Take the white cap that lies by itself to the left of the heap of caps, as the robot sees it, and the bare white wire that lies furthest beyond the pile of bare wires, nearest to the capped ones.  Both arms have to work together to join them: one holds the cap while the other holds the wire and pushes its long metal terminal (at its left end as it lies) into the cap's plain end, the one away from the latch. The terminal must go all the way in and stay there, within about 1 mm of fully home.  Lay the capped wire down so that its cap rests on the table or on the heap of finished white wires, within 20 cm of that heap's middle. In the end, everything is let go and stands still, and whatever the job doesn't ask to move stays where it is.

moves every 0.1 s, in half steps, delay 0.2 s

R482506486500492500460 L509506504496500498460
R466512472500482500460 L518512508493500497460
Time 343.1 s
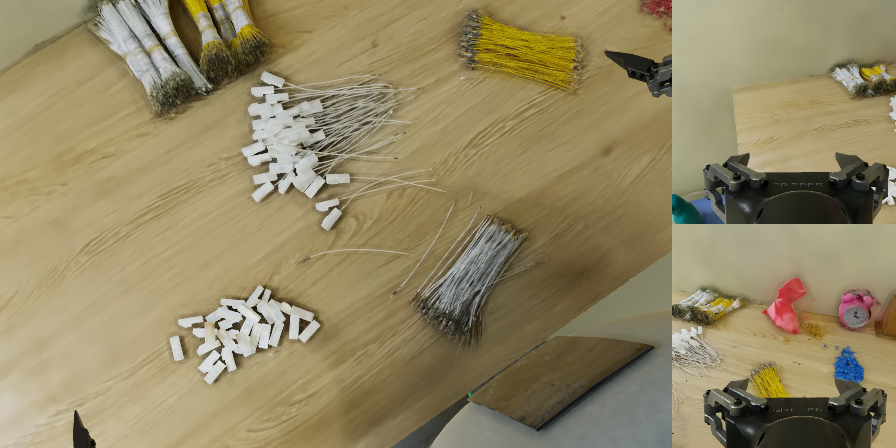C577 R575716352442562554567498574102e649670227 L431716254474561575595500533102e514662132

R451518462498478499460e534476523 L527514514492502499460e470478485
R448522458499480497460e535476526 L530516515492504499460e463472480
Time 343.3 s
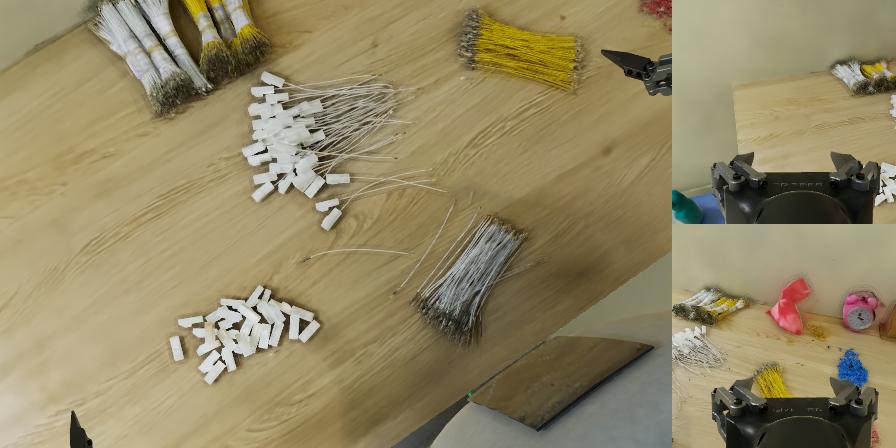C577 R573716350440561552564498577083e650670227 L432717253474563573594500533082e513662132

R443522451498478499460 L537520516493504497460
R463514469498486499465 L522512509496502498471
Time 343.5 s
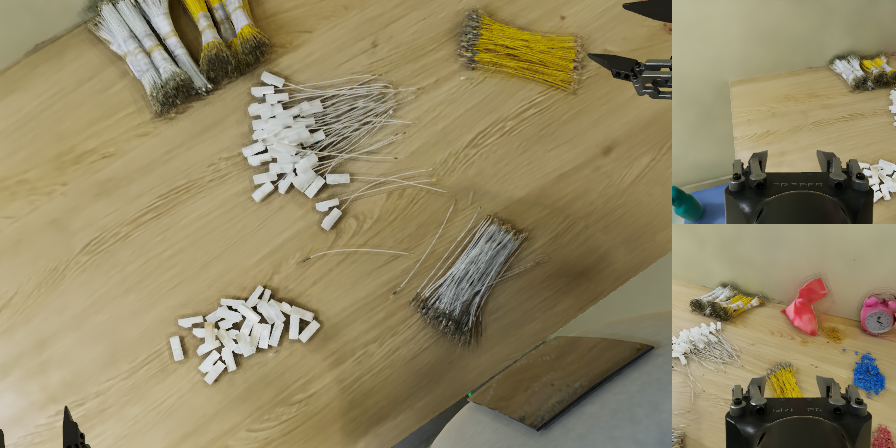C577 R568718346437562547558498581055e653668229 L434719255475566571594501533054e510660130

R464514472498486499480 L521510511494502498486e467482490
R452518464500482500491 L525518513493502497500e452480486
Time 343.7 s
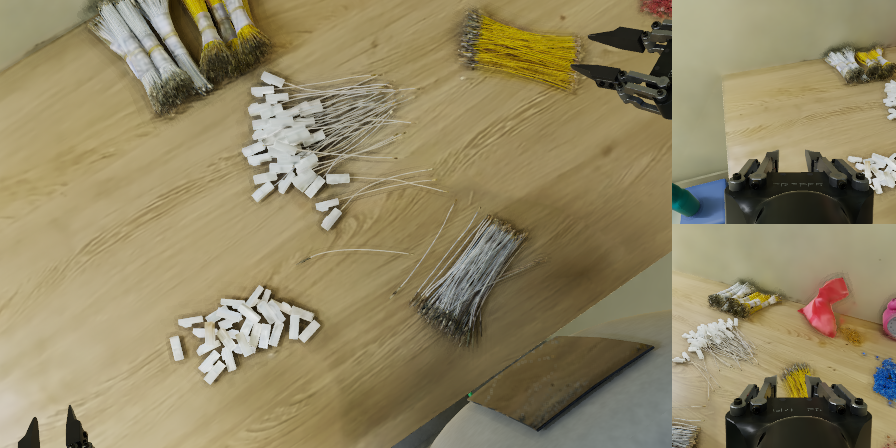C577 R563720342434562542553498585028e655666232 L437721256476568570595501532027e508659129

R441520455500478500500 L535522515493504497500
R464514472498488499500e520492530 L521514507
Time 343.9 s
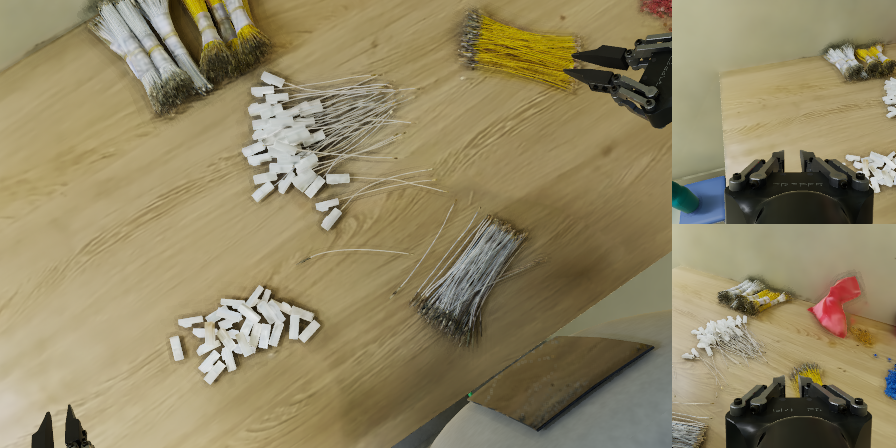C577 R559722339432563539548498588015e657666233 L439722257477569568595501532019e505658129

R464512473500488500500e520494535 L519510511494502498500e459486493
R452518460501480498500 L523518512492502499500e441484494
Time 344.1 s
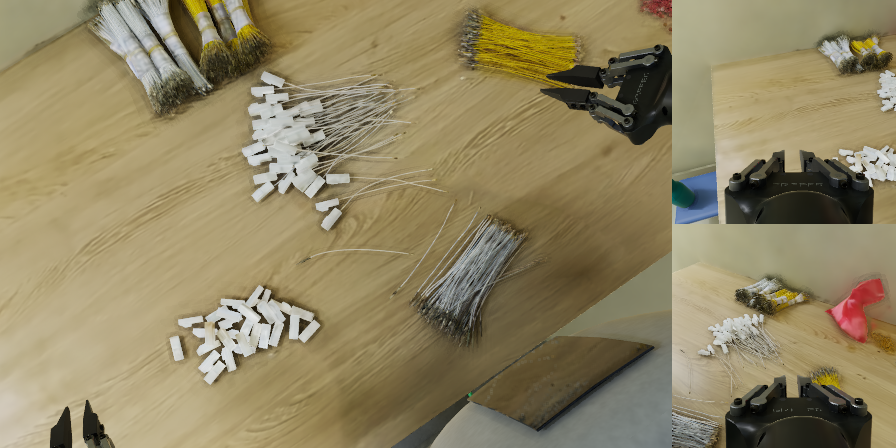C577 R554724335430563534543498590014e658666236 L442725258478571567595500531018e501657128

R444522454498478499500 L533522514493504497500
R465514474498486499500 L522514509
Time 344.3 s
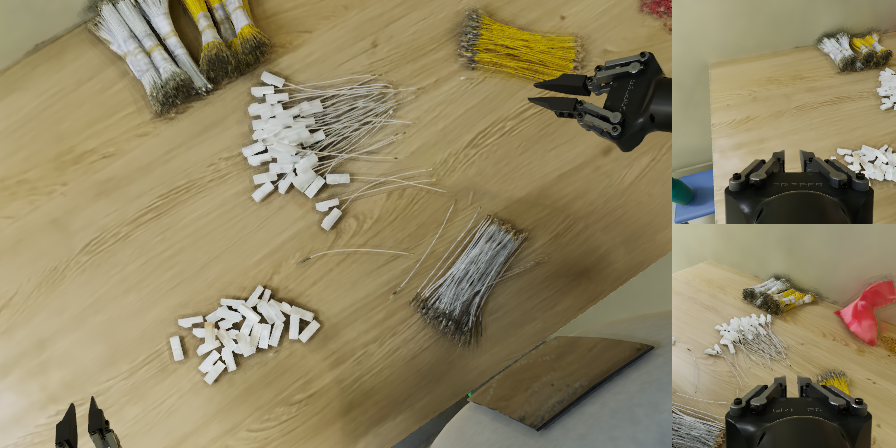C577 R550725332429563531538498592014e660666240 L443726259478573565595501531018e498656128

R465516474500486500500 L519512512494500498500e444486500
R454520465500482500500 L523520512492500499500e412476501
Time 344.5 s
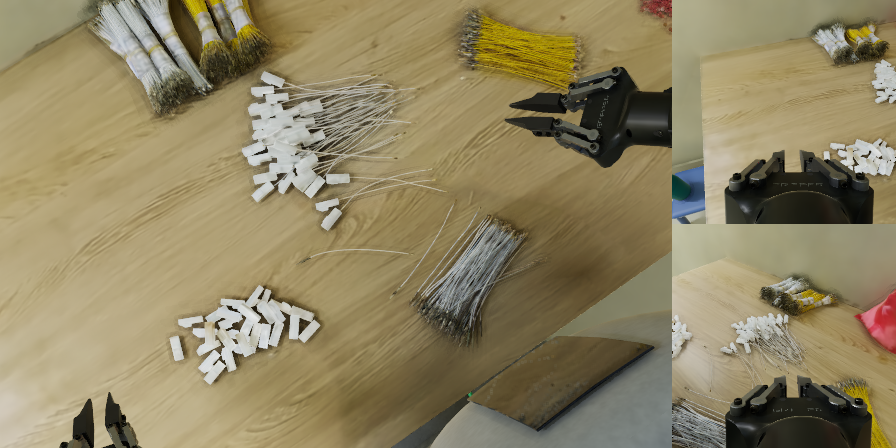C577 R545727328427563525532498595013e661667244 L446728260480575564595500530018e493656128

R443522456498480499500 L534524512490504498500
R465514474500488500500 L523516508494504498500
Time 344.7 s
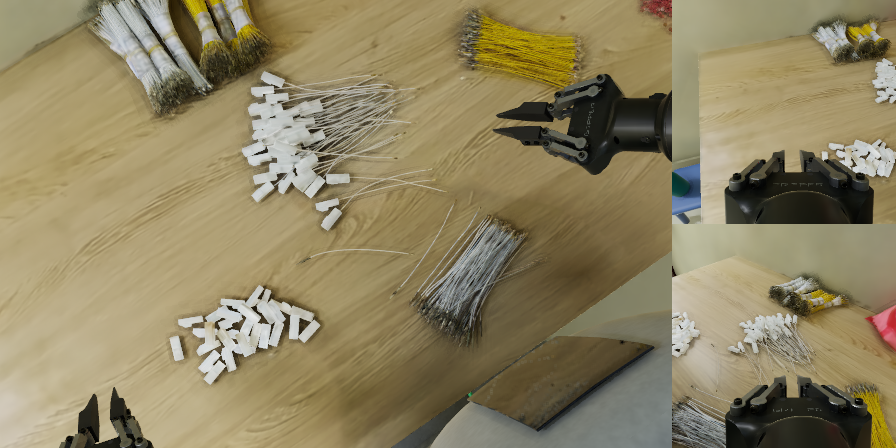C577 R541729325426563522526498596013e661668247 L447730261480576562595500531018e488655128

R465516476500486500500 L518514510496504498500
R453524467499482497500e498522556 L521522511493502497500e433498519
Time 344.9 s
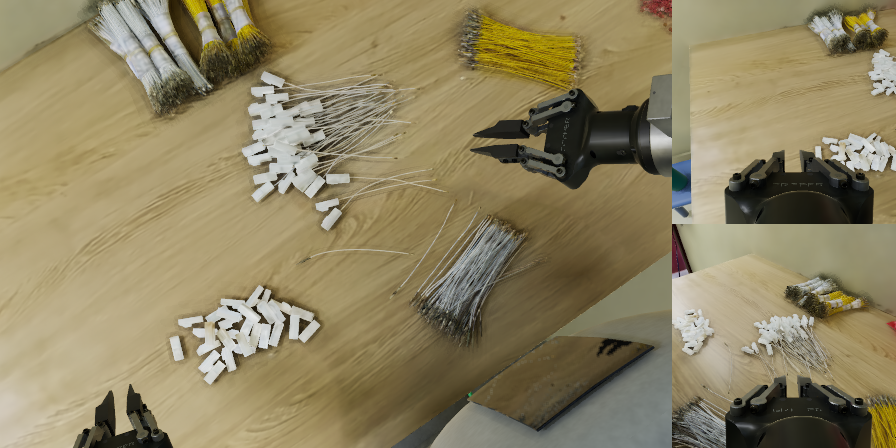C577 R536730321425564517520498598013e661670251 L450732262481578559595501530018e480653129

R444524458498478499500 L525528513491502496500e418498528
R465516474500486500500 L514518508
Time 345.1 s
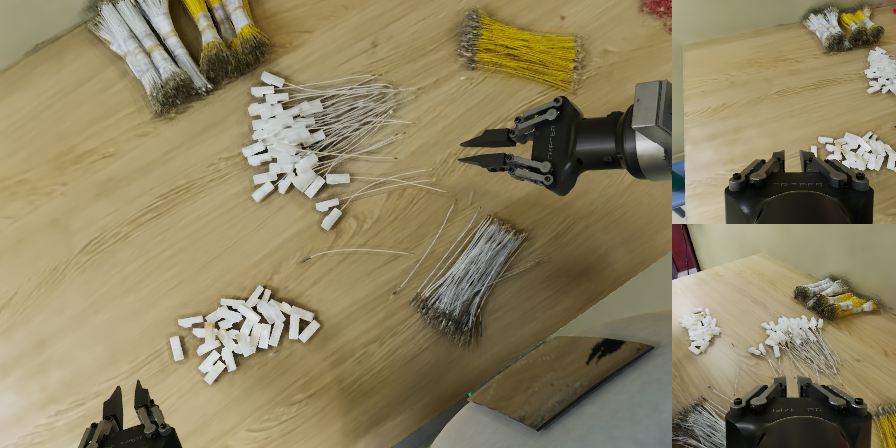C577 R532732319424564513515498599013e661672255 L452734263482579558596500529018e476653130

R467520475500488500500 L513520506496500498500
R456526466501482498500 L516526509492500499500e448510530
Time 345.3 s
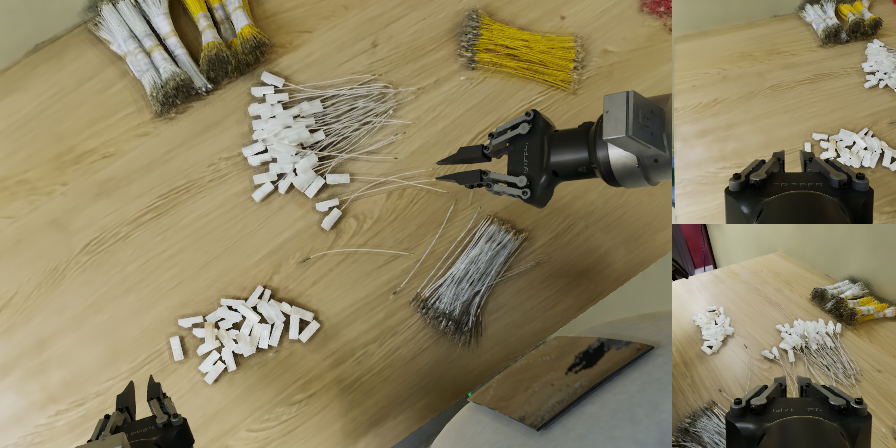C577 R527734315424564507509499600013e660675261 L454736264483581556596500529018e468654133

R446528459498478499500 L521532511491502496500e428508541
R466516477500488500500 L511518509
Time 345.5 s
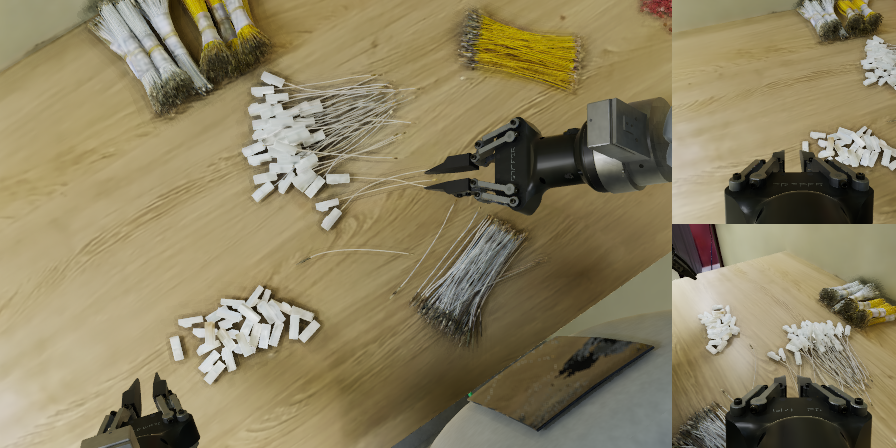C577 R524736312424564504504499600013e658677264 L456738264484582555596500529018e465655135

R469520480500488500500 L508520506494502499500
R463526475500486500500 L508526506494500499500e459508530
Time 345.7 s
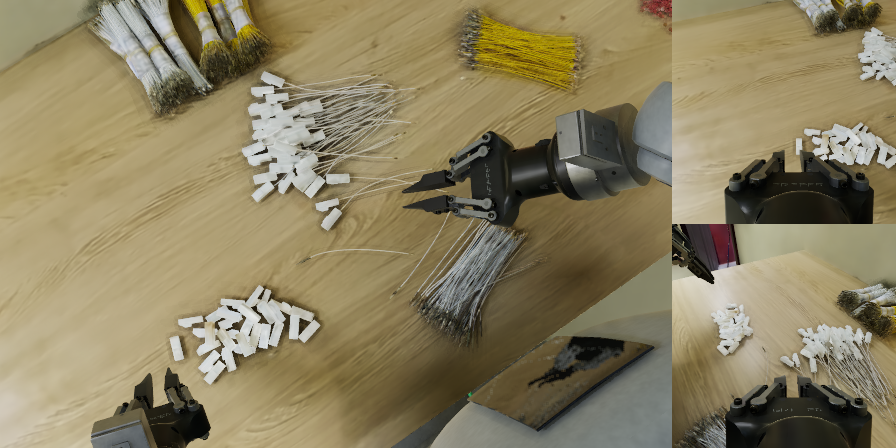C577 R519739308423564498497499600013e656680268 L458741266485584553596500528018e459656138

R462526477500486500500 L508526508494500499500e456504531
R470520478498488499500 L505522504494502499500
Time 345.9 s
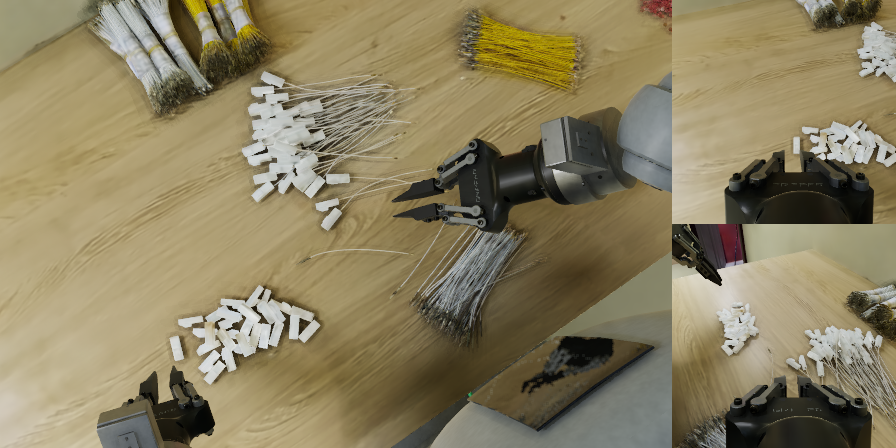C577 R516741306424565495493499600013e654683271 L459743266485585551596500528018e456657141

R476516485500490500500 L505516504
R486510492 L502510501e468486519
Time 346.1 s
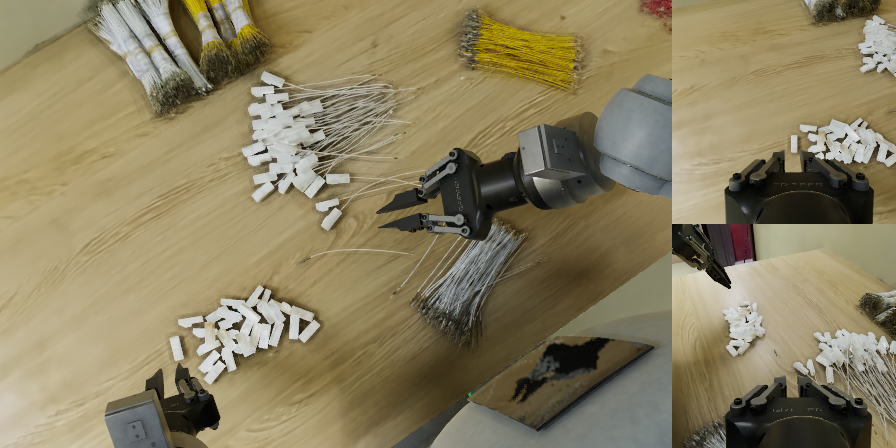C577 R512743303424565491488499599013e651685273 L460745267486586549596500528018e452658144

R490510493500496500500 L500510500496500498500e457480523
R489512495500494500500 L496510500
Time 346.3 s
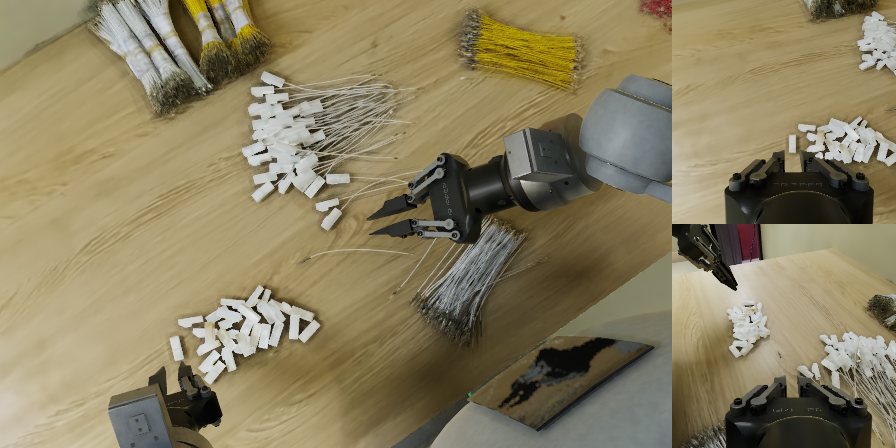C577 R510745302424565489485499599013e649687275 L460746268486586549596500527018e451658145

R489512495500494500500 L497510501
R491512496501494498500 L500508500496500498500e470488520
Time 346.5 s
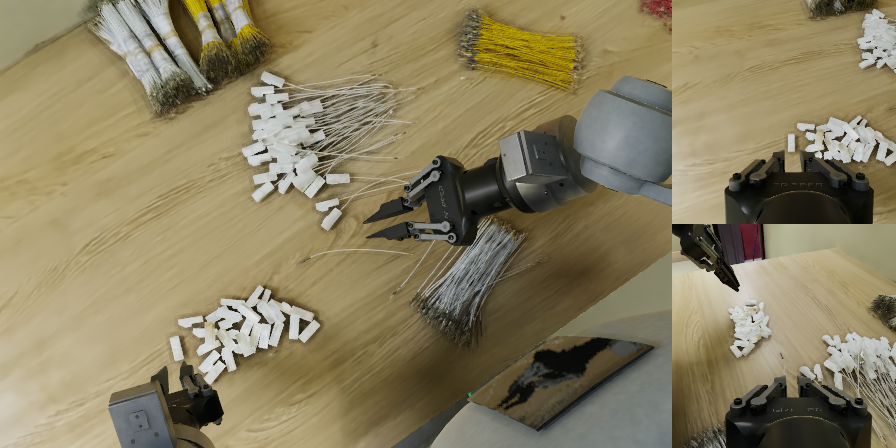C577 R509746302425565488483499599013e648688276 L460747268487587548596500527018e447656147

R492510494 L500508500e460482526
R493510497500496500500 L495506502
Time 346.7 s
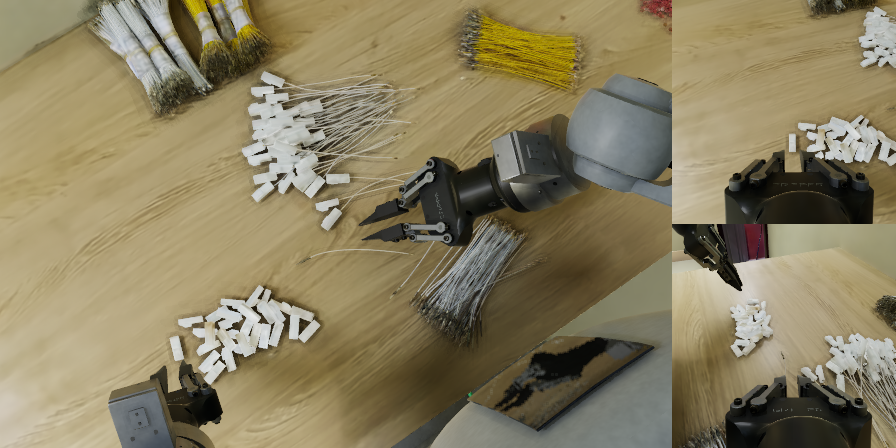C577 R508747301425565486481499598013e647688277 L460748268487587547596499527018e445656148

R493510497498494499500 L500510500
R492508499 L500508500497500501500e474488519
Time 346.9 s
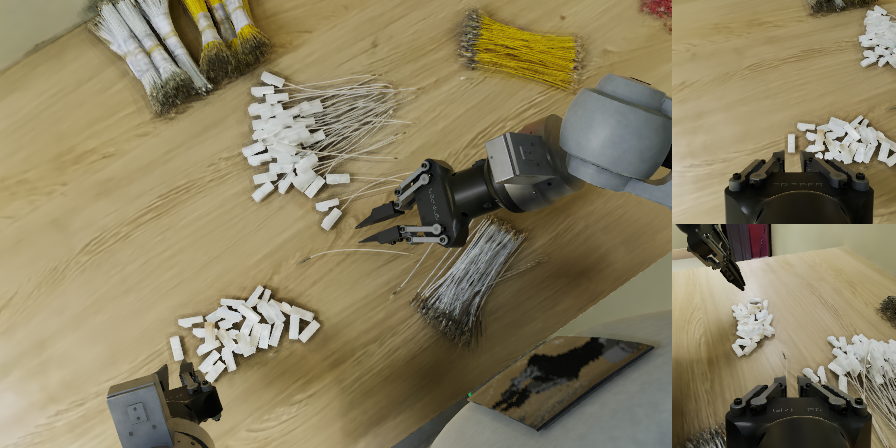C577 R507748301425565485480499598013e646689278 L460748268488588547596499527018e442655151

R496504500 L498504499e474486519
R499504497 L496500498
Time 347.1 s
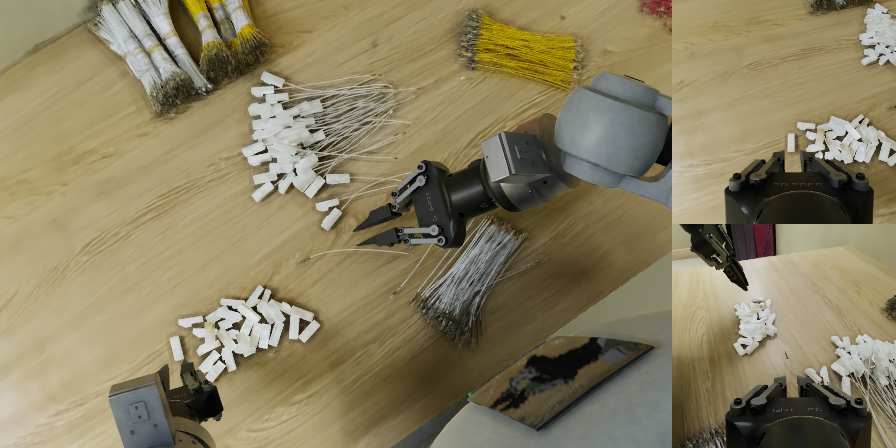C577 R507748300426565483478500597013e646690279 L461749268488588546596499527018e441655152

hold
hold
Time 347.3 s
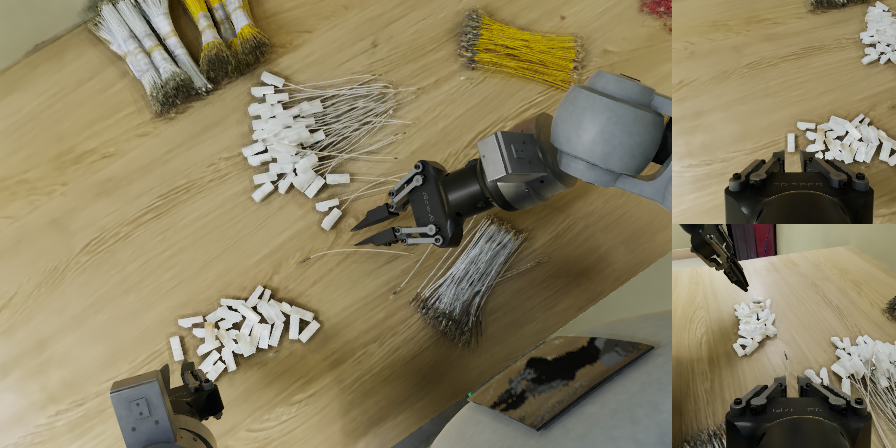C577 R506749300426565483477500597013e645690279 L460749268487588546596500527018e439653153

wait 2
R486506496 L497508507
R472512490 L496514515500502500500
R465516489 L494518519e486510522
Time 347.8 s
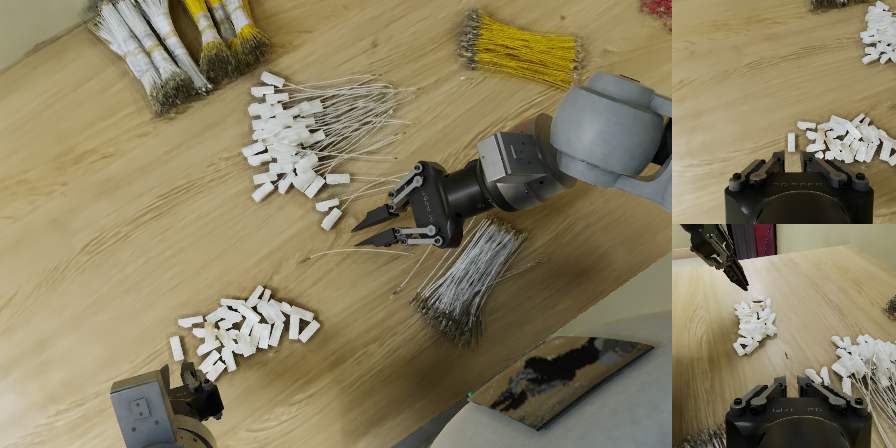C577 R506749300426565483477500597013e644691279 L460750268487588546596500527018e439654153

R471518492 L496520515e477500527
R478516495500502500500 L493518510500502500500
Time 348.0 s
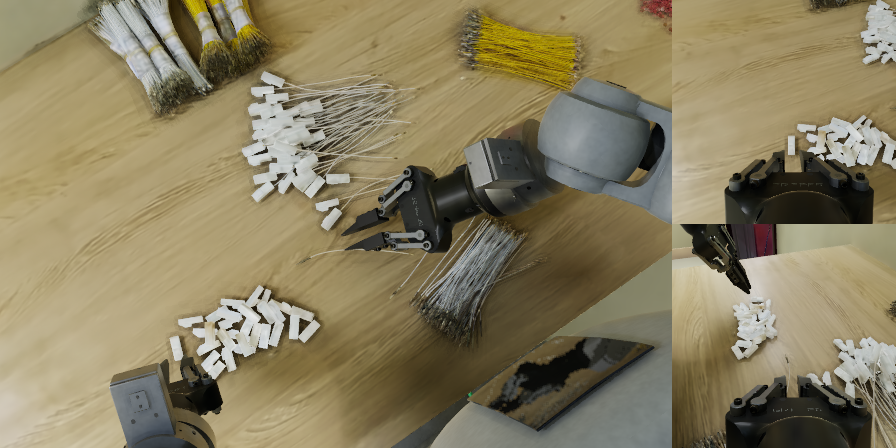C577 R503751299426565483477499597013e642692279 L460751270488588546597500526018e439656155

R483514495 L495514507
R491508496 L494508504
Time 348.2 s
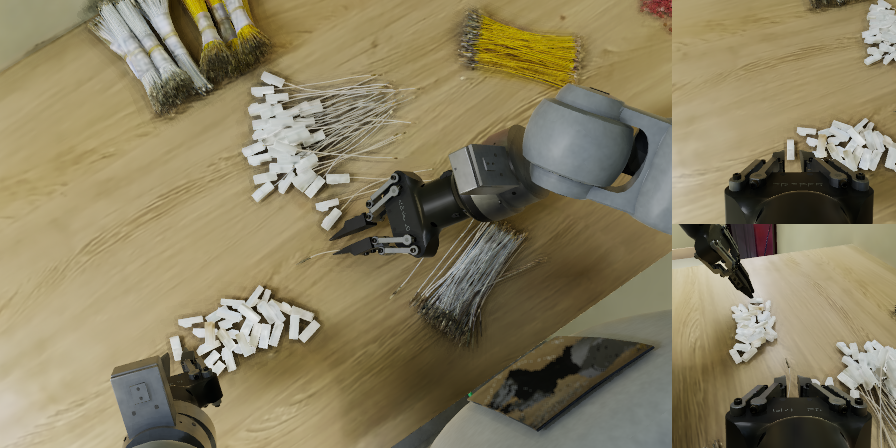C577 R500752298426565483478499597013e640694279 L460753272488588546597499526018e437656157

R494508499 L498506504e482492516
R493510501 L500508504e479488519
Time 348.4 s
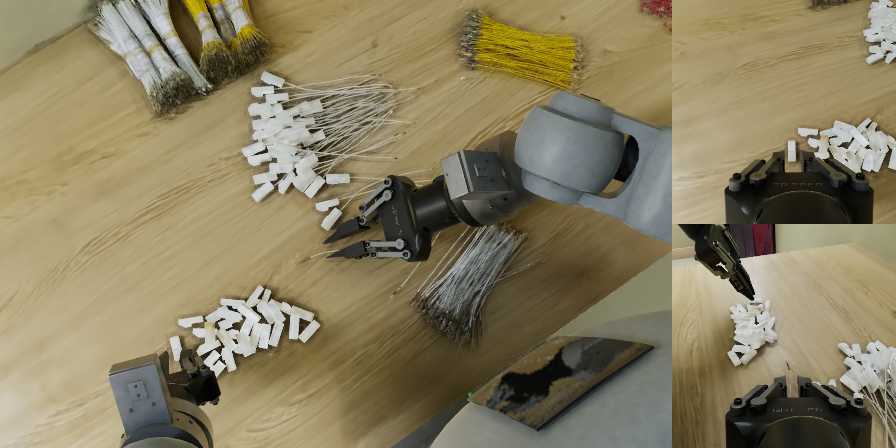C577 R499753298426565484478500598013e638695278 L459754272488588546597500525018e436656158

R494510499e490508487 L495508502499502502500
R494510499e491508485 L497508501
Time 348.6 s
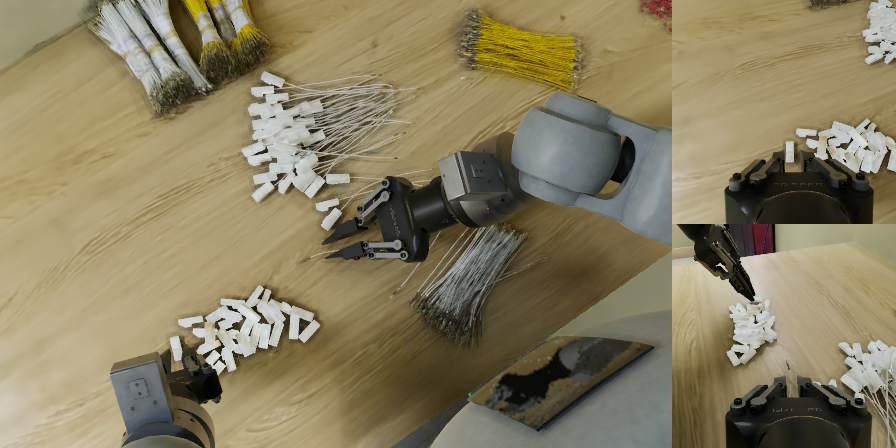C577 R498754298426565484478500598013e638696278 L459755273489588546597499525018e435656159

R496510498 L499508502
R500512500 L502508501e488494512
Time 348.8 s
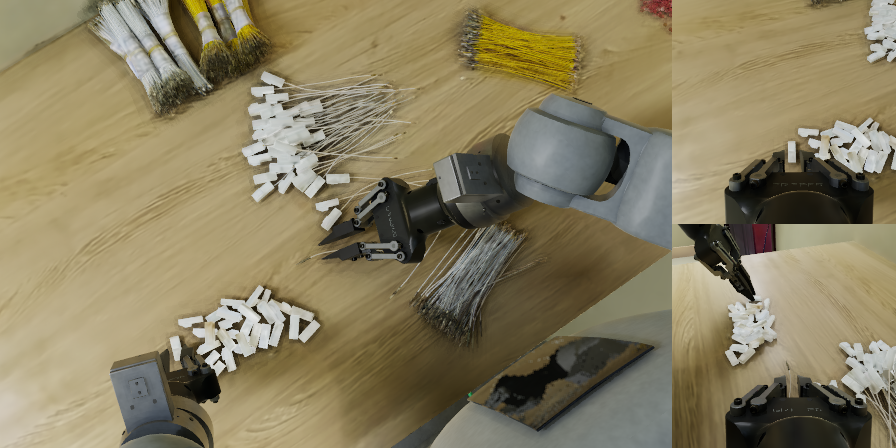C577 R497755298426565484478499598013e637696277 L459755273489588546597500525018e434655160

R502508501 L502506501e486490513
R503506499 L496502498
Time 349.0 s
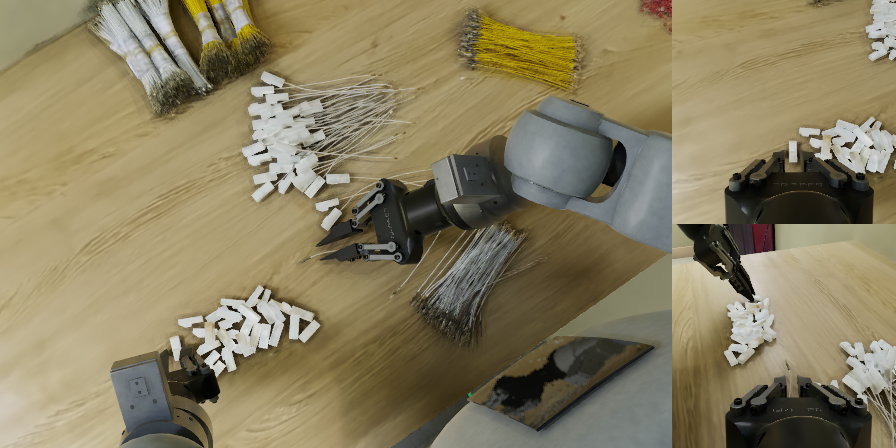C577 R497756298426565484478499598013e636697277 L459756273489588546597500525018e434655161

R504506500
R504506500
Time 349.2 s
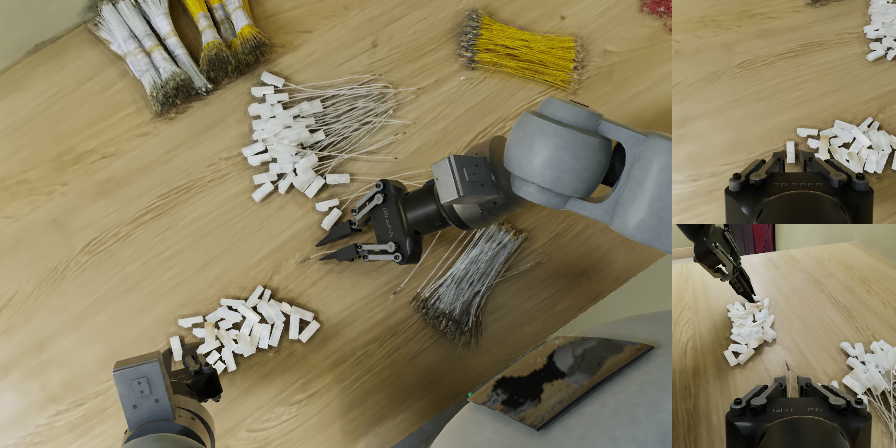C577 R497756298425565484478499598013e636697277 L459756273489588546597499524018e432654162

R504506500
R504506500
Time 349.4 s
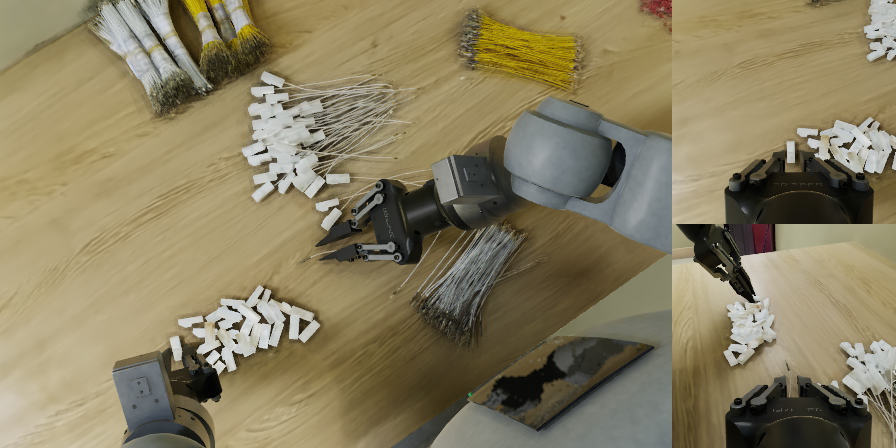C577 R497756298425565484478499598013e636697277 L459756273489588546597499524018e432654162

R503506499
R503506499
R502506501
R502506501
R503506499
R504506502
R502506501
R503506499
R504506500501502498495 L500502500500500500494
R504504502501502498495 L500502500500500500494
R504504502501502498494 L500502500500500500491
R503504503501500498495 L500500500498500499492
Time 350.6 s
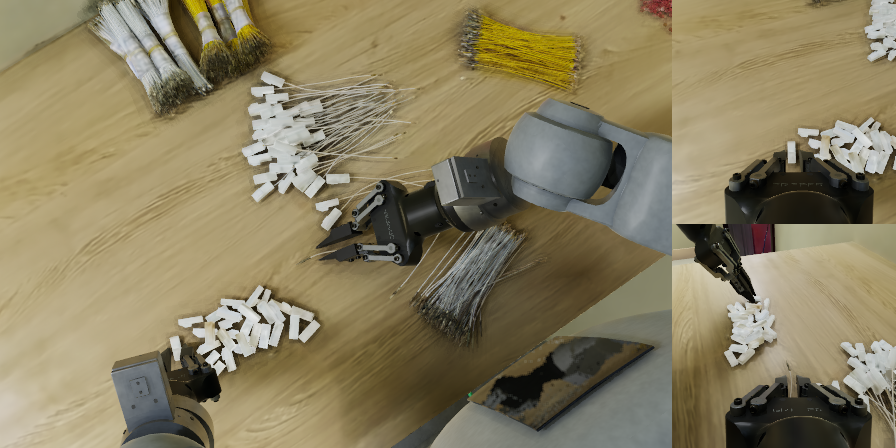C577 R497756297425564484478499598010e636697276 L459756273489588546597499525015e432654162

R502504505500500500495 L500500500498500499494
R501504507 L502500501500500500495
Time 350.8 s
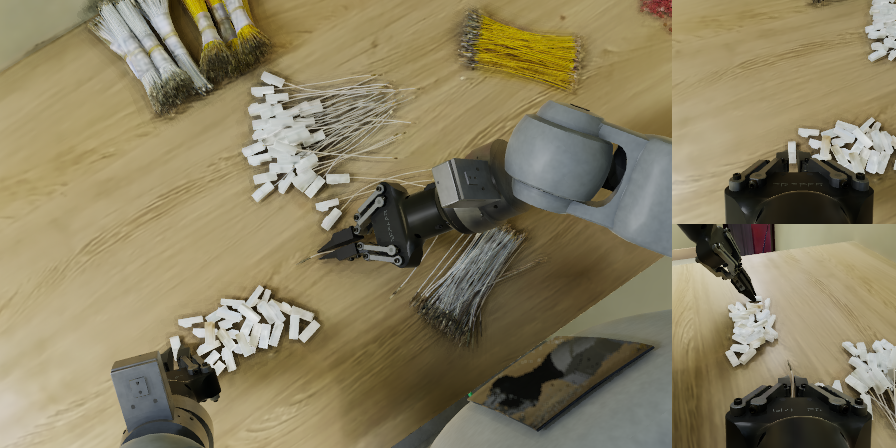C577 R497756297425565484478500598003e636697276 L459757273489588546597499525009e432654162

R502504505 L502500501500500500495
R502502505 L502500501500500500495
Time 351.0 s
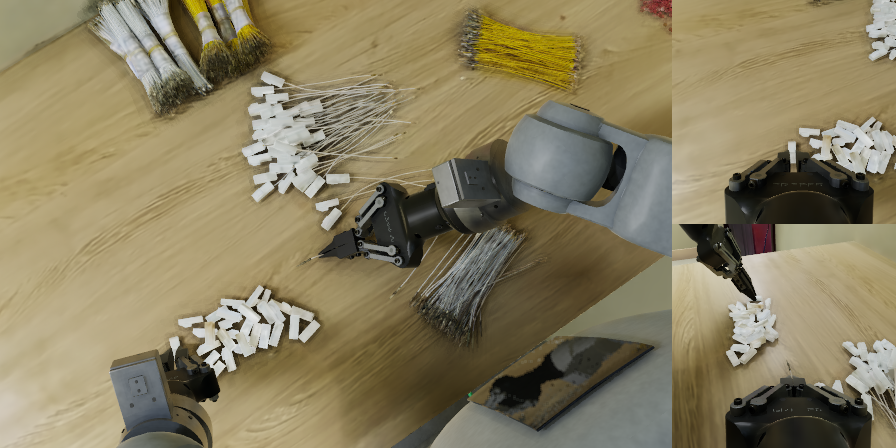C577 R497756297425564484478500598001e636697276 L459757273489588546597500525008e432654162

R502502505501500498504 L502500501500500500504
R502502505
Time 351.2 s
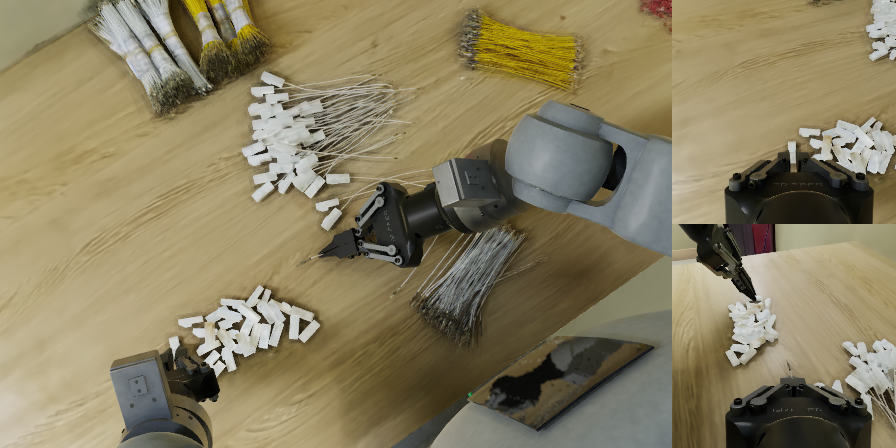C577 R497756297425564484478500598001e636697276 L459757273489588546597500525008e432654162

R502504505
R501502503
hold
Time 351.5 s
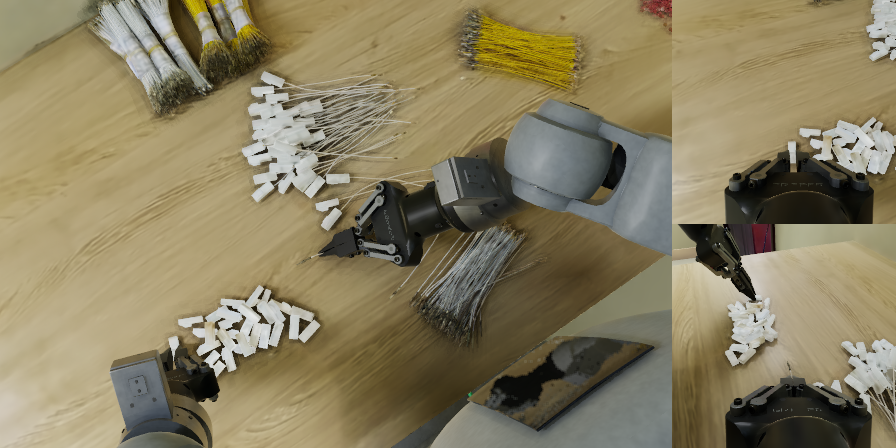C577 R497756297425565484478500598001e636697276 L459757273488588546597500525008e432654162

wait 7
R501492503 L504488502
R499480502 L504478502
R488462508500490500500 L509460515501512498500
R475444509500480504500 L514446528503522499500
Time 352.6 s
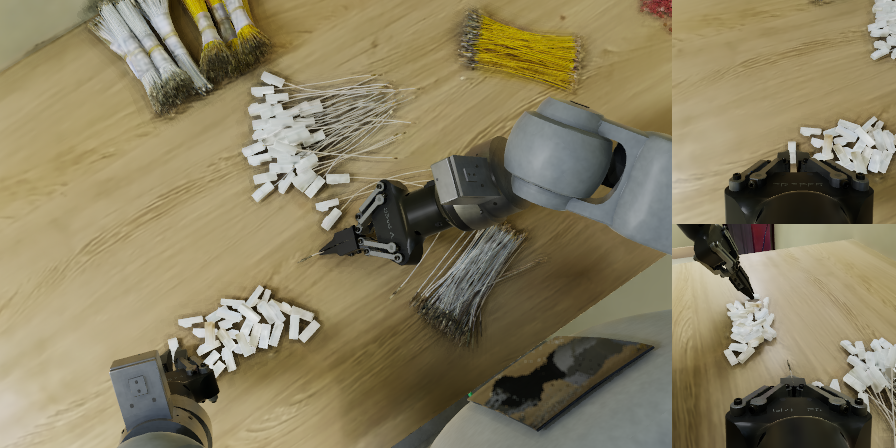C577 R497756298426566484479500598001e636697277 L458756272488589545597500525008e432654162

R458440521502472505500 L516446544504528500500
R455452520500464504500 L522454551503534499500e478490530
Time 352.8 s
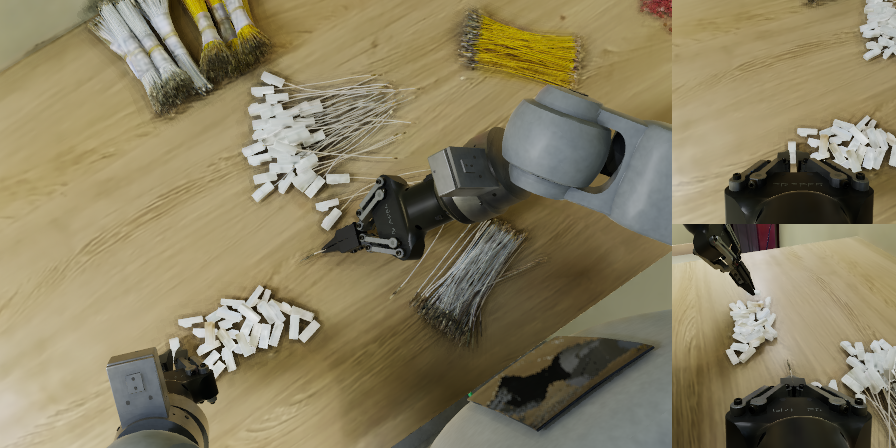C577 R497754298428566481474501597001e634697281 L459753273491589545598500520008e431652163

R449462528500462504500 L519466556502534501500e474496541
R448472530501464503500 L518476555502534501500
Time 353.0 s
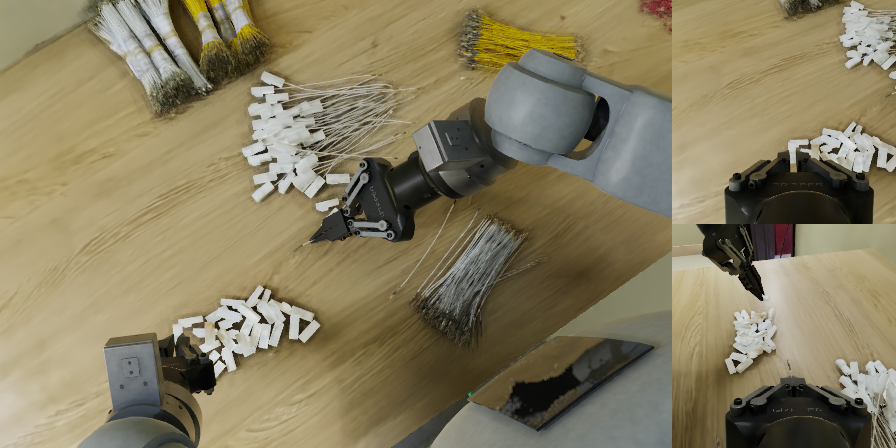C577 R493749300430566472464501593001e630698289 L461748277497589546600499508008e429650165

R445476526501466503500e410502579 L525486554503534499500
R450480520500468504500e414496568 L515492546501530503500
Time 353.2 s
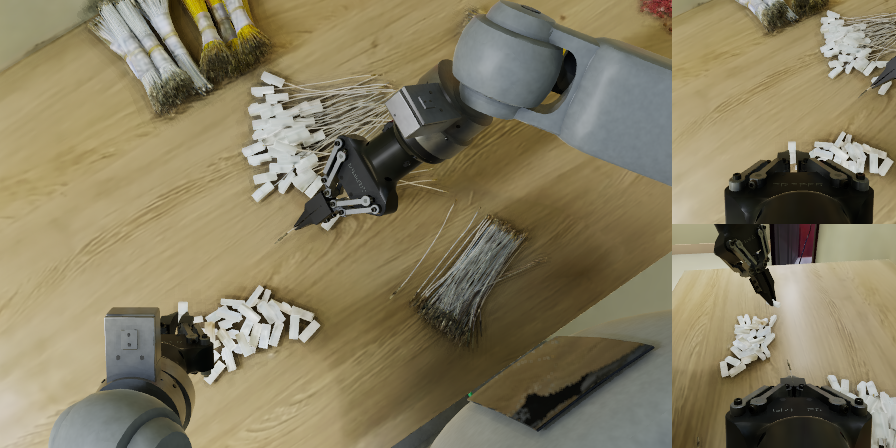C577 R489747303434566463452500588001e622698299 L463746283502589546600499496008e425649170

R462486512500476504500 L510496533499520502500
R469490506499480502500 L513494530502518501500
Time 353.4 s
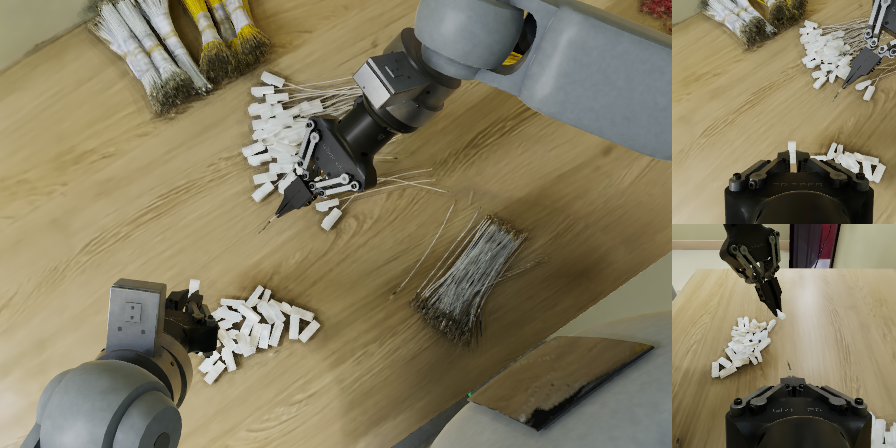C577 R485745306439566456442500581001e614698307 L465745288508588546599500484008e422646176

R470492498499480502500 L515496526503520499500
R470490500499482502500e458478547 L514498523501516498500
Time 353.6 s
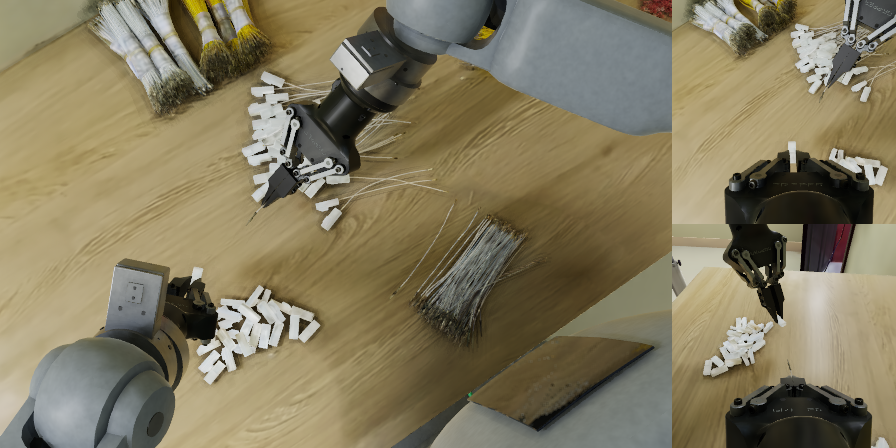C577 R482745308442566452436500577001e608698312 L466745291510588546597500477008e419644181

R477490499499484502500e469476546 L509498519500512500500
R484492502501488503500 L512496518500512500500
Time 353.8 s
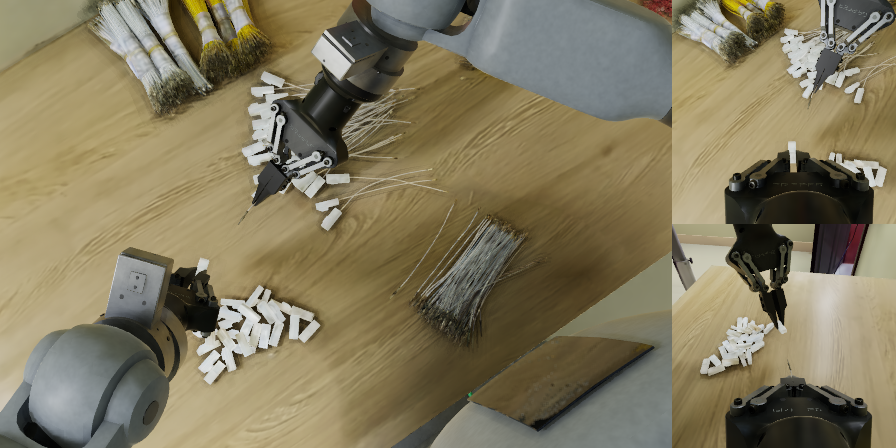C577 R479745308445565448431500573001e603696315 L467745293514588545596500471008e418644184

R489492495499492502500 L510494511501508498500
R488492486499490502500 L509494510503508499500
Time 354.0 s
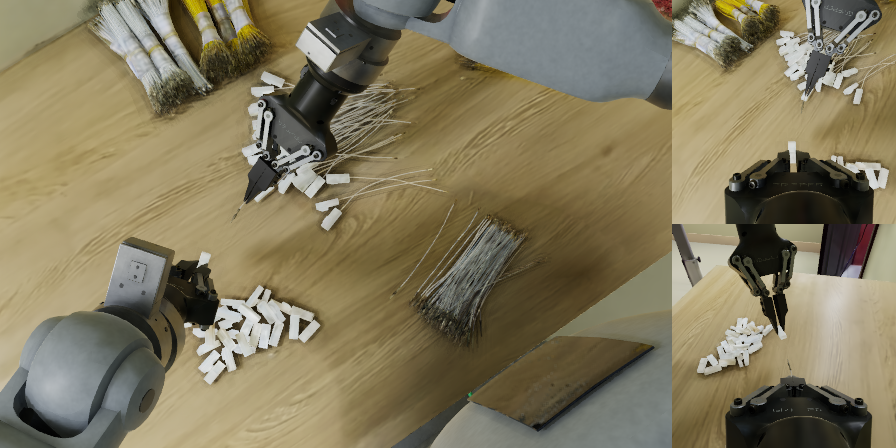C577 R477745309448566446428500570001e600694319 L468745295515588544594500467008e417643187

R487492486498486504500e479478533 L510496511500510500500
R486492487498484504500e477472538 L509498515500512500500e490484528
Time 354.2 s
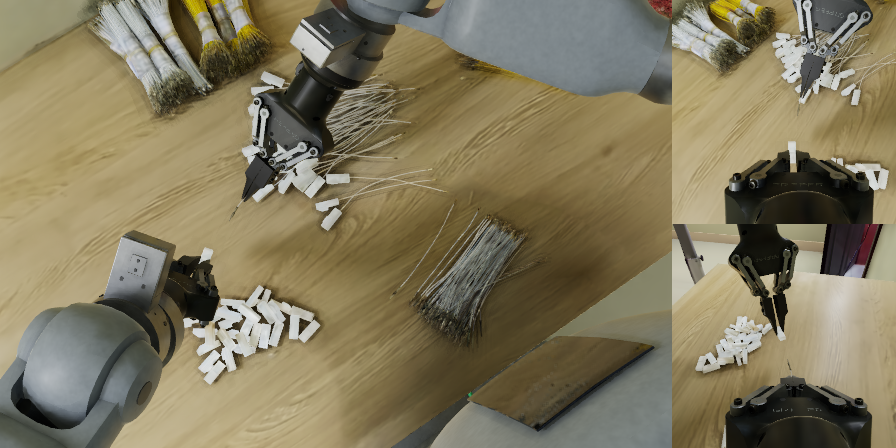C577 R477745309449566445427500568001e598693321 L468745295517588544594500465008e416642188

R490496493502486501500 L511496516503514499500
R493494491501490503500 L506496507500508500500
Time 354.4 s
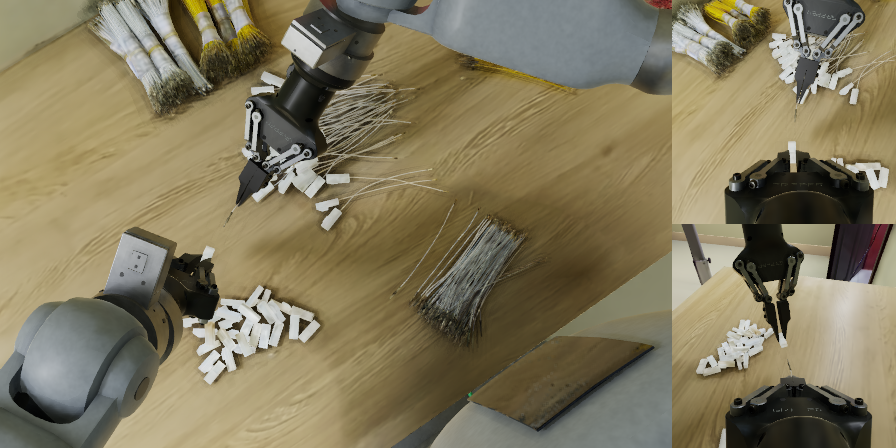C577 R475745308451565442424500565001e596692323 L469745296518588543592500461008e416642190

R495492487498494504500 L507496505
R498492490 L508494506
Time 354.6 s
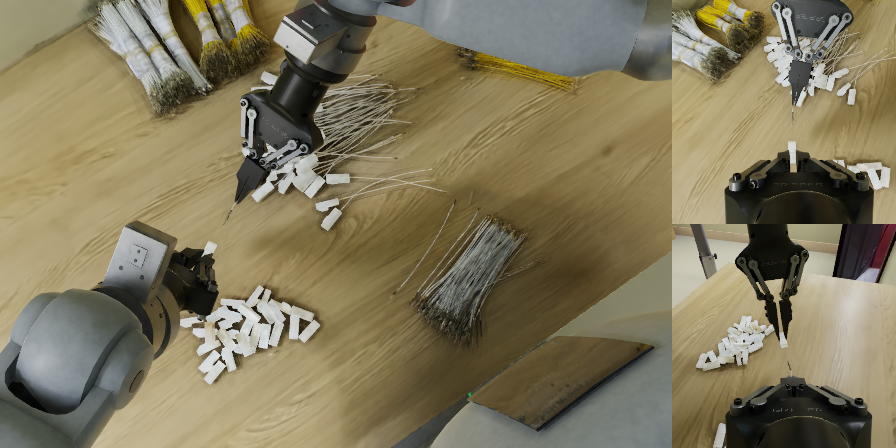C577 R475745309453566441422500562001e595690326 L469746297519588543591500458008e415640192

R496490489 L507494505
R494488489 L507494503
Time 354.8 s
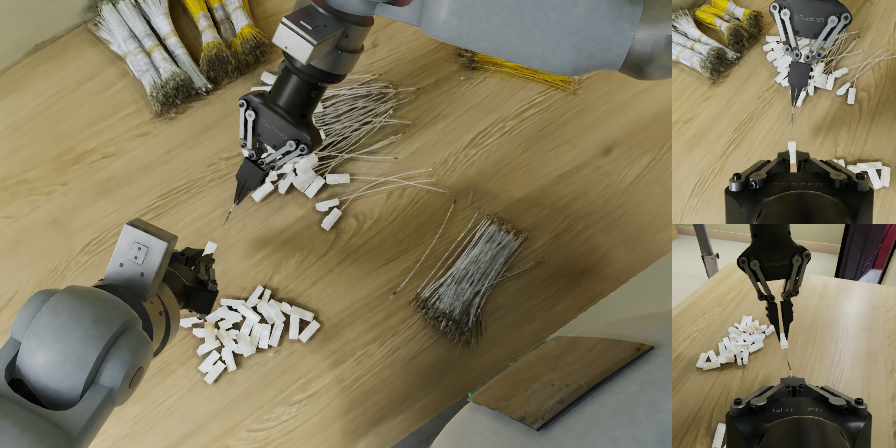C577 R475746308453566441421500562001e594690326 L469746297520589542590500457008e415641192

R494488489 L507494503
R497492492 L507494503
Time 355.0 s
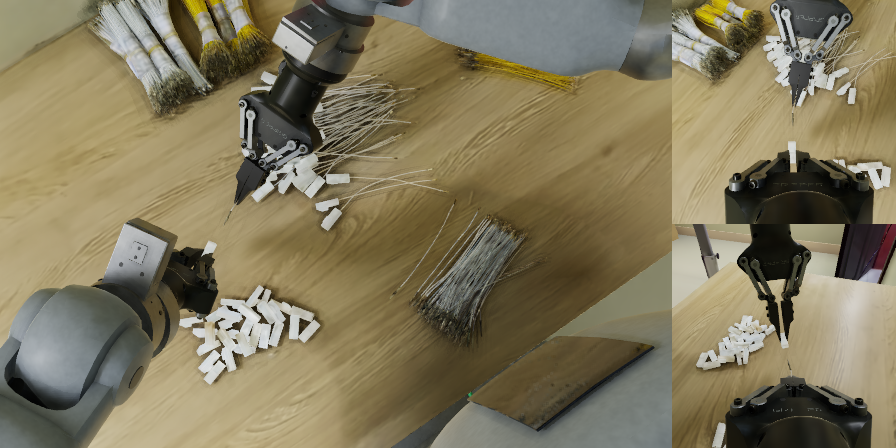C577 R475746308453565440421500562001e594690326 L469746297520589542590500457008e415641192

R498496495 L506496502
R499498497 L504496502
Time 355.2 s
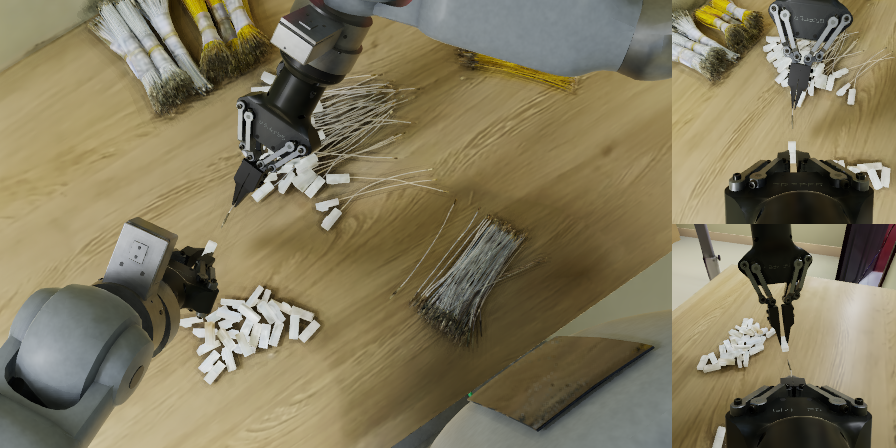C577 R475745308453565440421500561001e594690326 L469745298520589542590500457008e415641193

hold
hold
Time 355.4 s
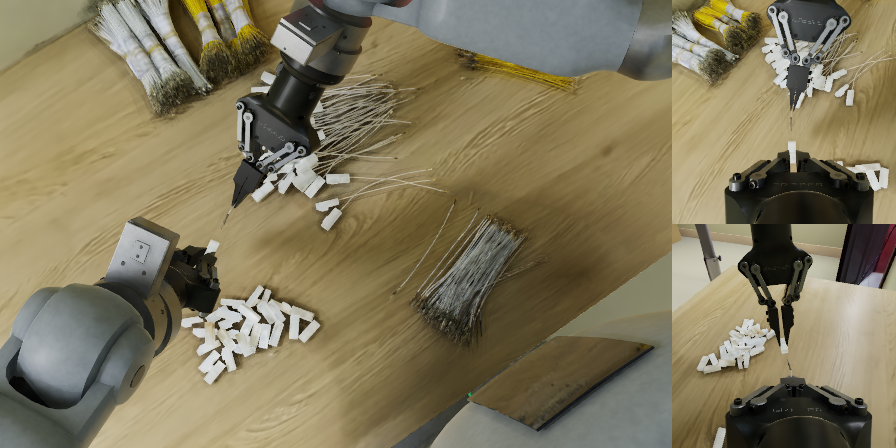C577 R474745307453565440421500561001e594690326 L469745298520588542590500457008e415641193

hold
hold
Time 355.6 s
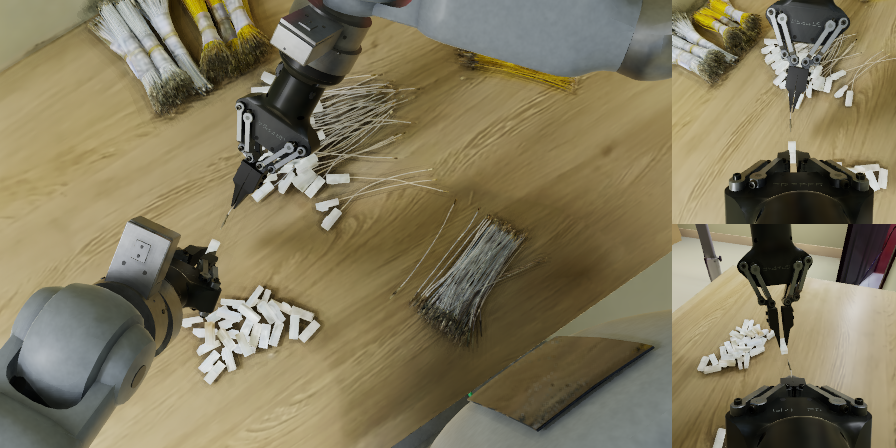C577 R474744307453565440421500561001e594690326 L470745298520588542590500457008e415641193

R499500493
R497500488
R496500489
R499502493e501484518
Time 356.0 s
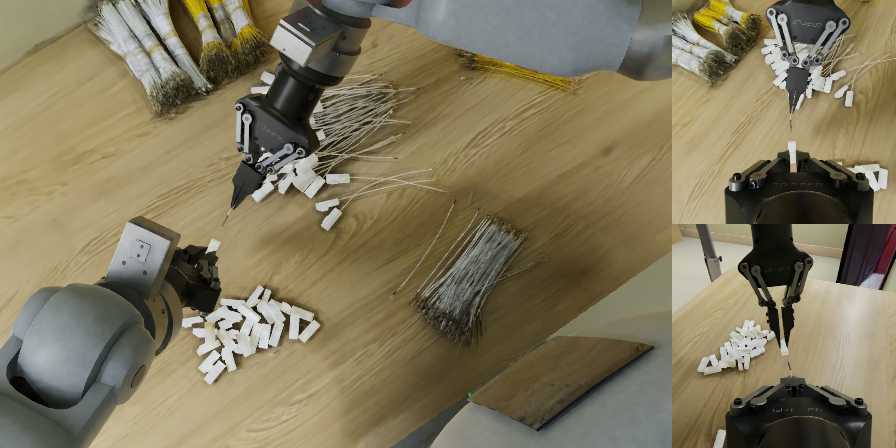C577 R474744307453565440420499561001e594690326 L470745298520588542590500457008e415641193

R499502493e503480523
R503504499
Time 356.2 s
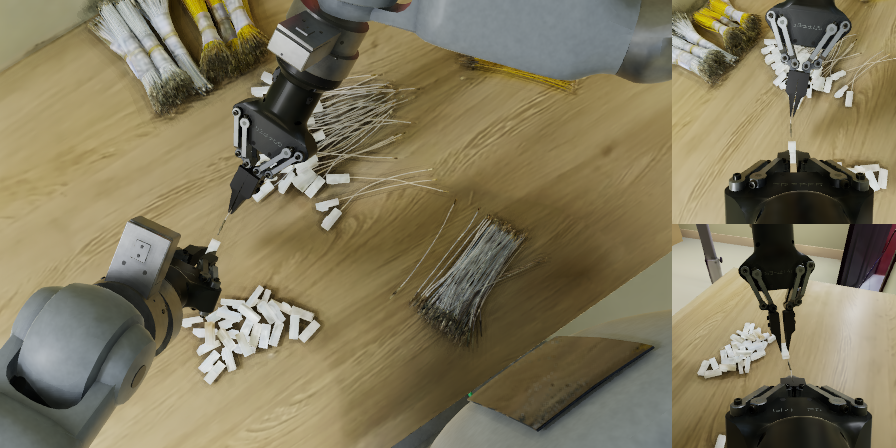C577 R473744305453564439420499561001e594690326 L470745298520588542590500457008e415641193

R500502496
R499504497
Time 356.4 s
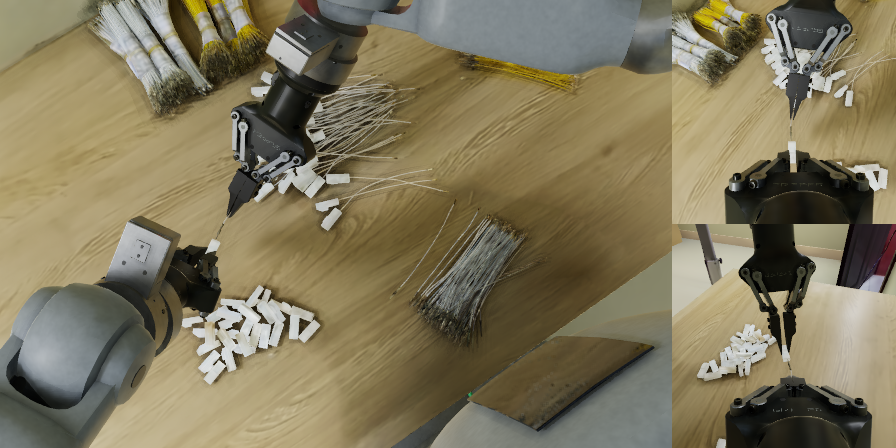C577 R473744304453564439420499561001e594688328 L470745298520588542590500457008e415641193

R499504497
R499504497e498486514
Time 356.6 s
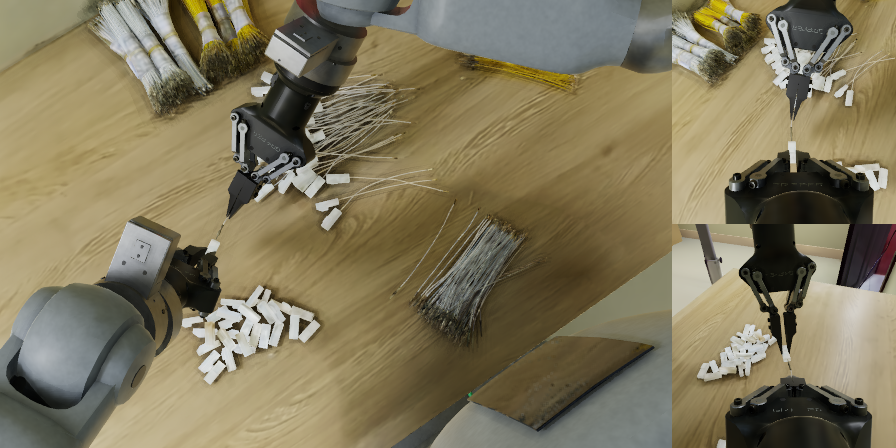C577 R473744304453565440421499561001e594688328 L470745298520588542590500457008e415641193

R499504497e499484517
R503504499
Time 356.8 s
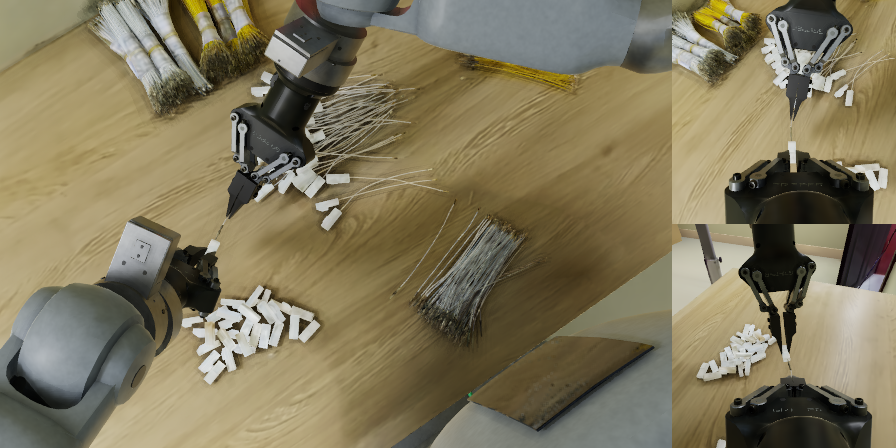C577 R473744304453565440421499561001e594687329 L469745298520589542590500457008e415641193

R503504499
R502506496
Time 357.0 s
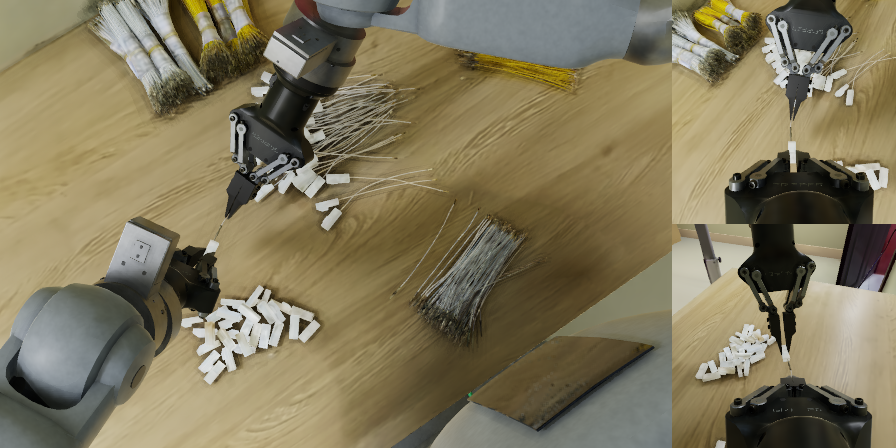C577 R473744304453565440421499561001e594686330 L469745298520589542590500457008e415641193

R502506496
R500502496
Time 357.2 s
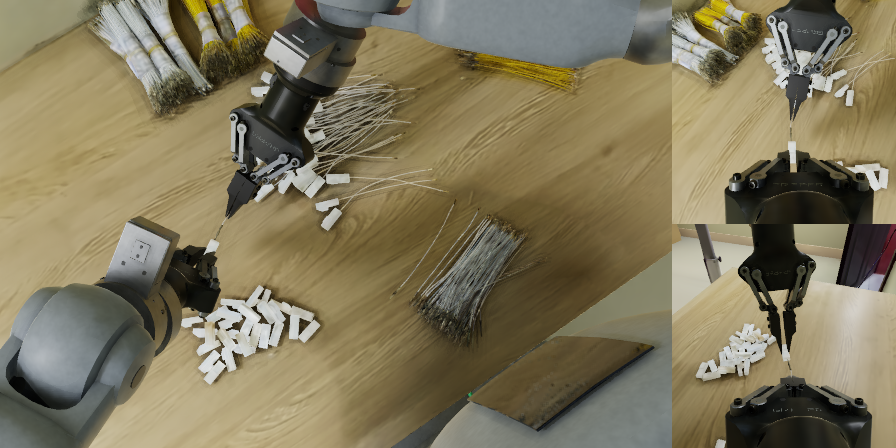C577 R473744304453565440421499561001e594686330 L469745298520588542590500457008e415641193

Re499488513
R500500500e500486515
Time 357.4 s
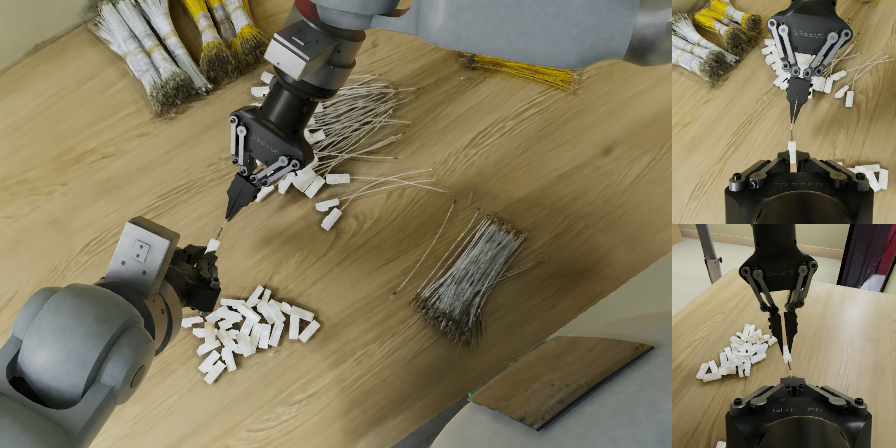C577 R473744304453564439420499561001e594686330 L470745298520588542590500457008e415641193

R502500505
R502500505
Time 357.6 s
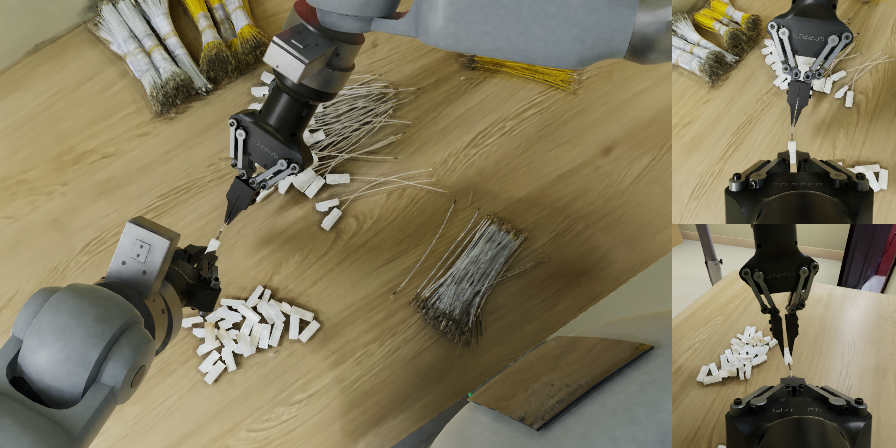C577 R473744303453564439420500561001e594685331 L470745298520588542590500457008e415641193

R500500504
R499500506
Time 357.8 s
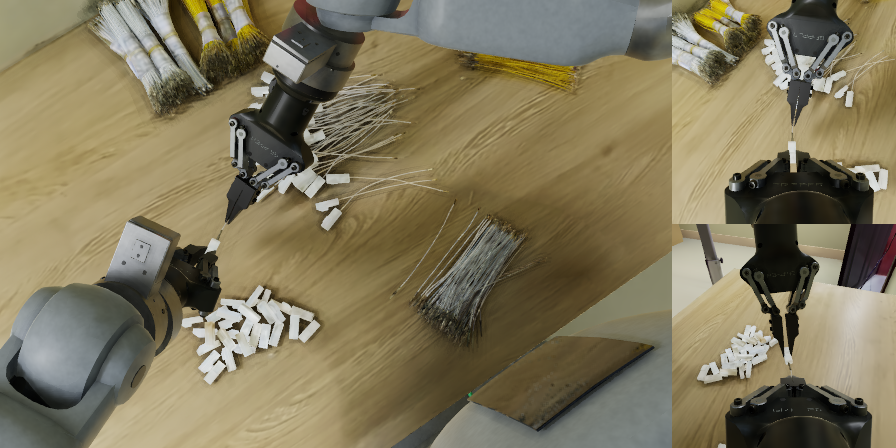C577 R473744303454564439420500560001e594685332 L470745298520588542590500457008e415641193

R500500504
hold
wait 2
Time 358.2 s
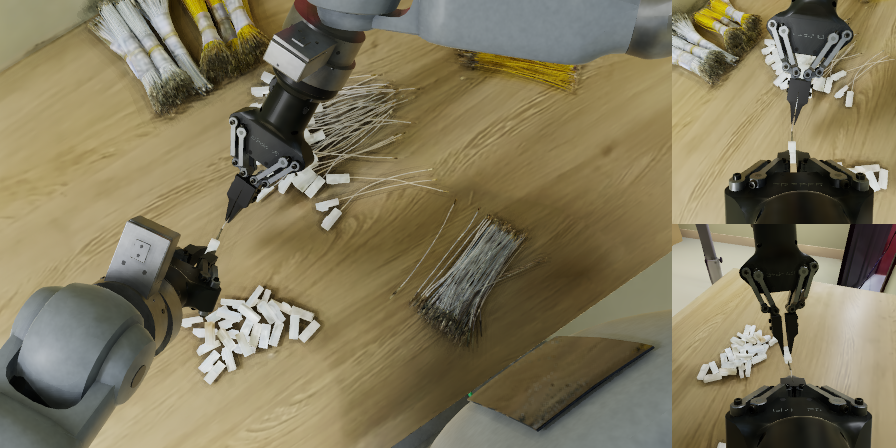C577 R473744303453565439420499561001e594684332 L470745298520588542590500457008e415641193

hold
R499500497
R498500495
R497500492
R496500489
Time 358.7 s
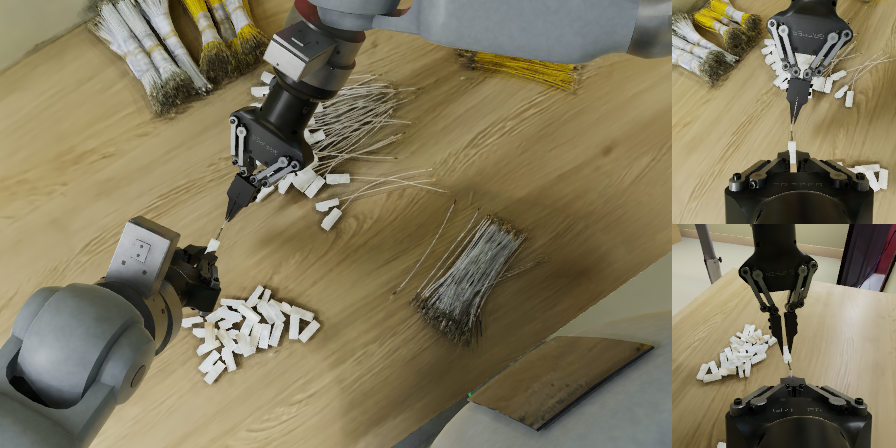C577 R473744304453565440421500561001e594684332 L470745298520588542590500457008e415641193

R495500487
R495500487
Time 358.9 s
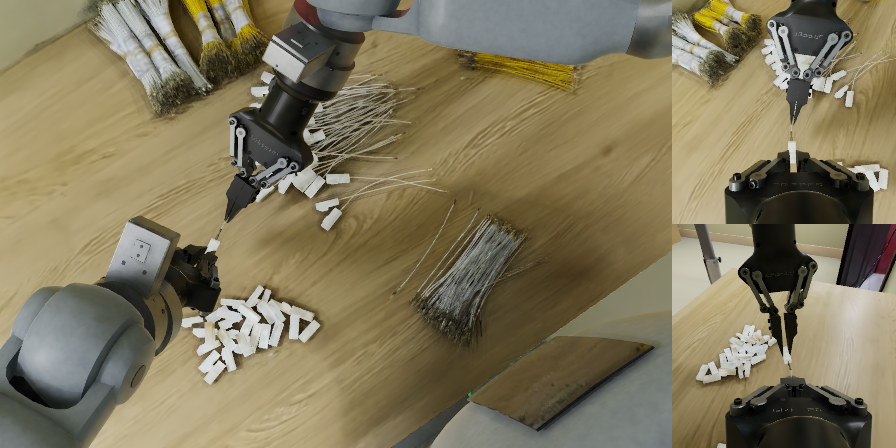C577 R473744303453565440421500561001e594684332 L470745298520588542590500457008e415641193

R497500488
R496500485e496496505
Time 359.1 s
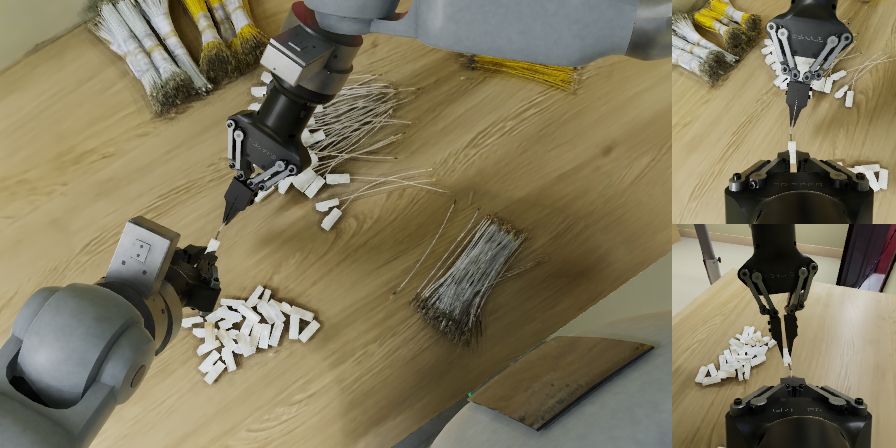C577 R472744302453565440421500561001e594685332 L470745298520588542590500457008e415641193

R496500485e494496504
R496498485
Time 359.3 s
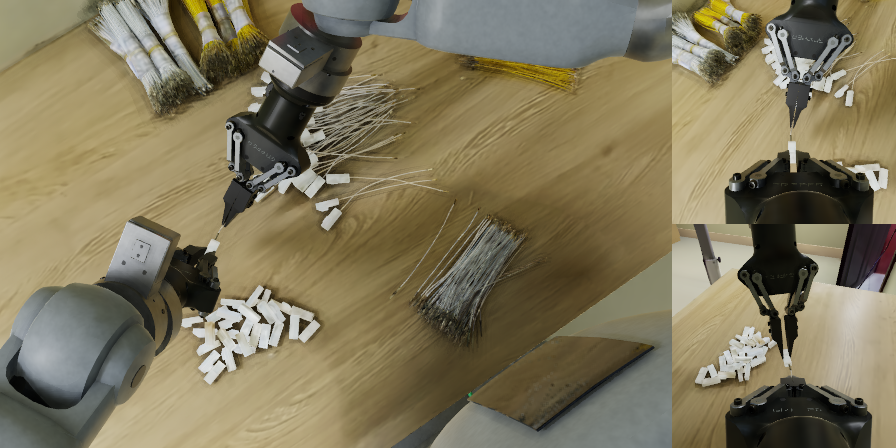C577 R472745302453565440421500561001e594685332 L469745298520589542590500457008e415641193

R495498487 L501498503
R495498487
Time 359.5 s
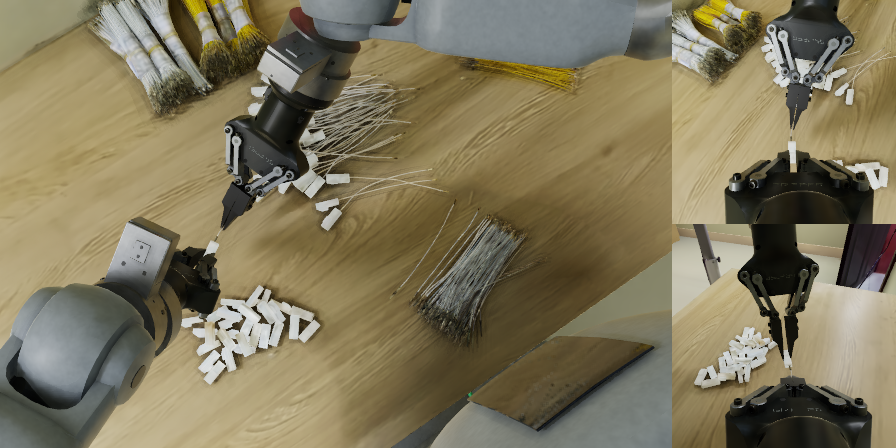C577 R472745301453565440421500561001e594684332 L469745297520589542590500457008e415641193

R497498488
R497498488
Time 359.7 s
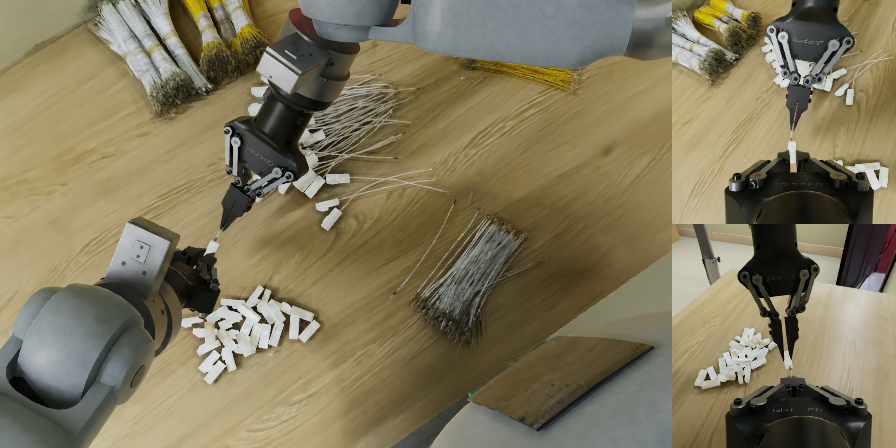C577 R471745301453565440421500561001e594684332 L469745297520589542590500457008e415641193

R498498490
R498498490
R497498492
R499498493
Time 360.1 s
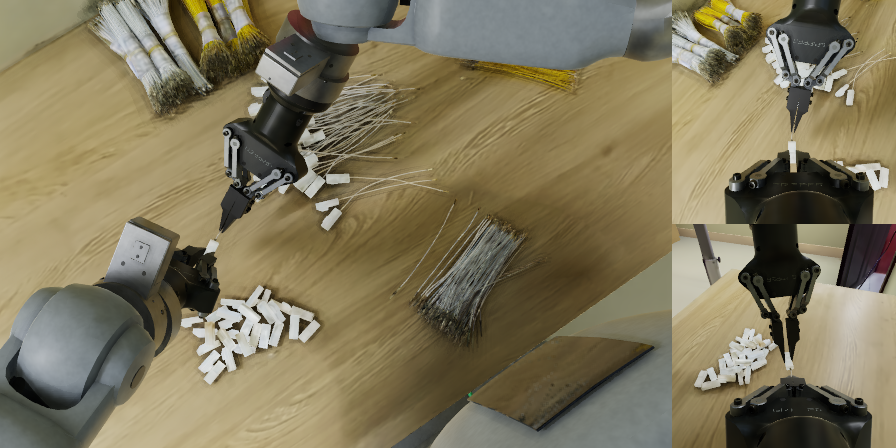C577 R471745301453565440421500561001e593684332 L469745298520589542590500457008e415640193

R500498496
hold
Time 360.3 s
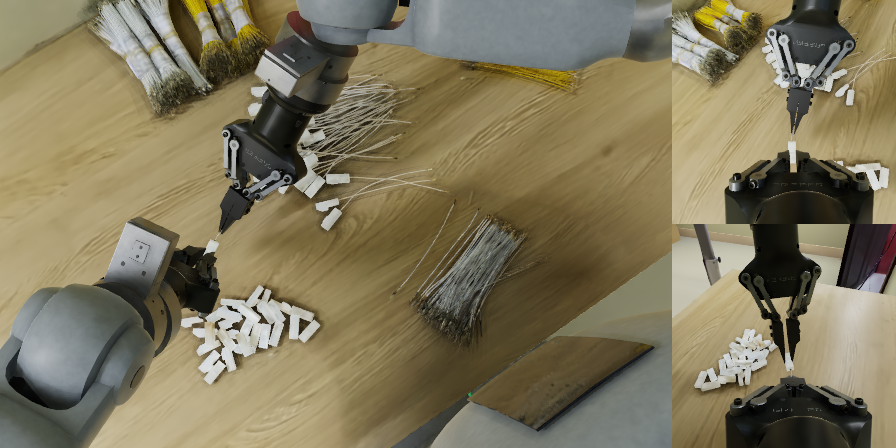C577 R471745300453565440421500561001e593684332 L469745298520589542590500457008e415640192

hold
hold
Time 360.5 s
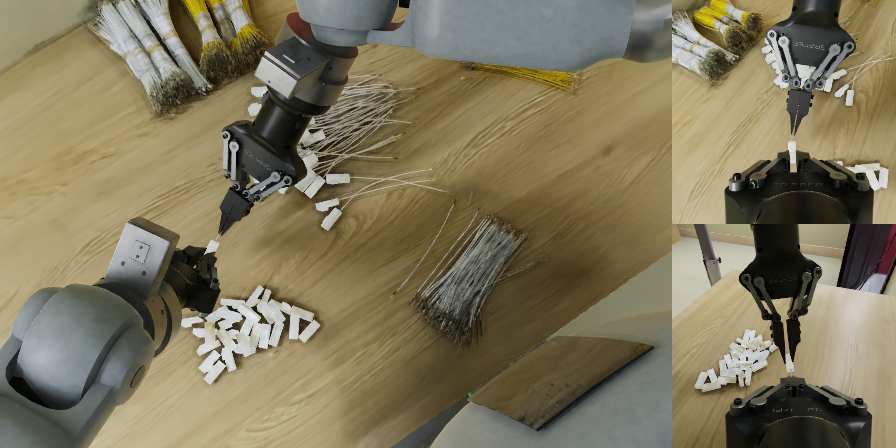C577 R471745300453565440421500561001e593684332 L469745298520588542590500457008e415640192

L500500500500500500519
L500500500500500500519
L498502499500500500514
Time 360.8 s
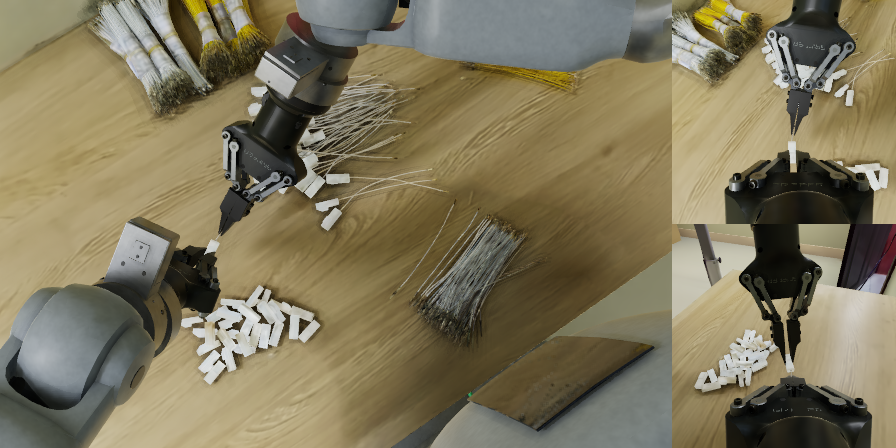C577 R471744300453565440421499561001e593684332 L470745298520588542590500457010e415640193

R503506508 L495504496
R503506508 L494504498
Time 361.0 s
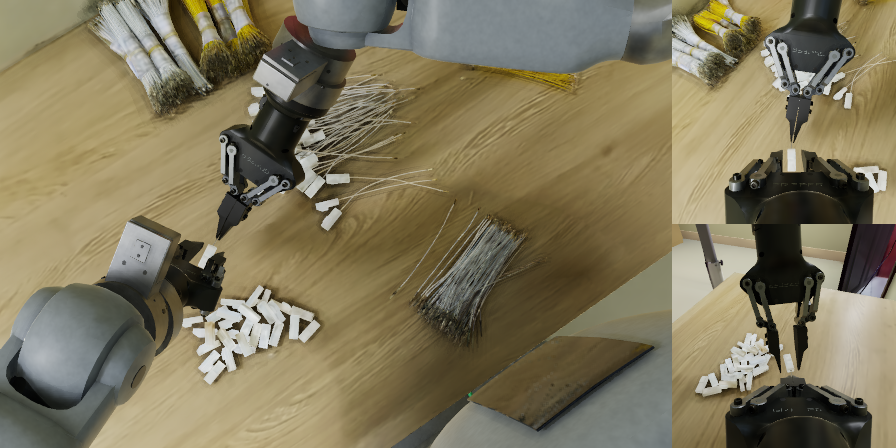C577 R471744298453564439420499560001e593685332 L470744298521588543590500457024e415641193

R501504507 L494504498
R500502504 L494504498
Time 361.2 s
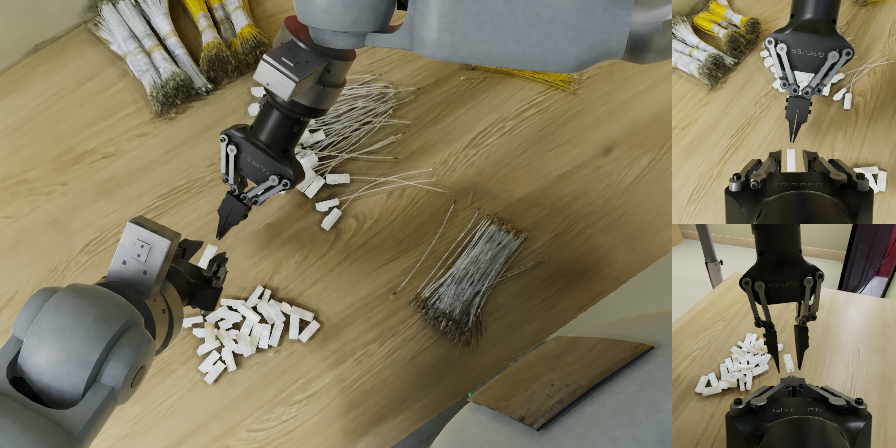C577 R471744299453564439420499560001e593685332 L470744298521588543590500457026e415641193

R518496510501506498500 L496494494
R533490514501512498500 L494486489
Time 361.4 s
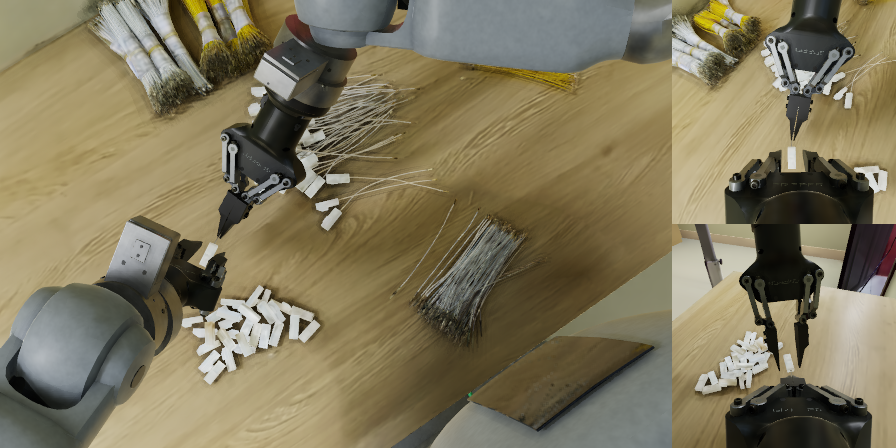C577 R471744299453564439420499561001e594684332 L470745298521588543590500457026e415640192

R553490508500516500500 L494474484
R566494498499516502500 L493468482
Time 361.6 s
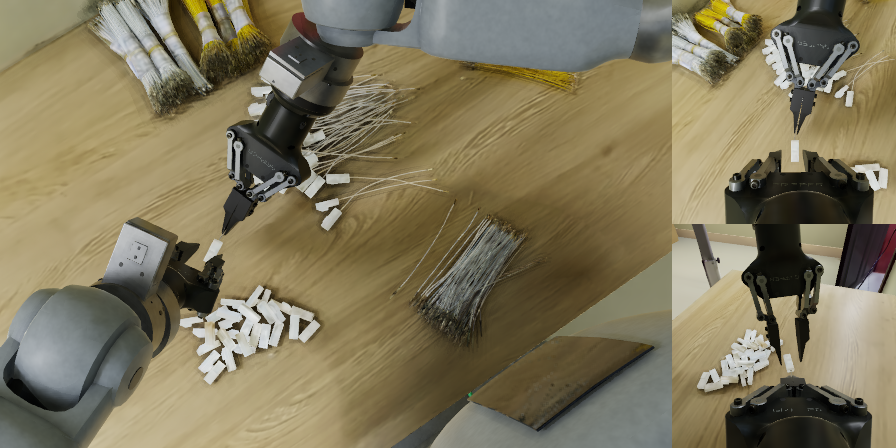C577 R473744301452565441422500563001e597684332 L469744297520588542590500457026e415640191

R563498495499514502500 L494470484e499466482
R560502491500514500500 L495472482e499466482
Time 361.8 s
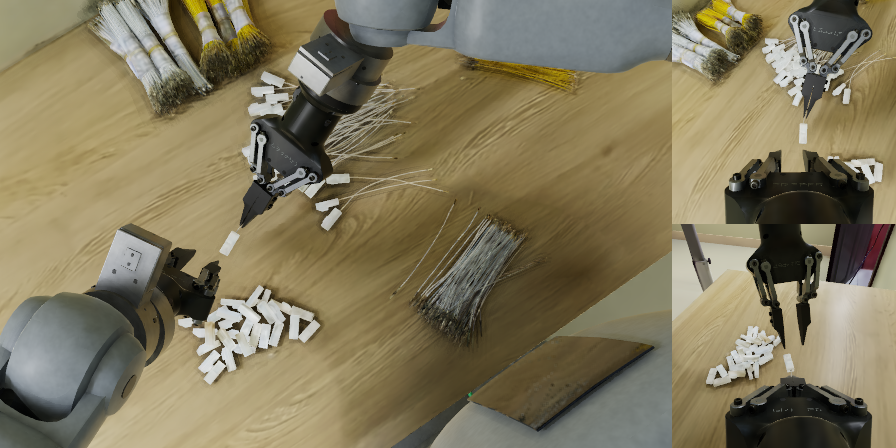C577 R479744302448565444427500568001e605684331 L468742295520588542590500457026e415638189

R565508486500516500500 L492474477
R560510487500514500500 L493476480
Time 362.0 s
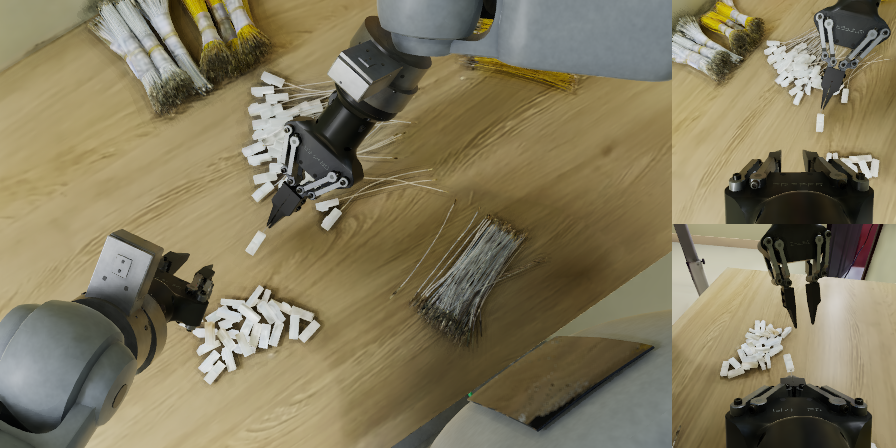C577 R485744302445565447430499572001e614683329 L467739294520588543590500457026e415635187

R551518487500514500500e564496462 L497482486
R539522491499514502500e553500464 L498486490
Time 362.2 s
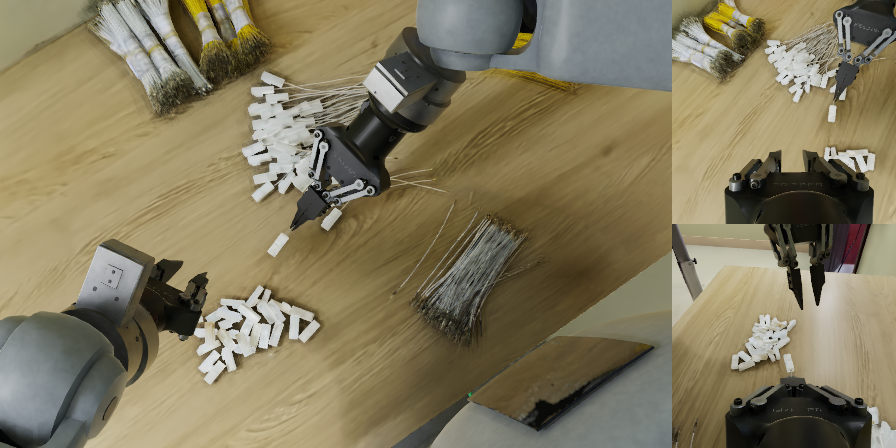C577 R492745301442565451435499576001e622682326 L466737291520588543590500457026e416632184

R533524488497512501500 L498490495
R525518493498508499500 L497490497
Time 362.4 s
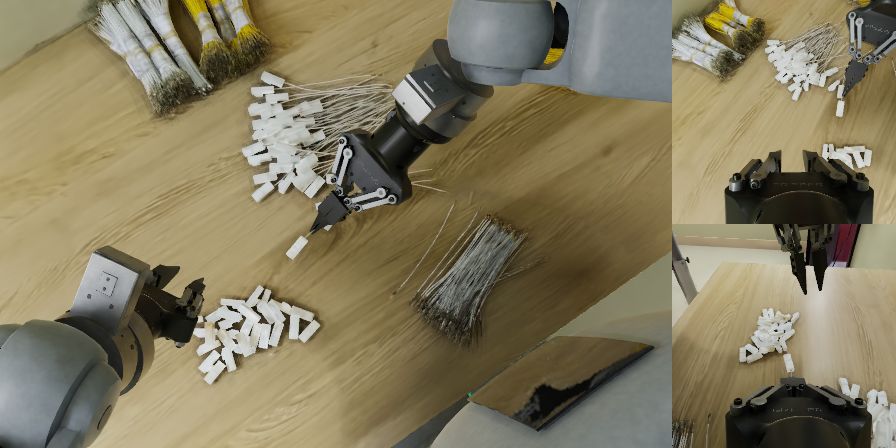C577 R496747300440565454439499579001e628681322 L466735290520588542590500457026e416631182

R515510496500504500500 L499492497e497484501
R507510499499506502500 L500494500e498484506
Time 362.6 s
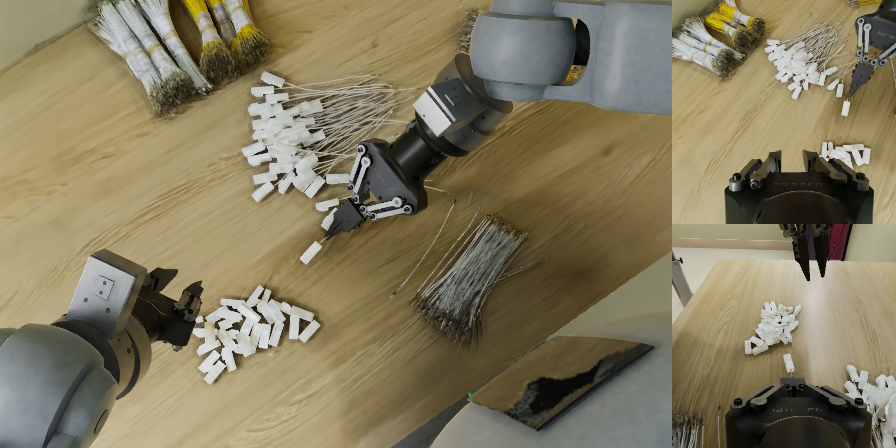C577 R499750300438565456442499581001e632681320 L465734289520588542590500457026e416630181

R503514497499508502500
R503514497500506500500 L504498502
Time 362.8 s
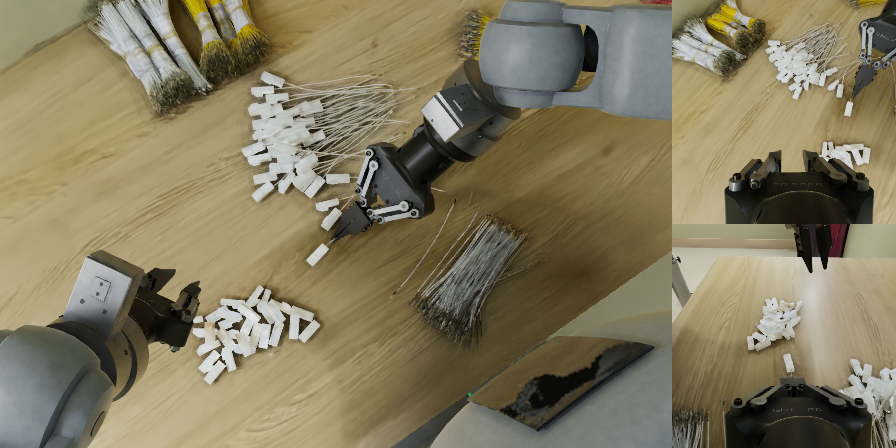C577 R501751299437565457443499582001e634681319 L465734289520588543590500457026e416629181

R503510497500504500500 L504498502
R502510501500504500500 L504498502
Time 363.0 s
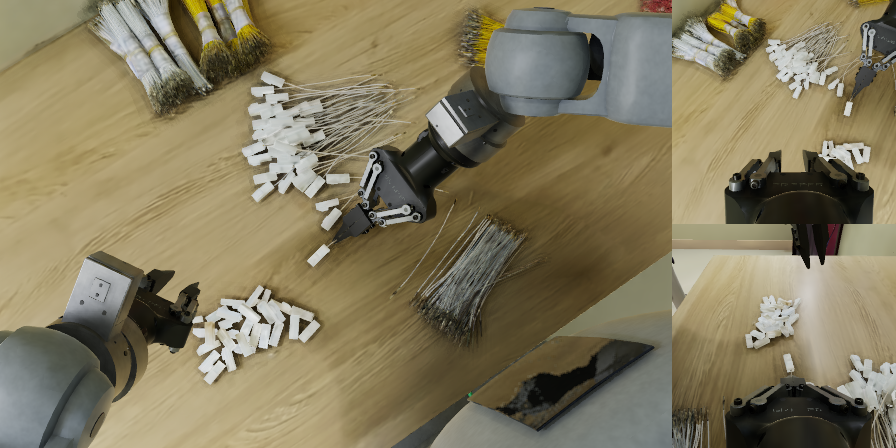C577 R501753299436565459446499584001e635681317 L465734289520588542590500457026e416628181

R503508499
R500508500
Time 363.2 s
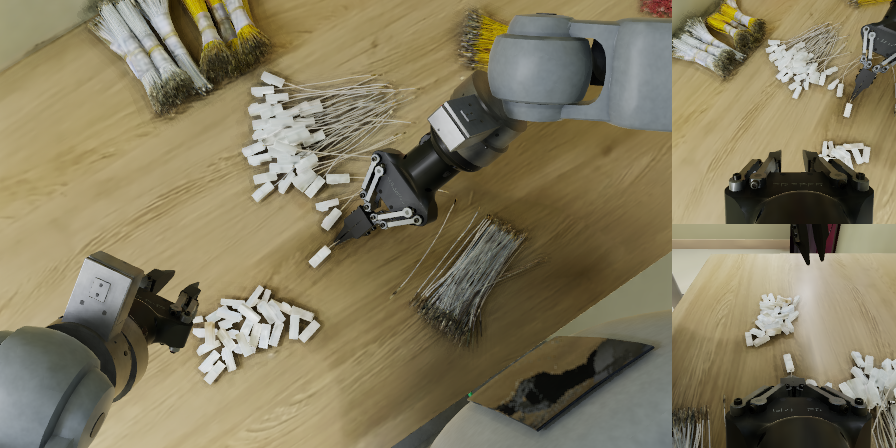C577 R501754299435565460447499585001e636681317 L465734289520588543590500457026e416628181

R499510502 Le496486509
R497508501 Le495484511
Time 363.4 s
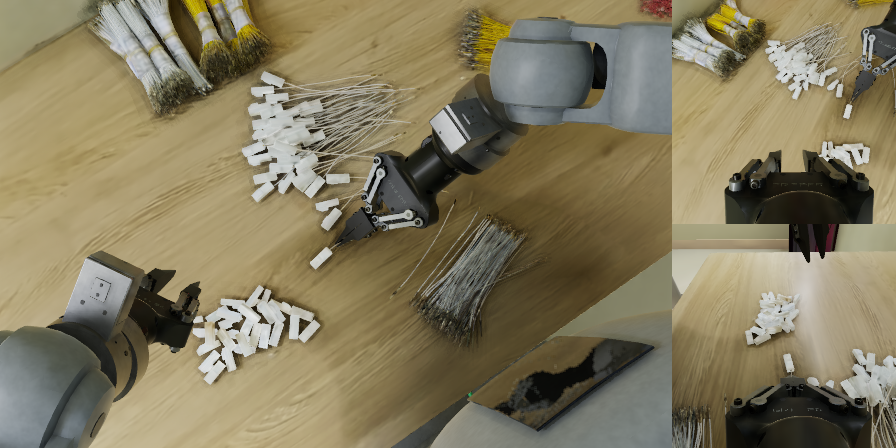C577 R502755299435565460447500585001e636681316 L465734289520588543590500457026e416628181

R499504497
hold
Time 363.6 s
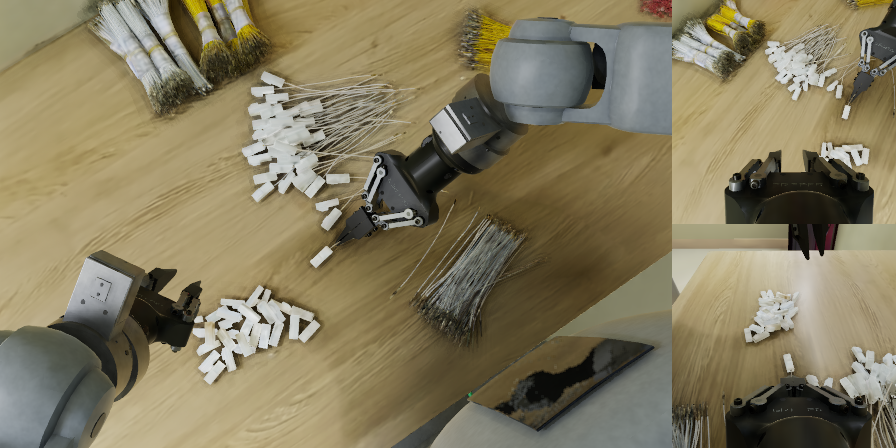C577 R502756299435565461448499585001e636681316 L465734289520588543590500457026e416627182

hold
hold
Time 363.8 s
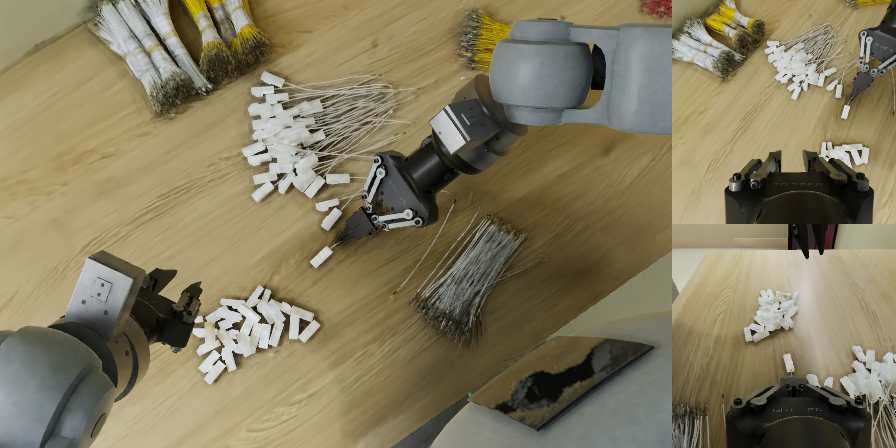C577 R502756299435565461448499585001e636681316 L465734289520588543590500457026e416627182

hold
hold
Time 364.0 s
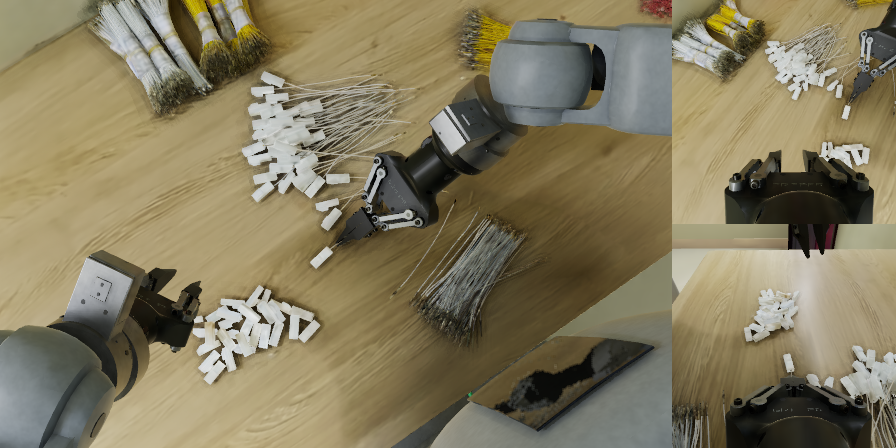C577 R502756299435565461448499585001e636681316 L465733289520588543590500457026e416627182

hold
hold
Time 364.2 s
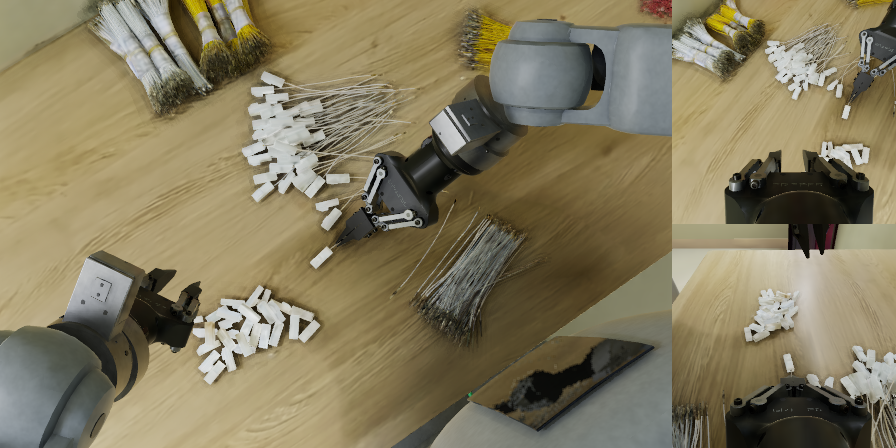C577 R502756299435565461448499585001e636681316 L465734289520588543590500457026e416626182

R498498499500502500514
R500498500500502500513
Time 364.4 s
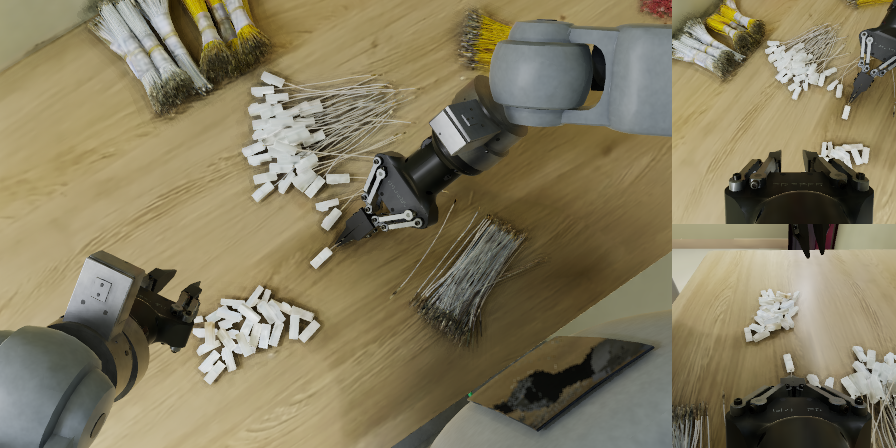C577 R502756299435565461448499585001e636681316 L465734289520588543590500457026e416626182

R500498500500500500509
hold
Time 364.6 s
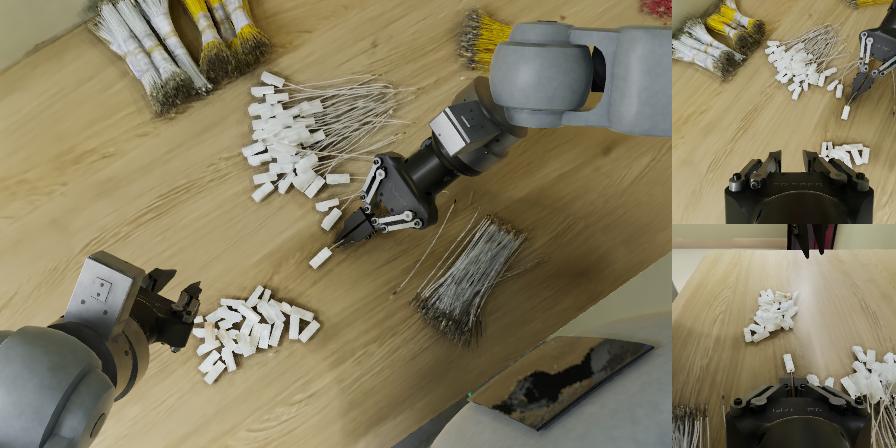C577 R502756299435565461448499585007e636681316 L465734289520588543590500457026e416626182

hold
hold
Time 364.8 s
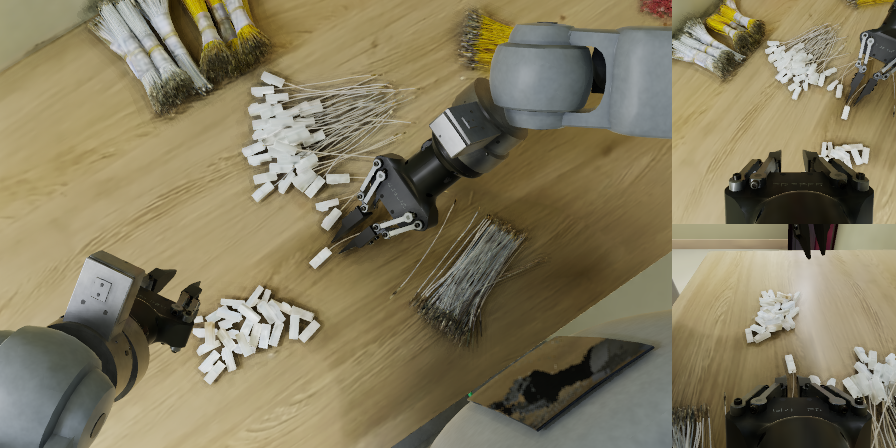C577 R502756299435565461448499585012e636681316 L465734289520588543590500457026e416626182

hold
R503484503
R505468504
R515444511
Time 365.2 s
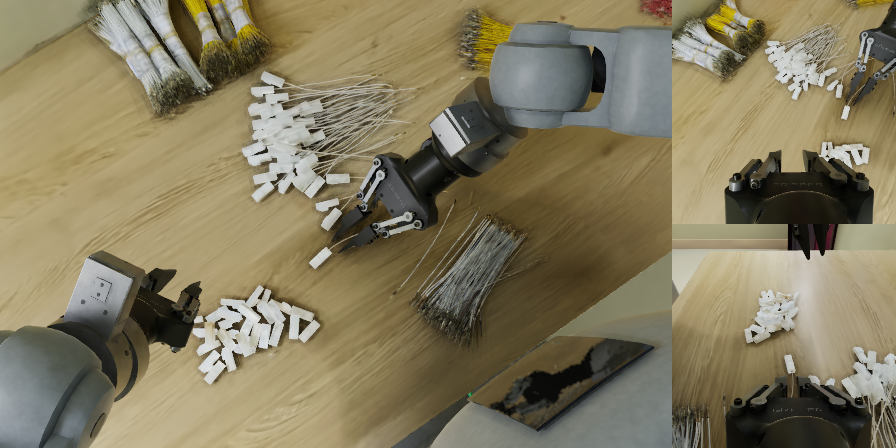C577 R502755299435565461448499585012e636681316 L465734289520588543590500457026e416626182

R528428516
R529440519
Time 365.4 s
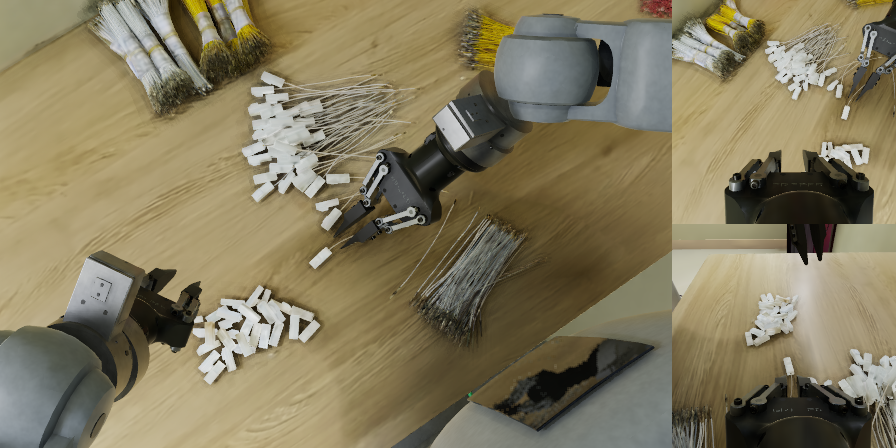C577 R503752300435565461448500586012e638679317 L465734289520588543590500457026e416626182

R522458514
R513480506
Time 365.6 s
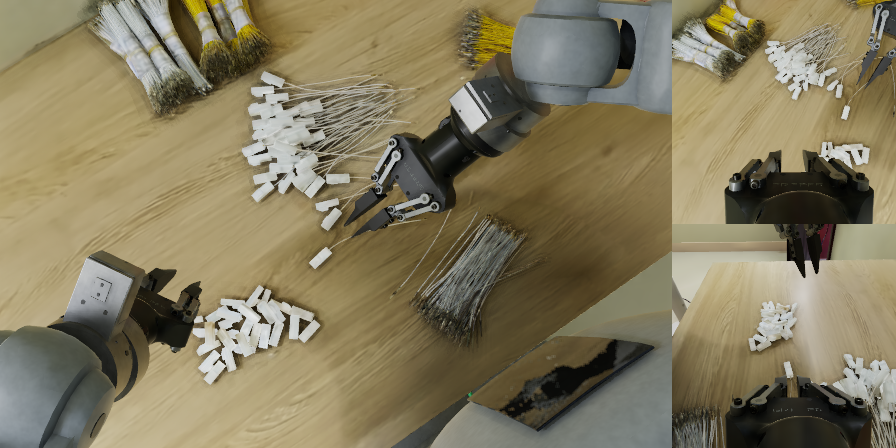C577 R506745302435565461448500586012e641675318 L465734289520588543590500457026e416626182

R504494502
hold
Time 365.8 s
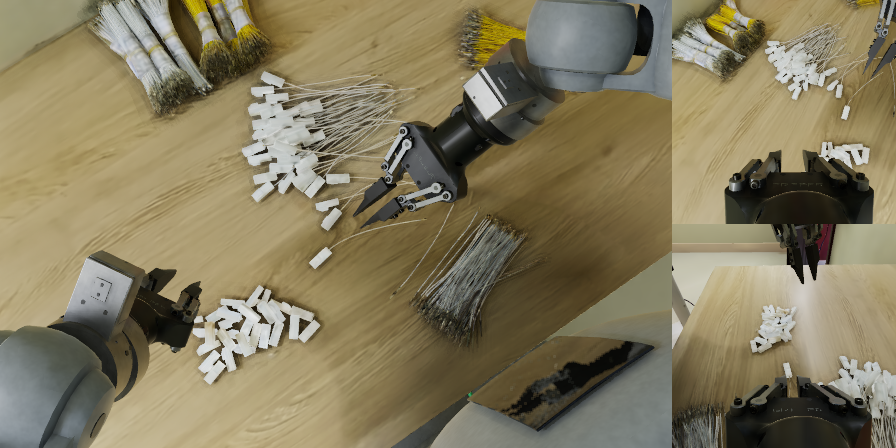C577 R508741303435565461448499586012e643673318 L465734289520588543590500457026e416626182

hold
hold
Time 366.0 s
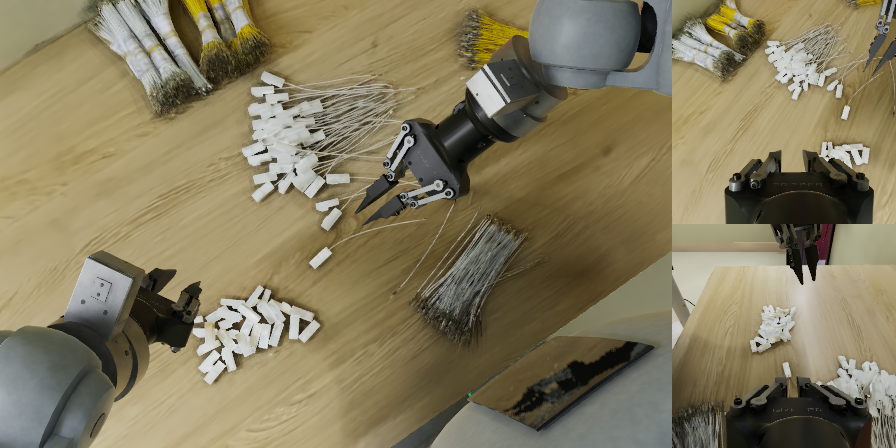C577 R508741303435565461448499586012e643672319 L465734289520588543590500457026e416626182

hold
hold
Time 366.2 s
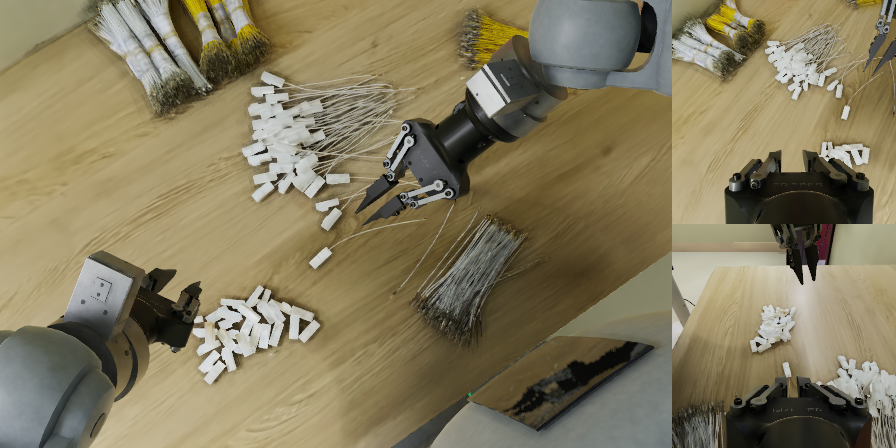C577 R508741303435565461448499586012e643672319 L465734289520588543590500457026e416626182

hold
hold
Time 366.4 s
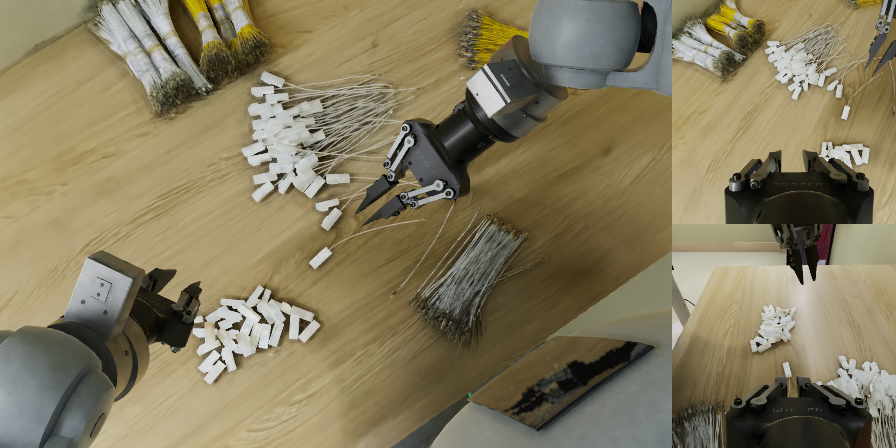C577 R508741303435565461448499585012e643672319 L465734289520588543590500457026e416626182

hold
hold
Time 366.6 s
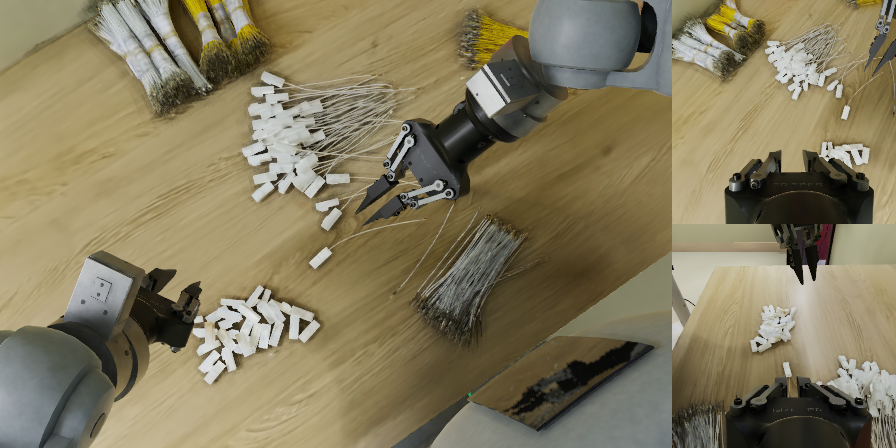C577 R508741303435565461448499585012e643672319 L465734289520588543590500457026e416626182

hold
hold
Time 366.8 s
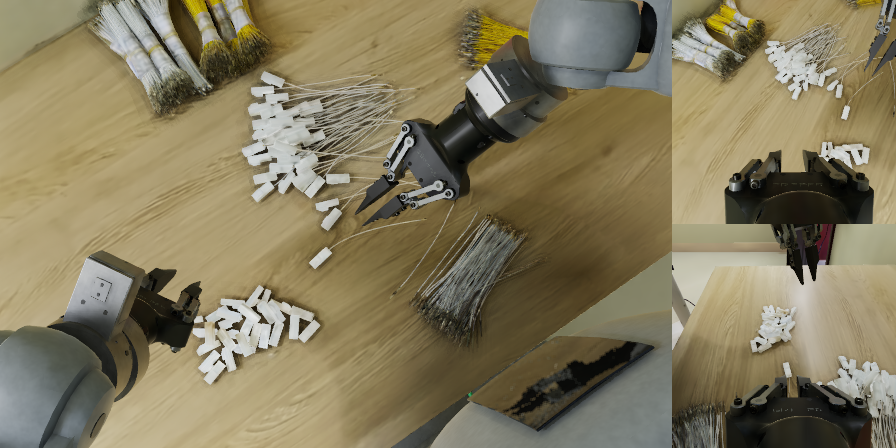C577 R508741303435565461448499585012e643672318 L465734289520588543590500457026e416626182

hold
hold
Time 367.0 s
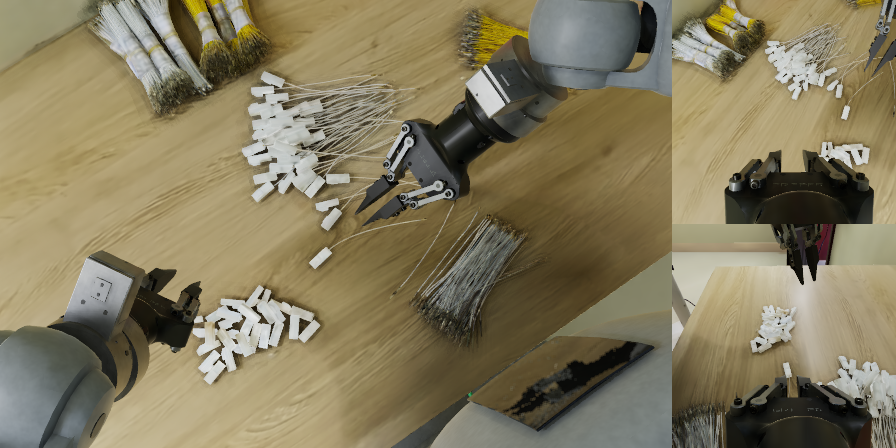C577 R508741303435565461448499585012e643672318 L465734289520588543590500457026e416626182

done
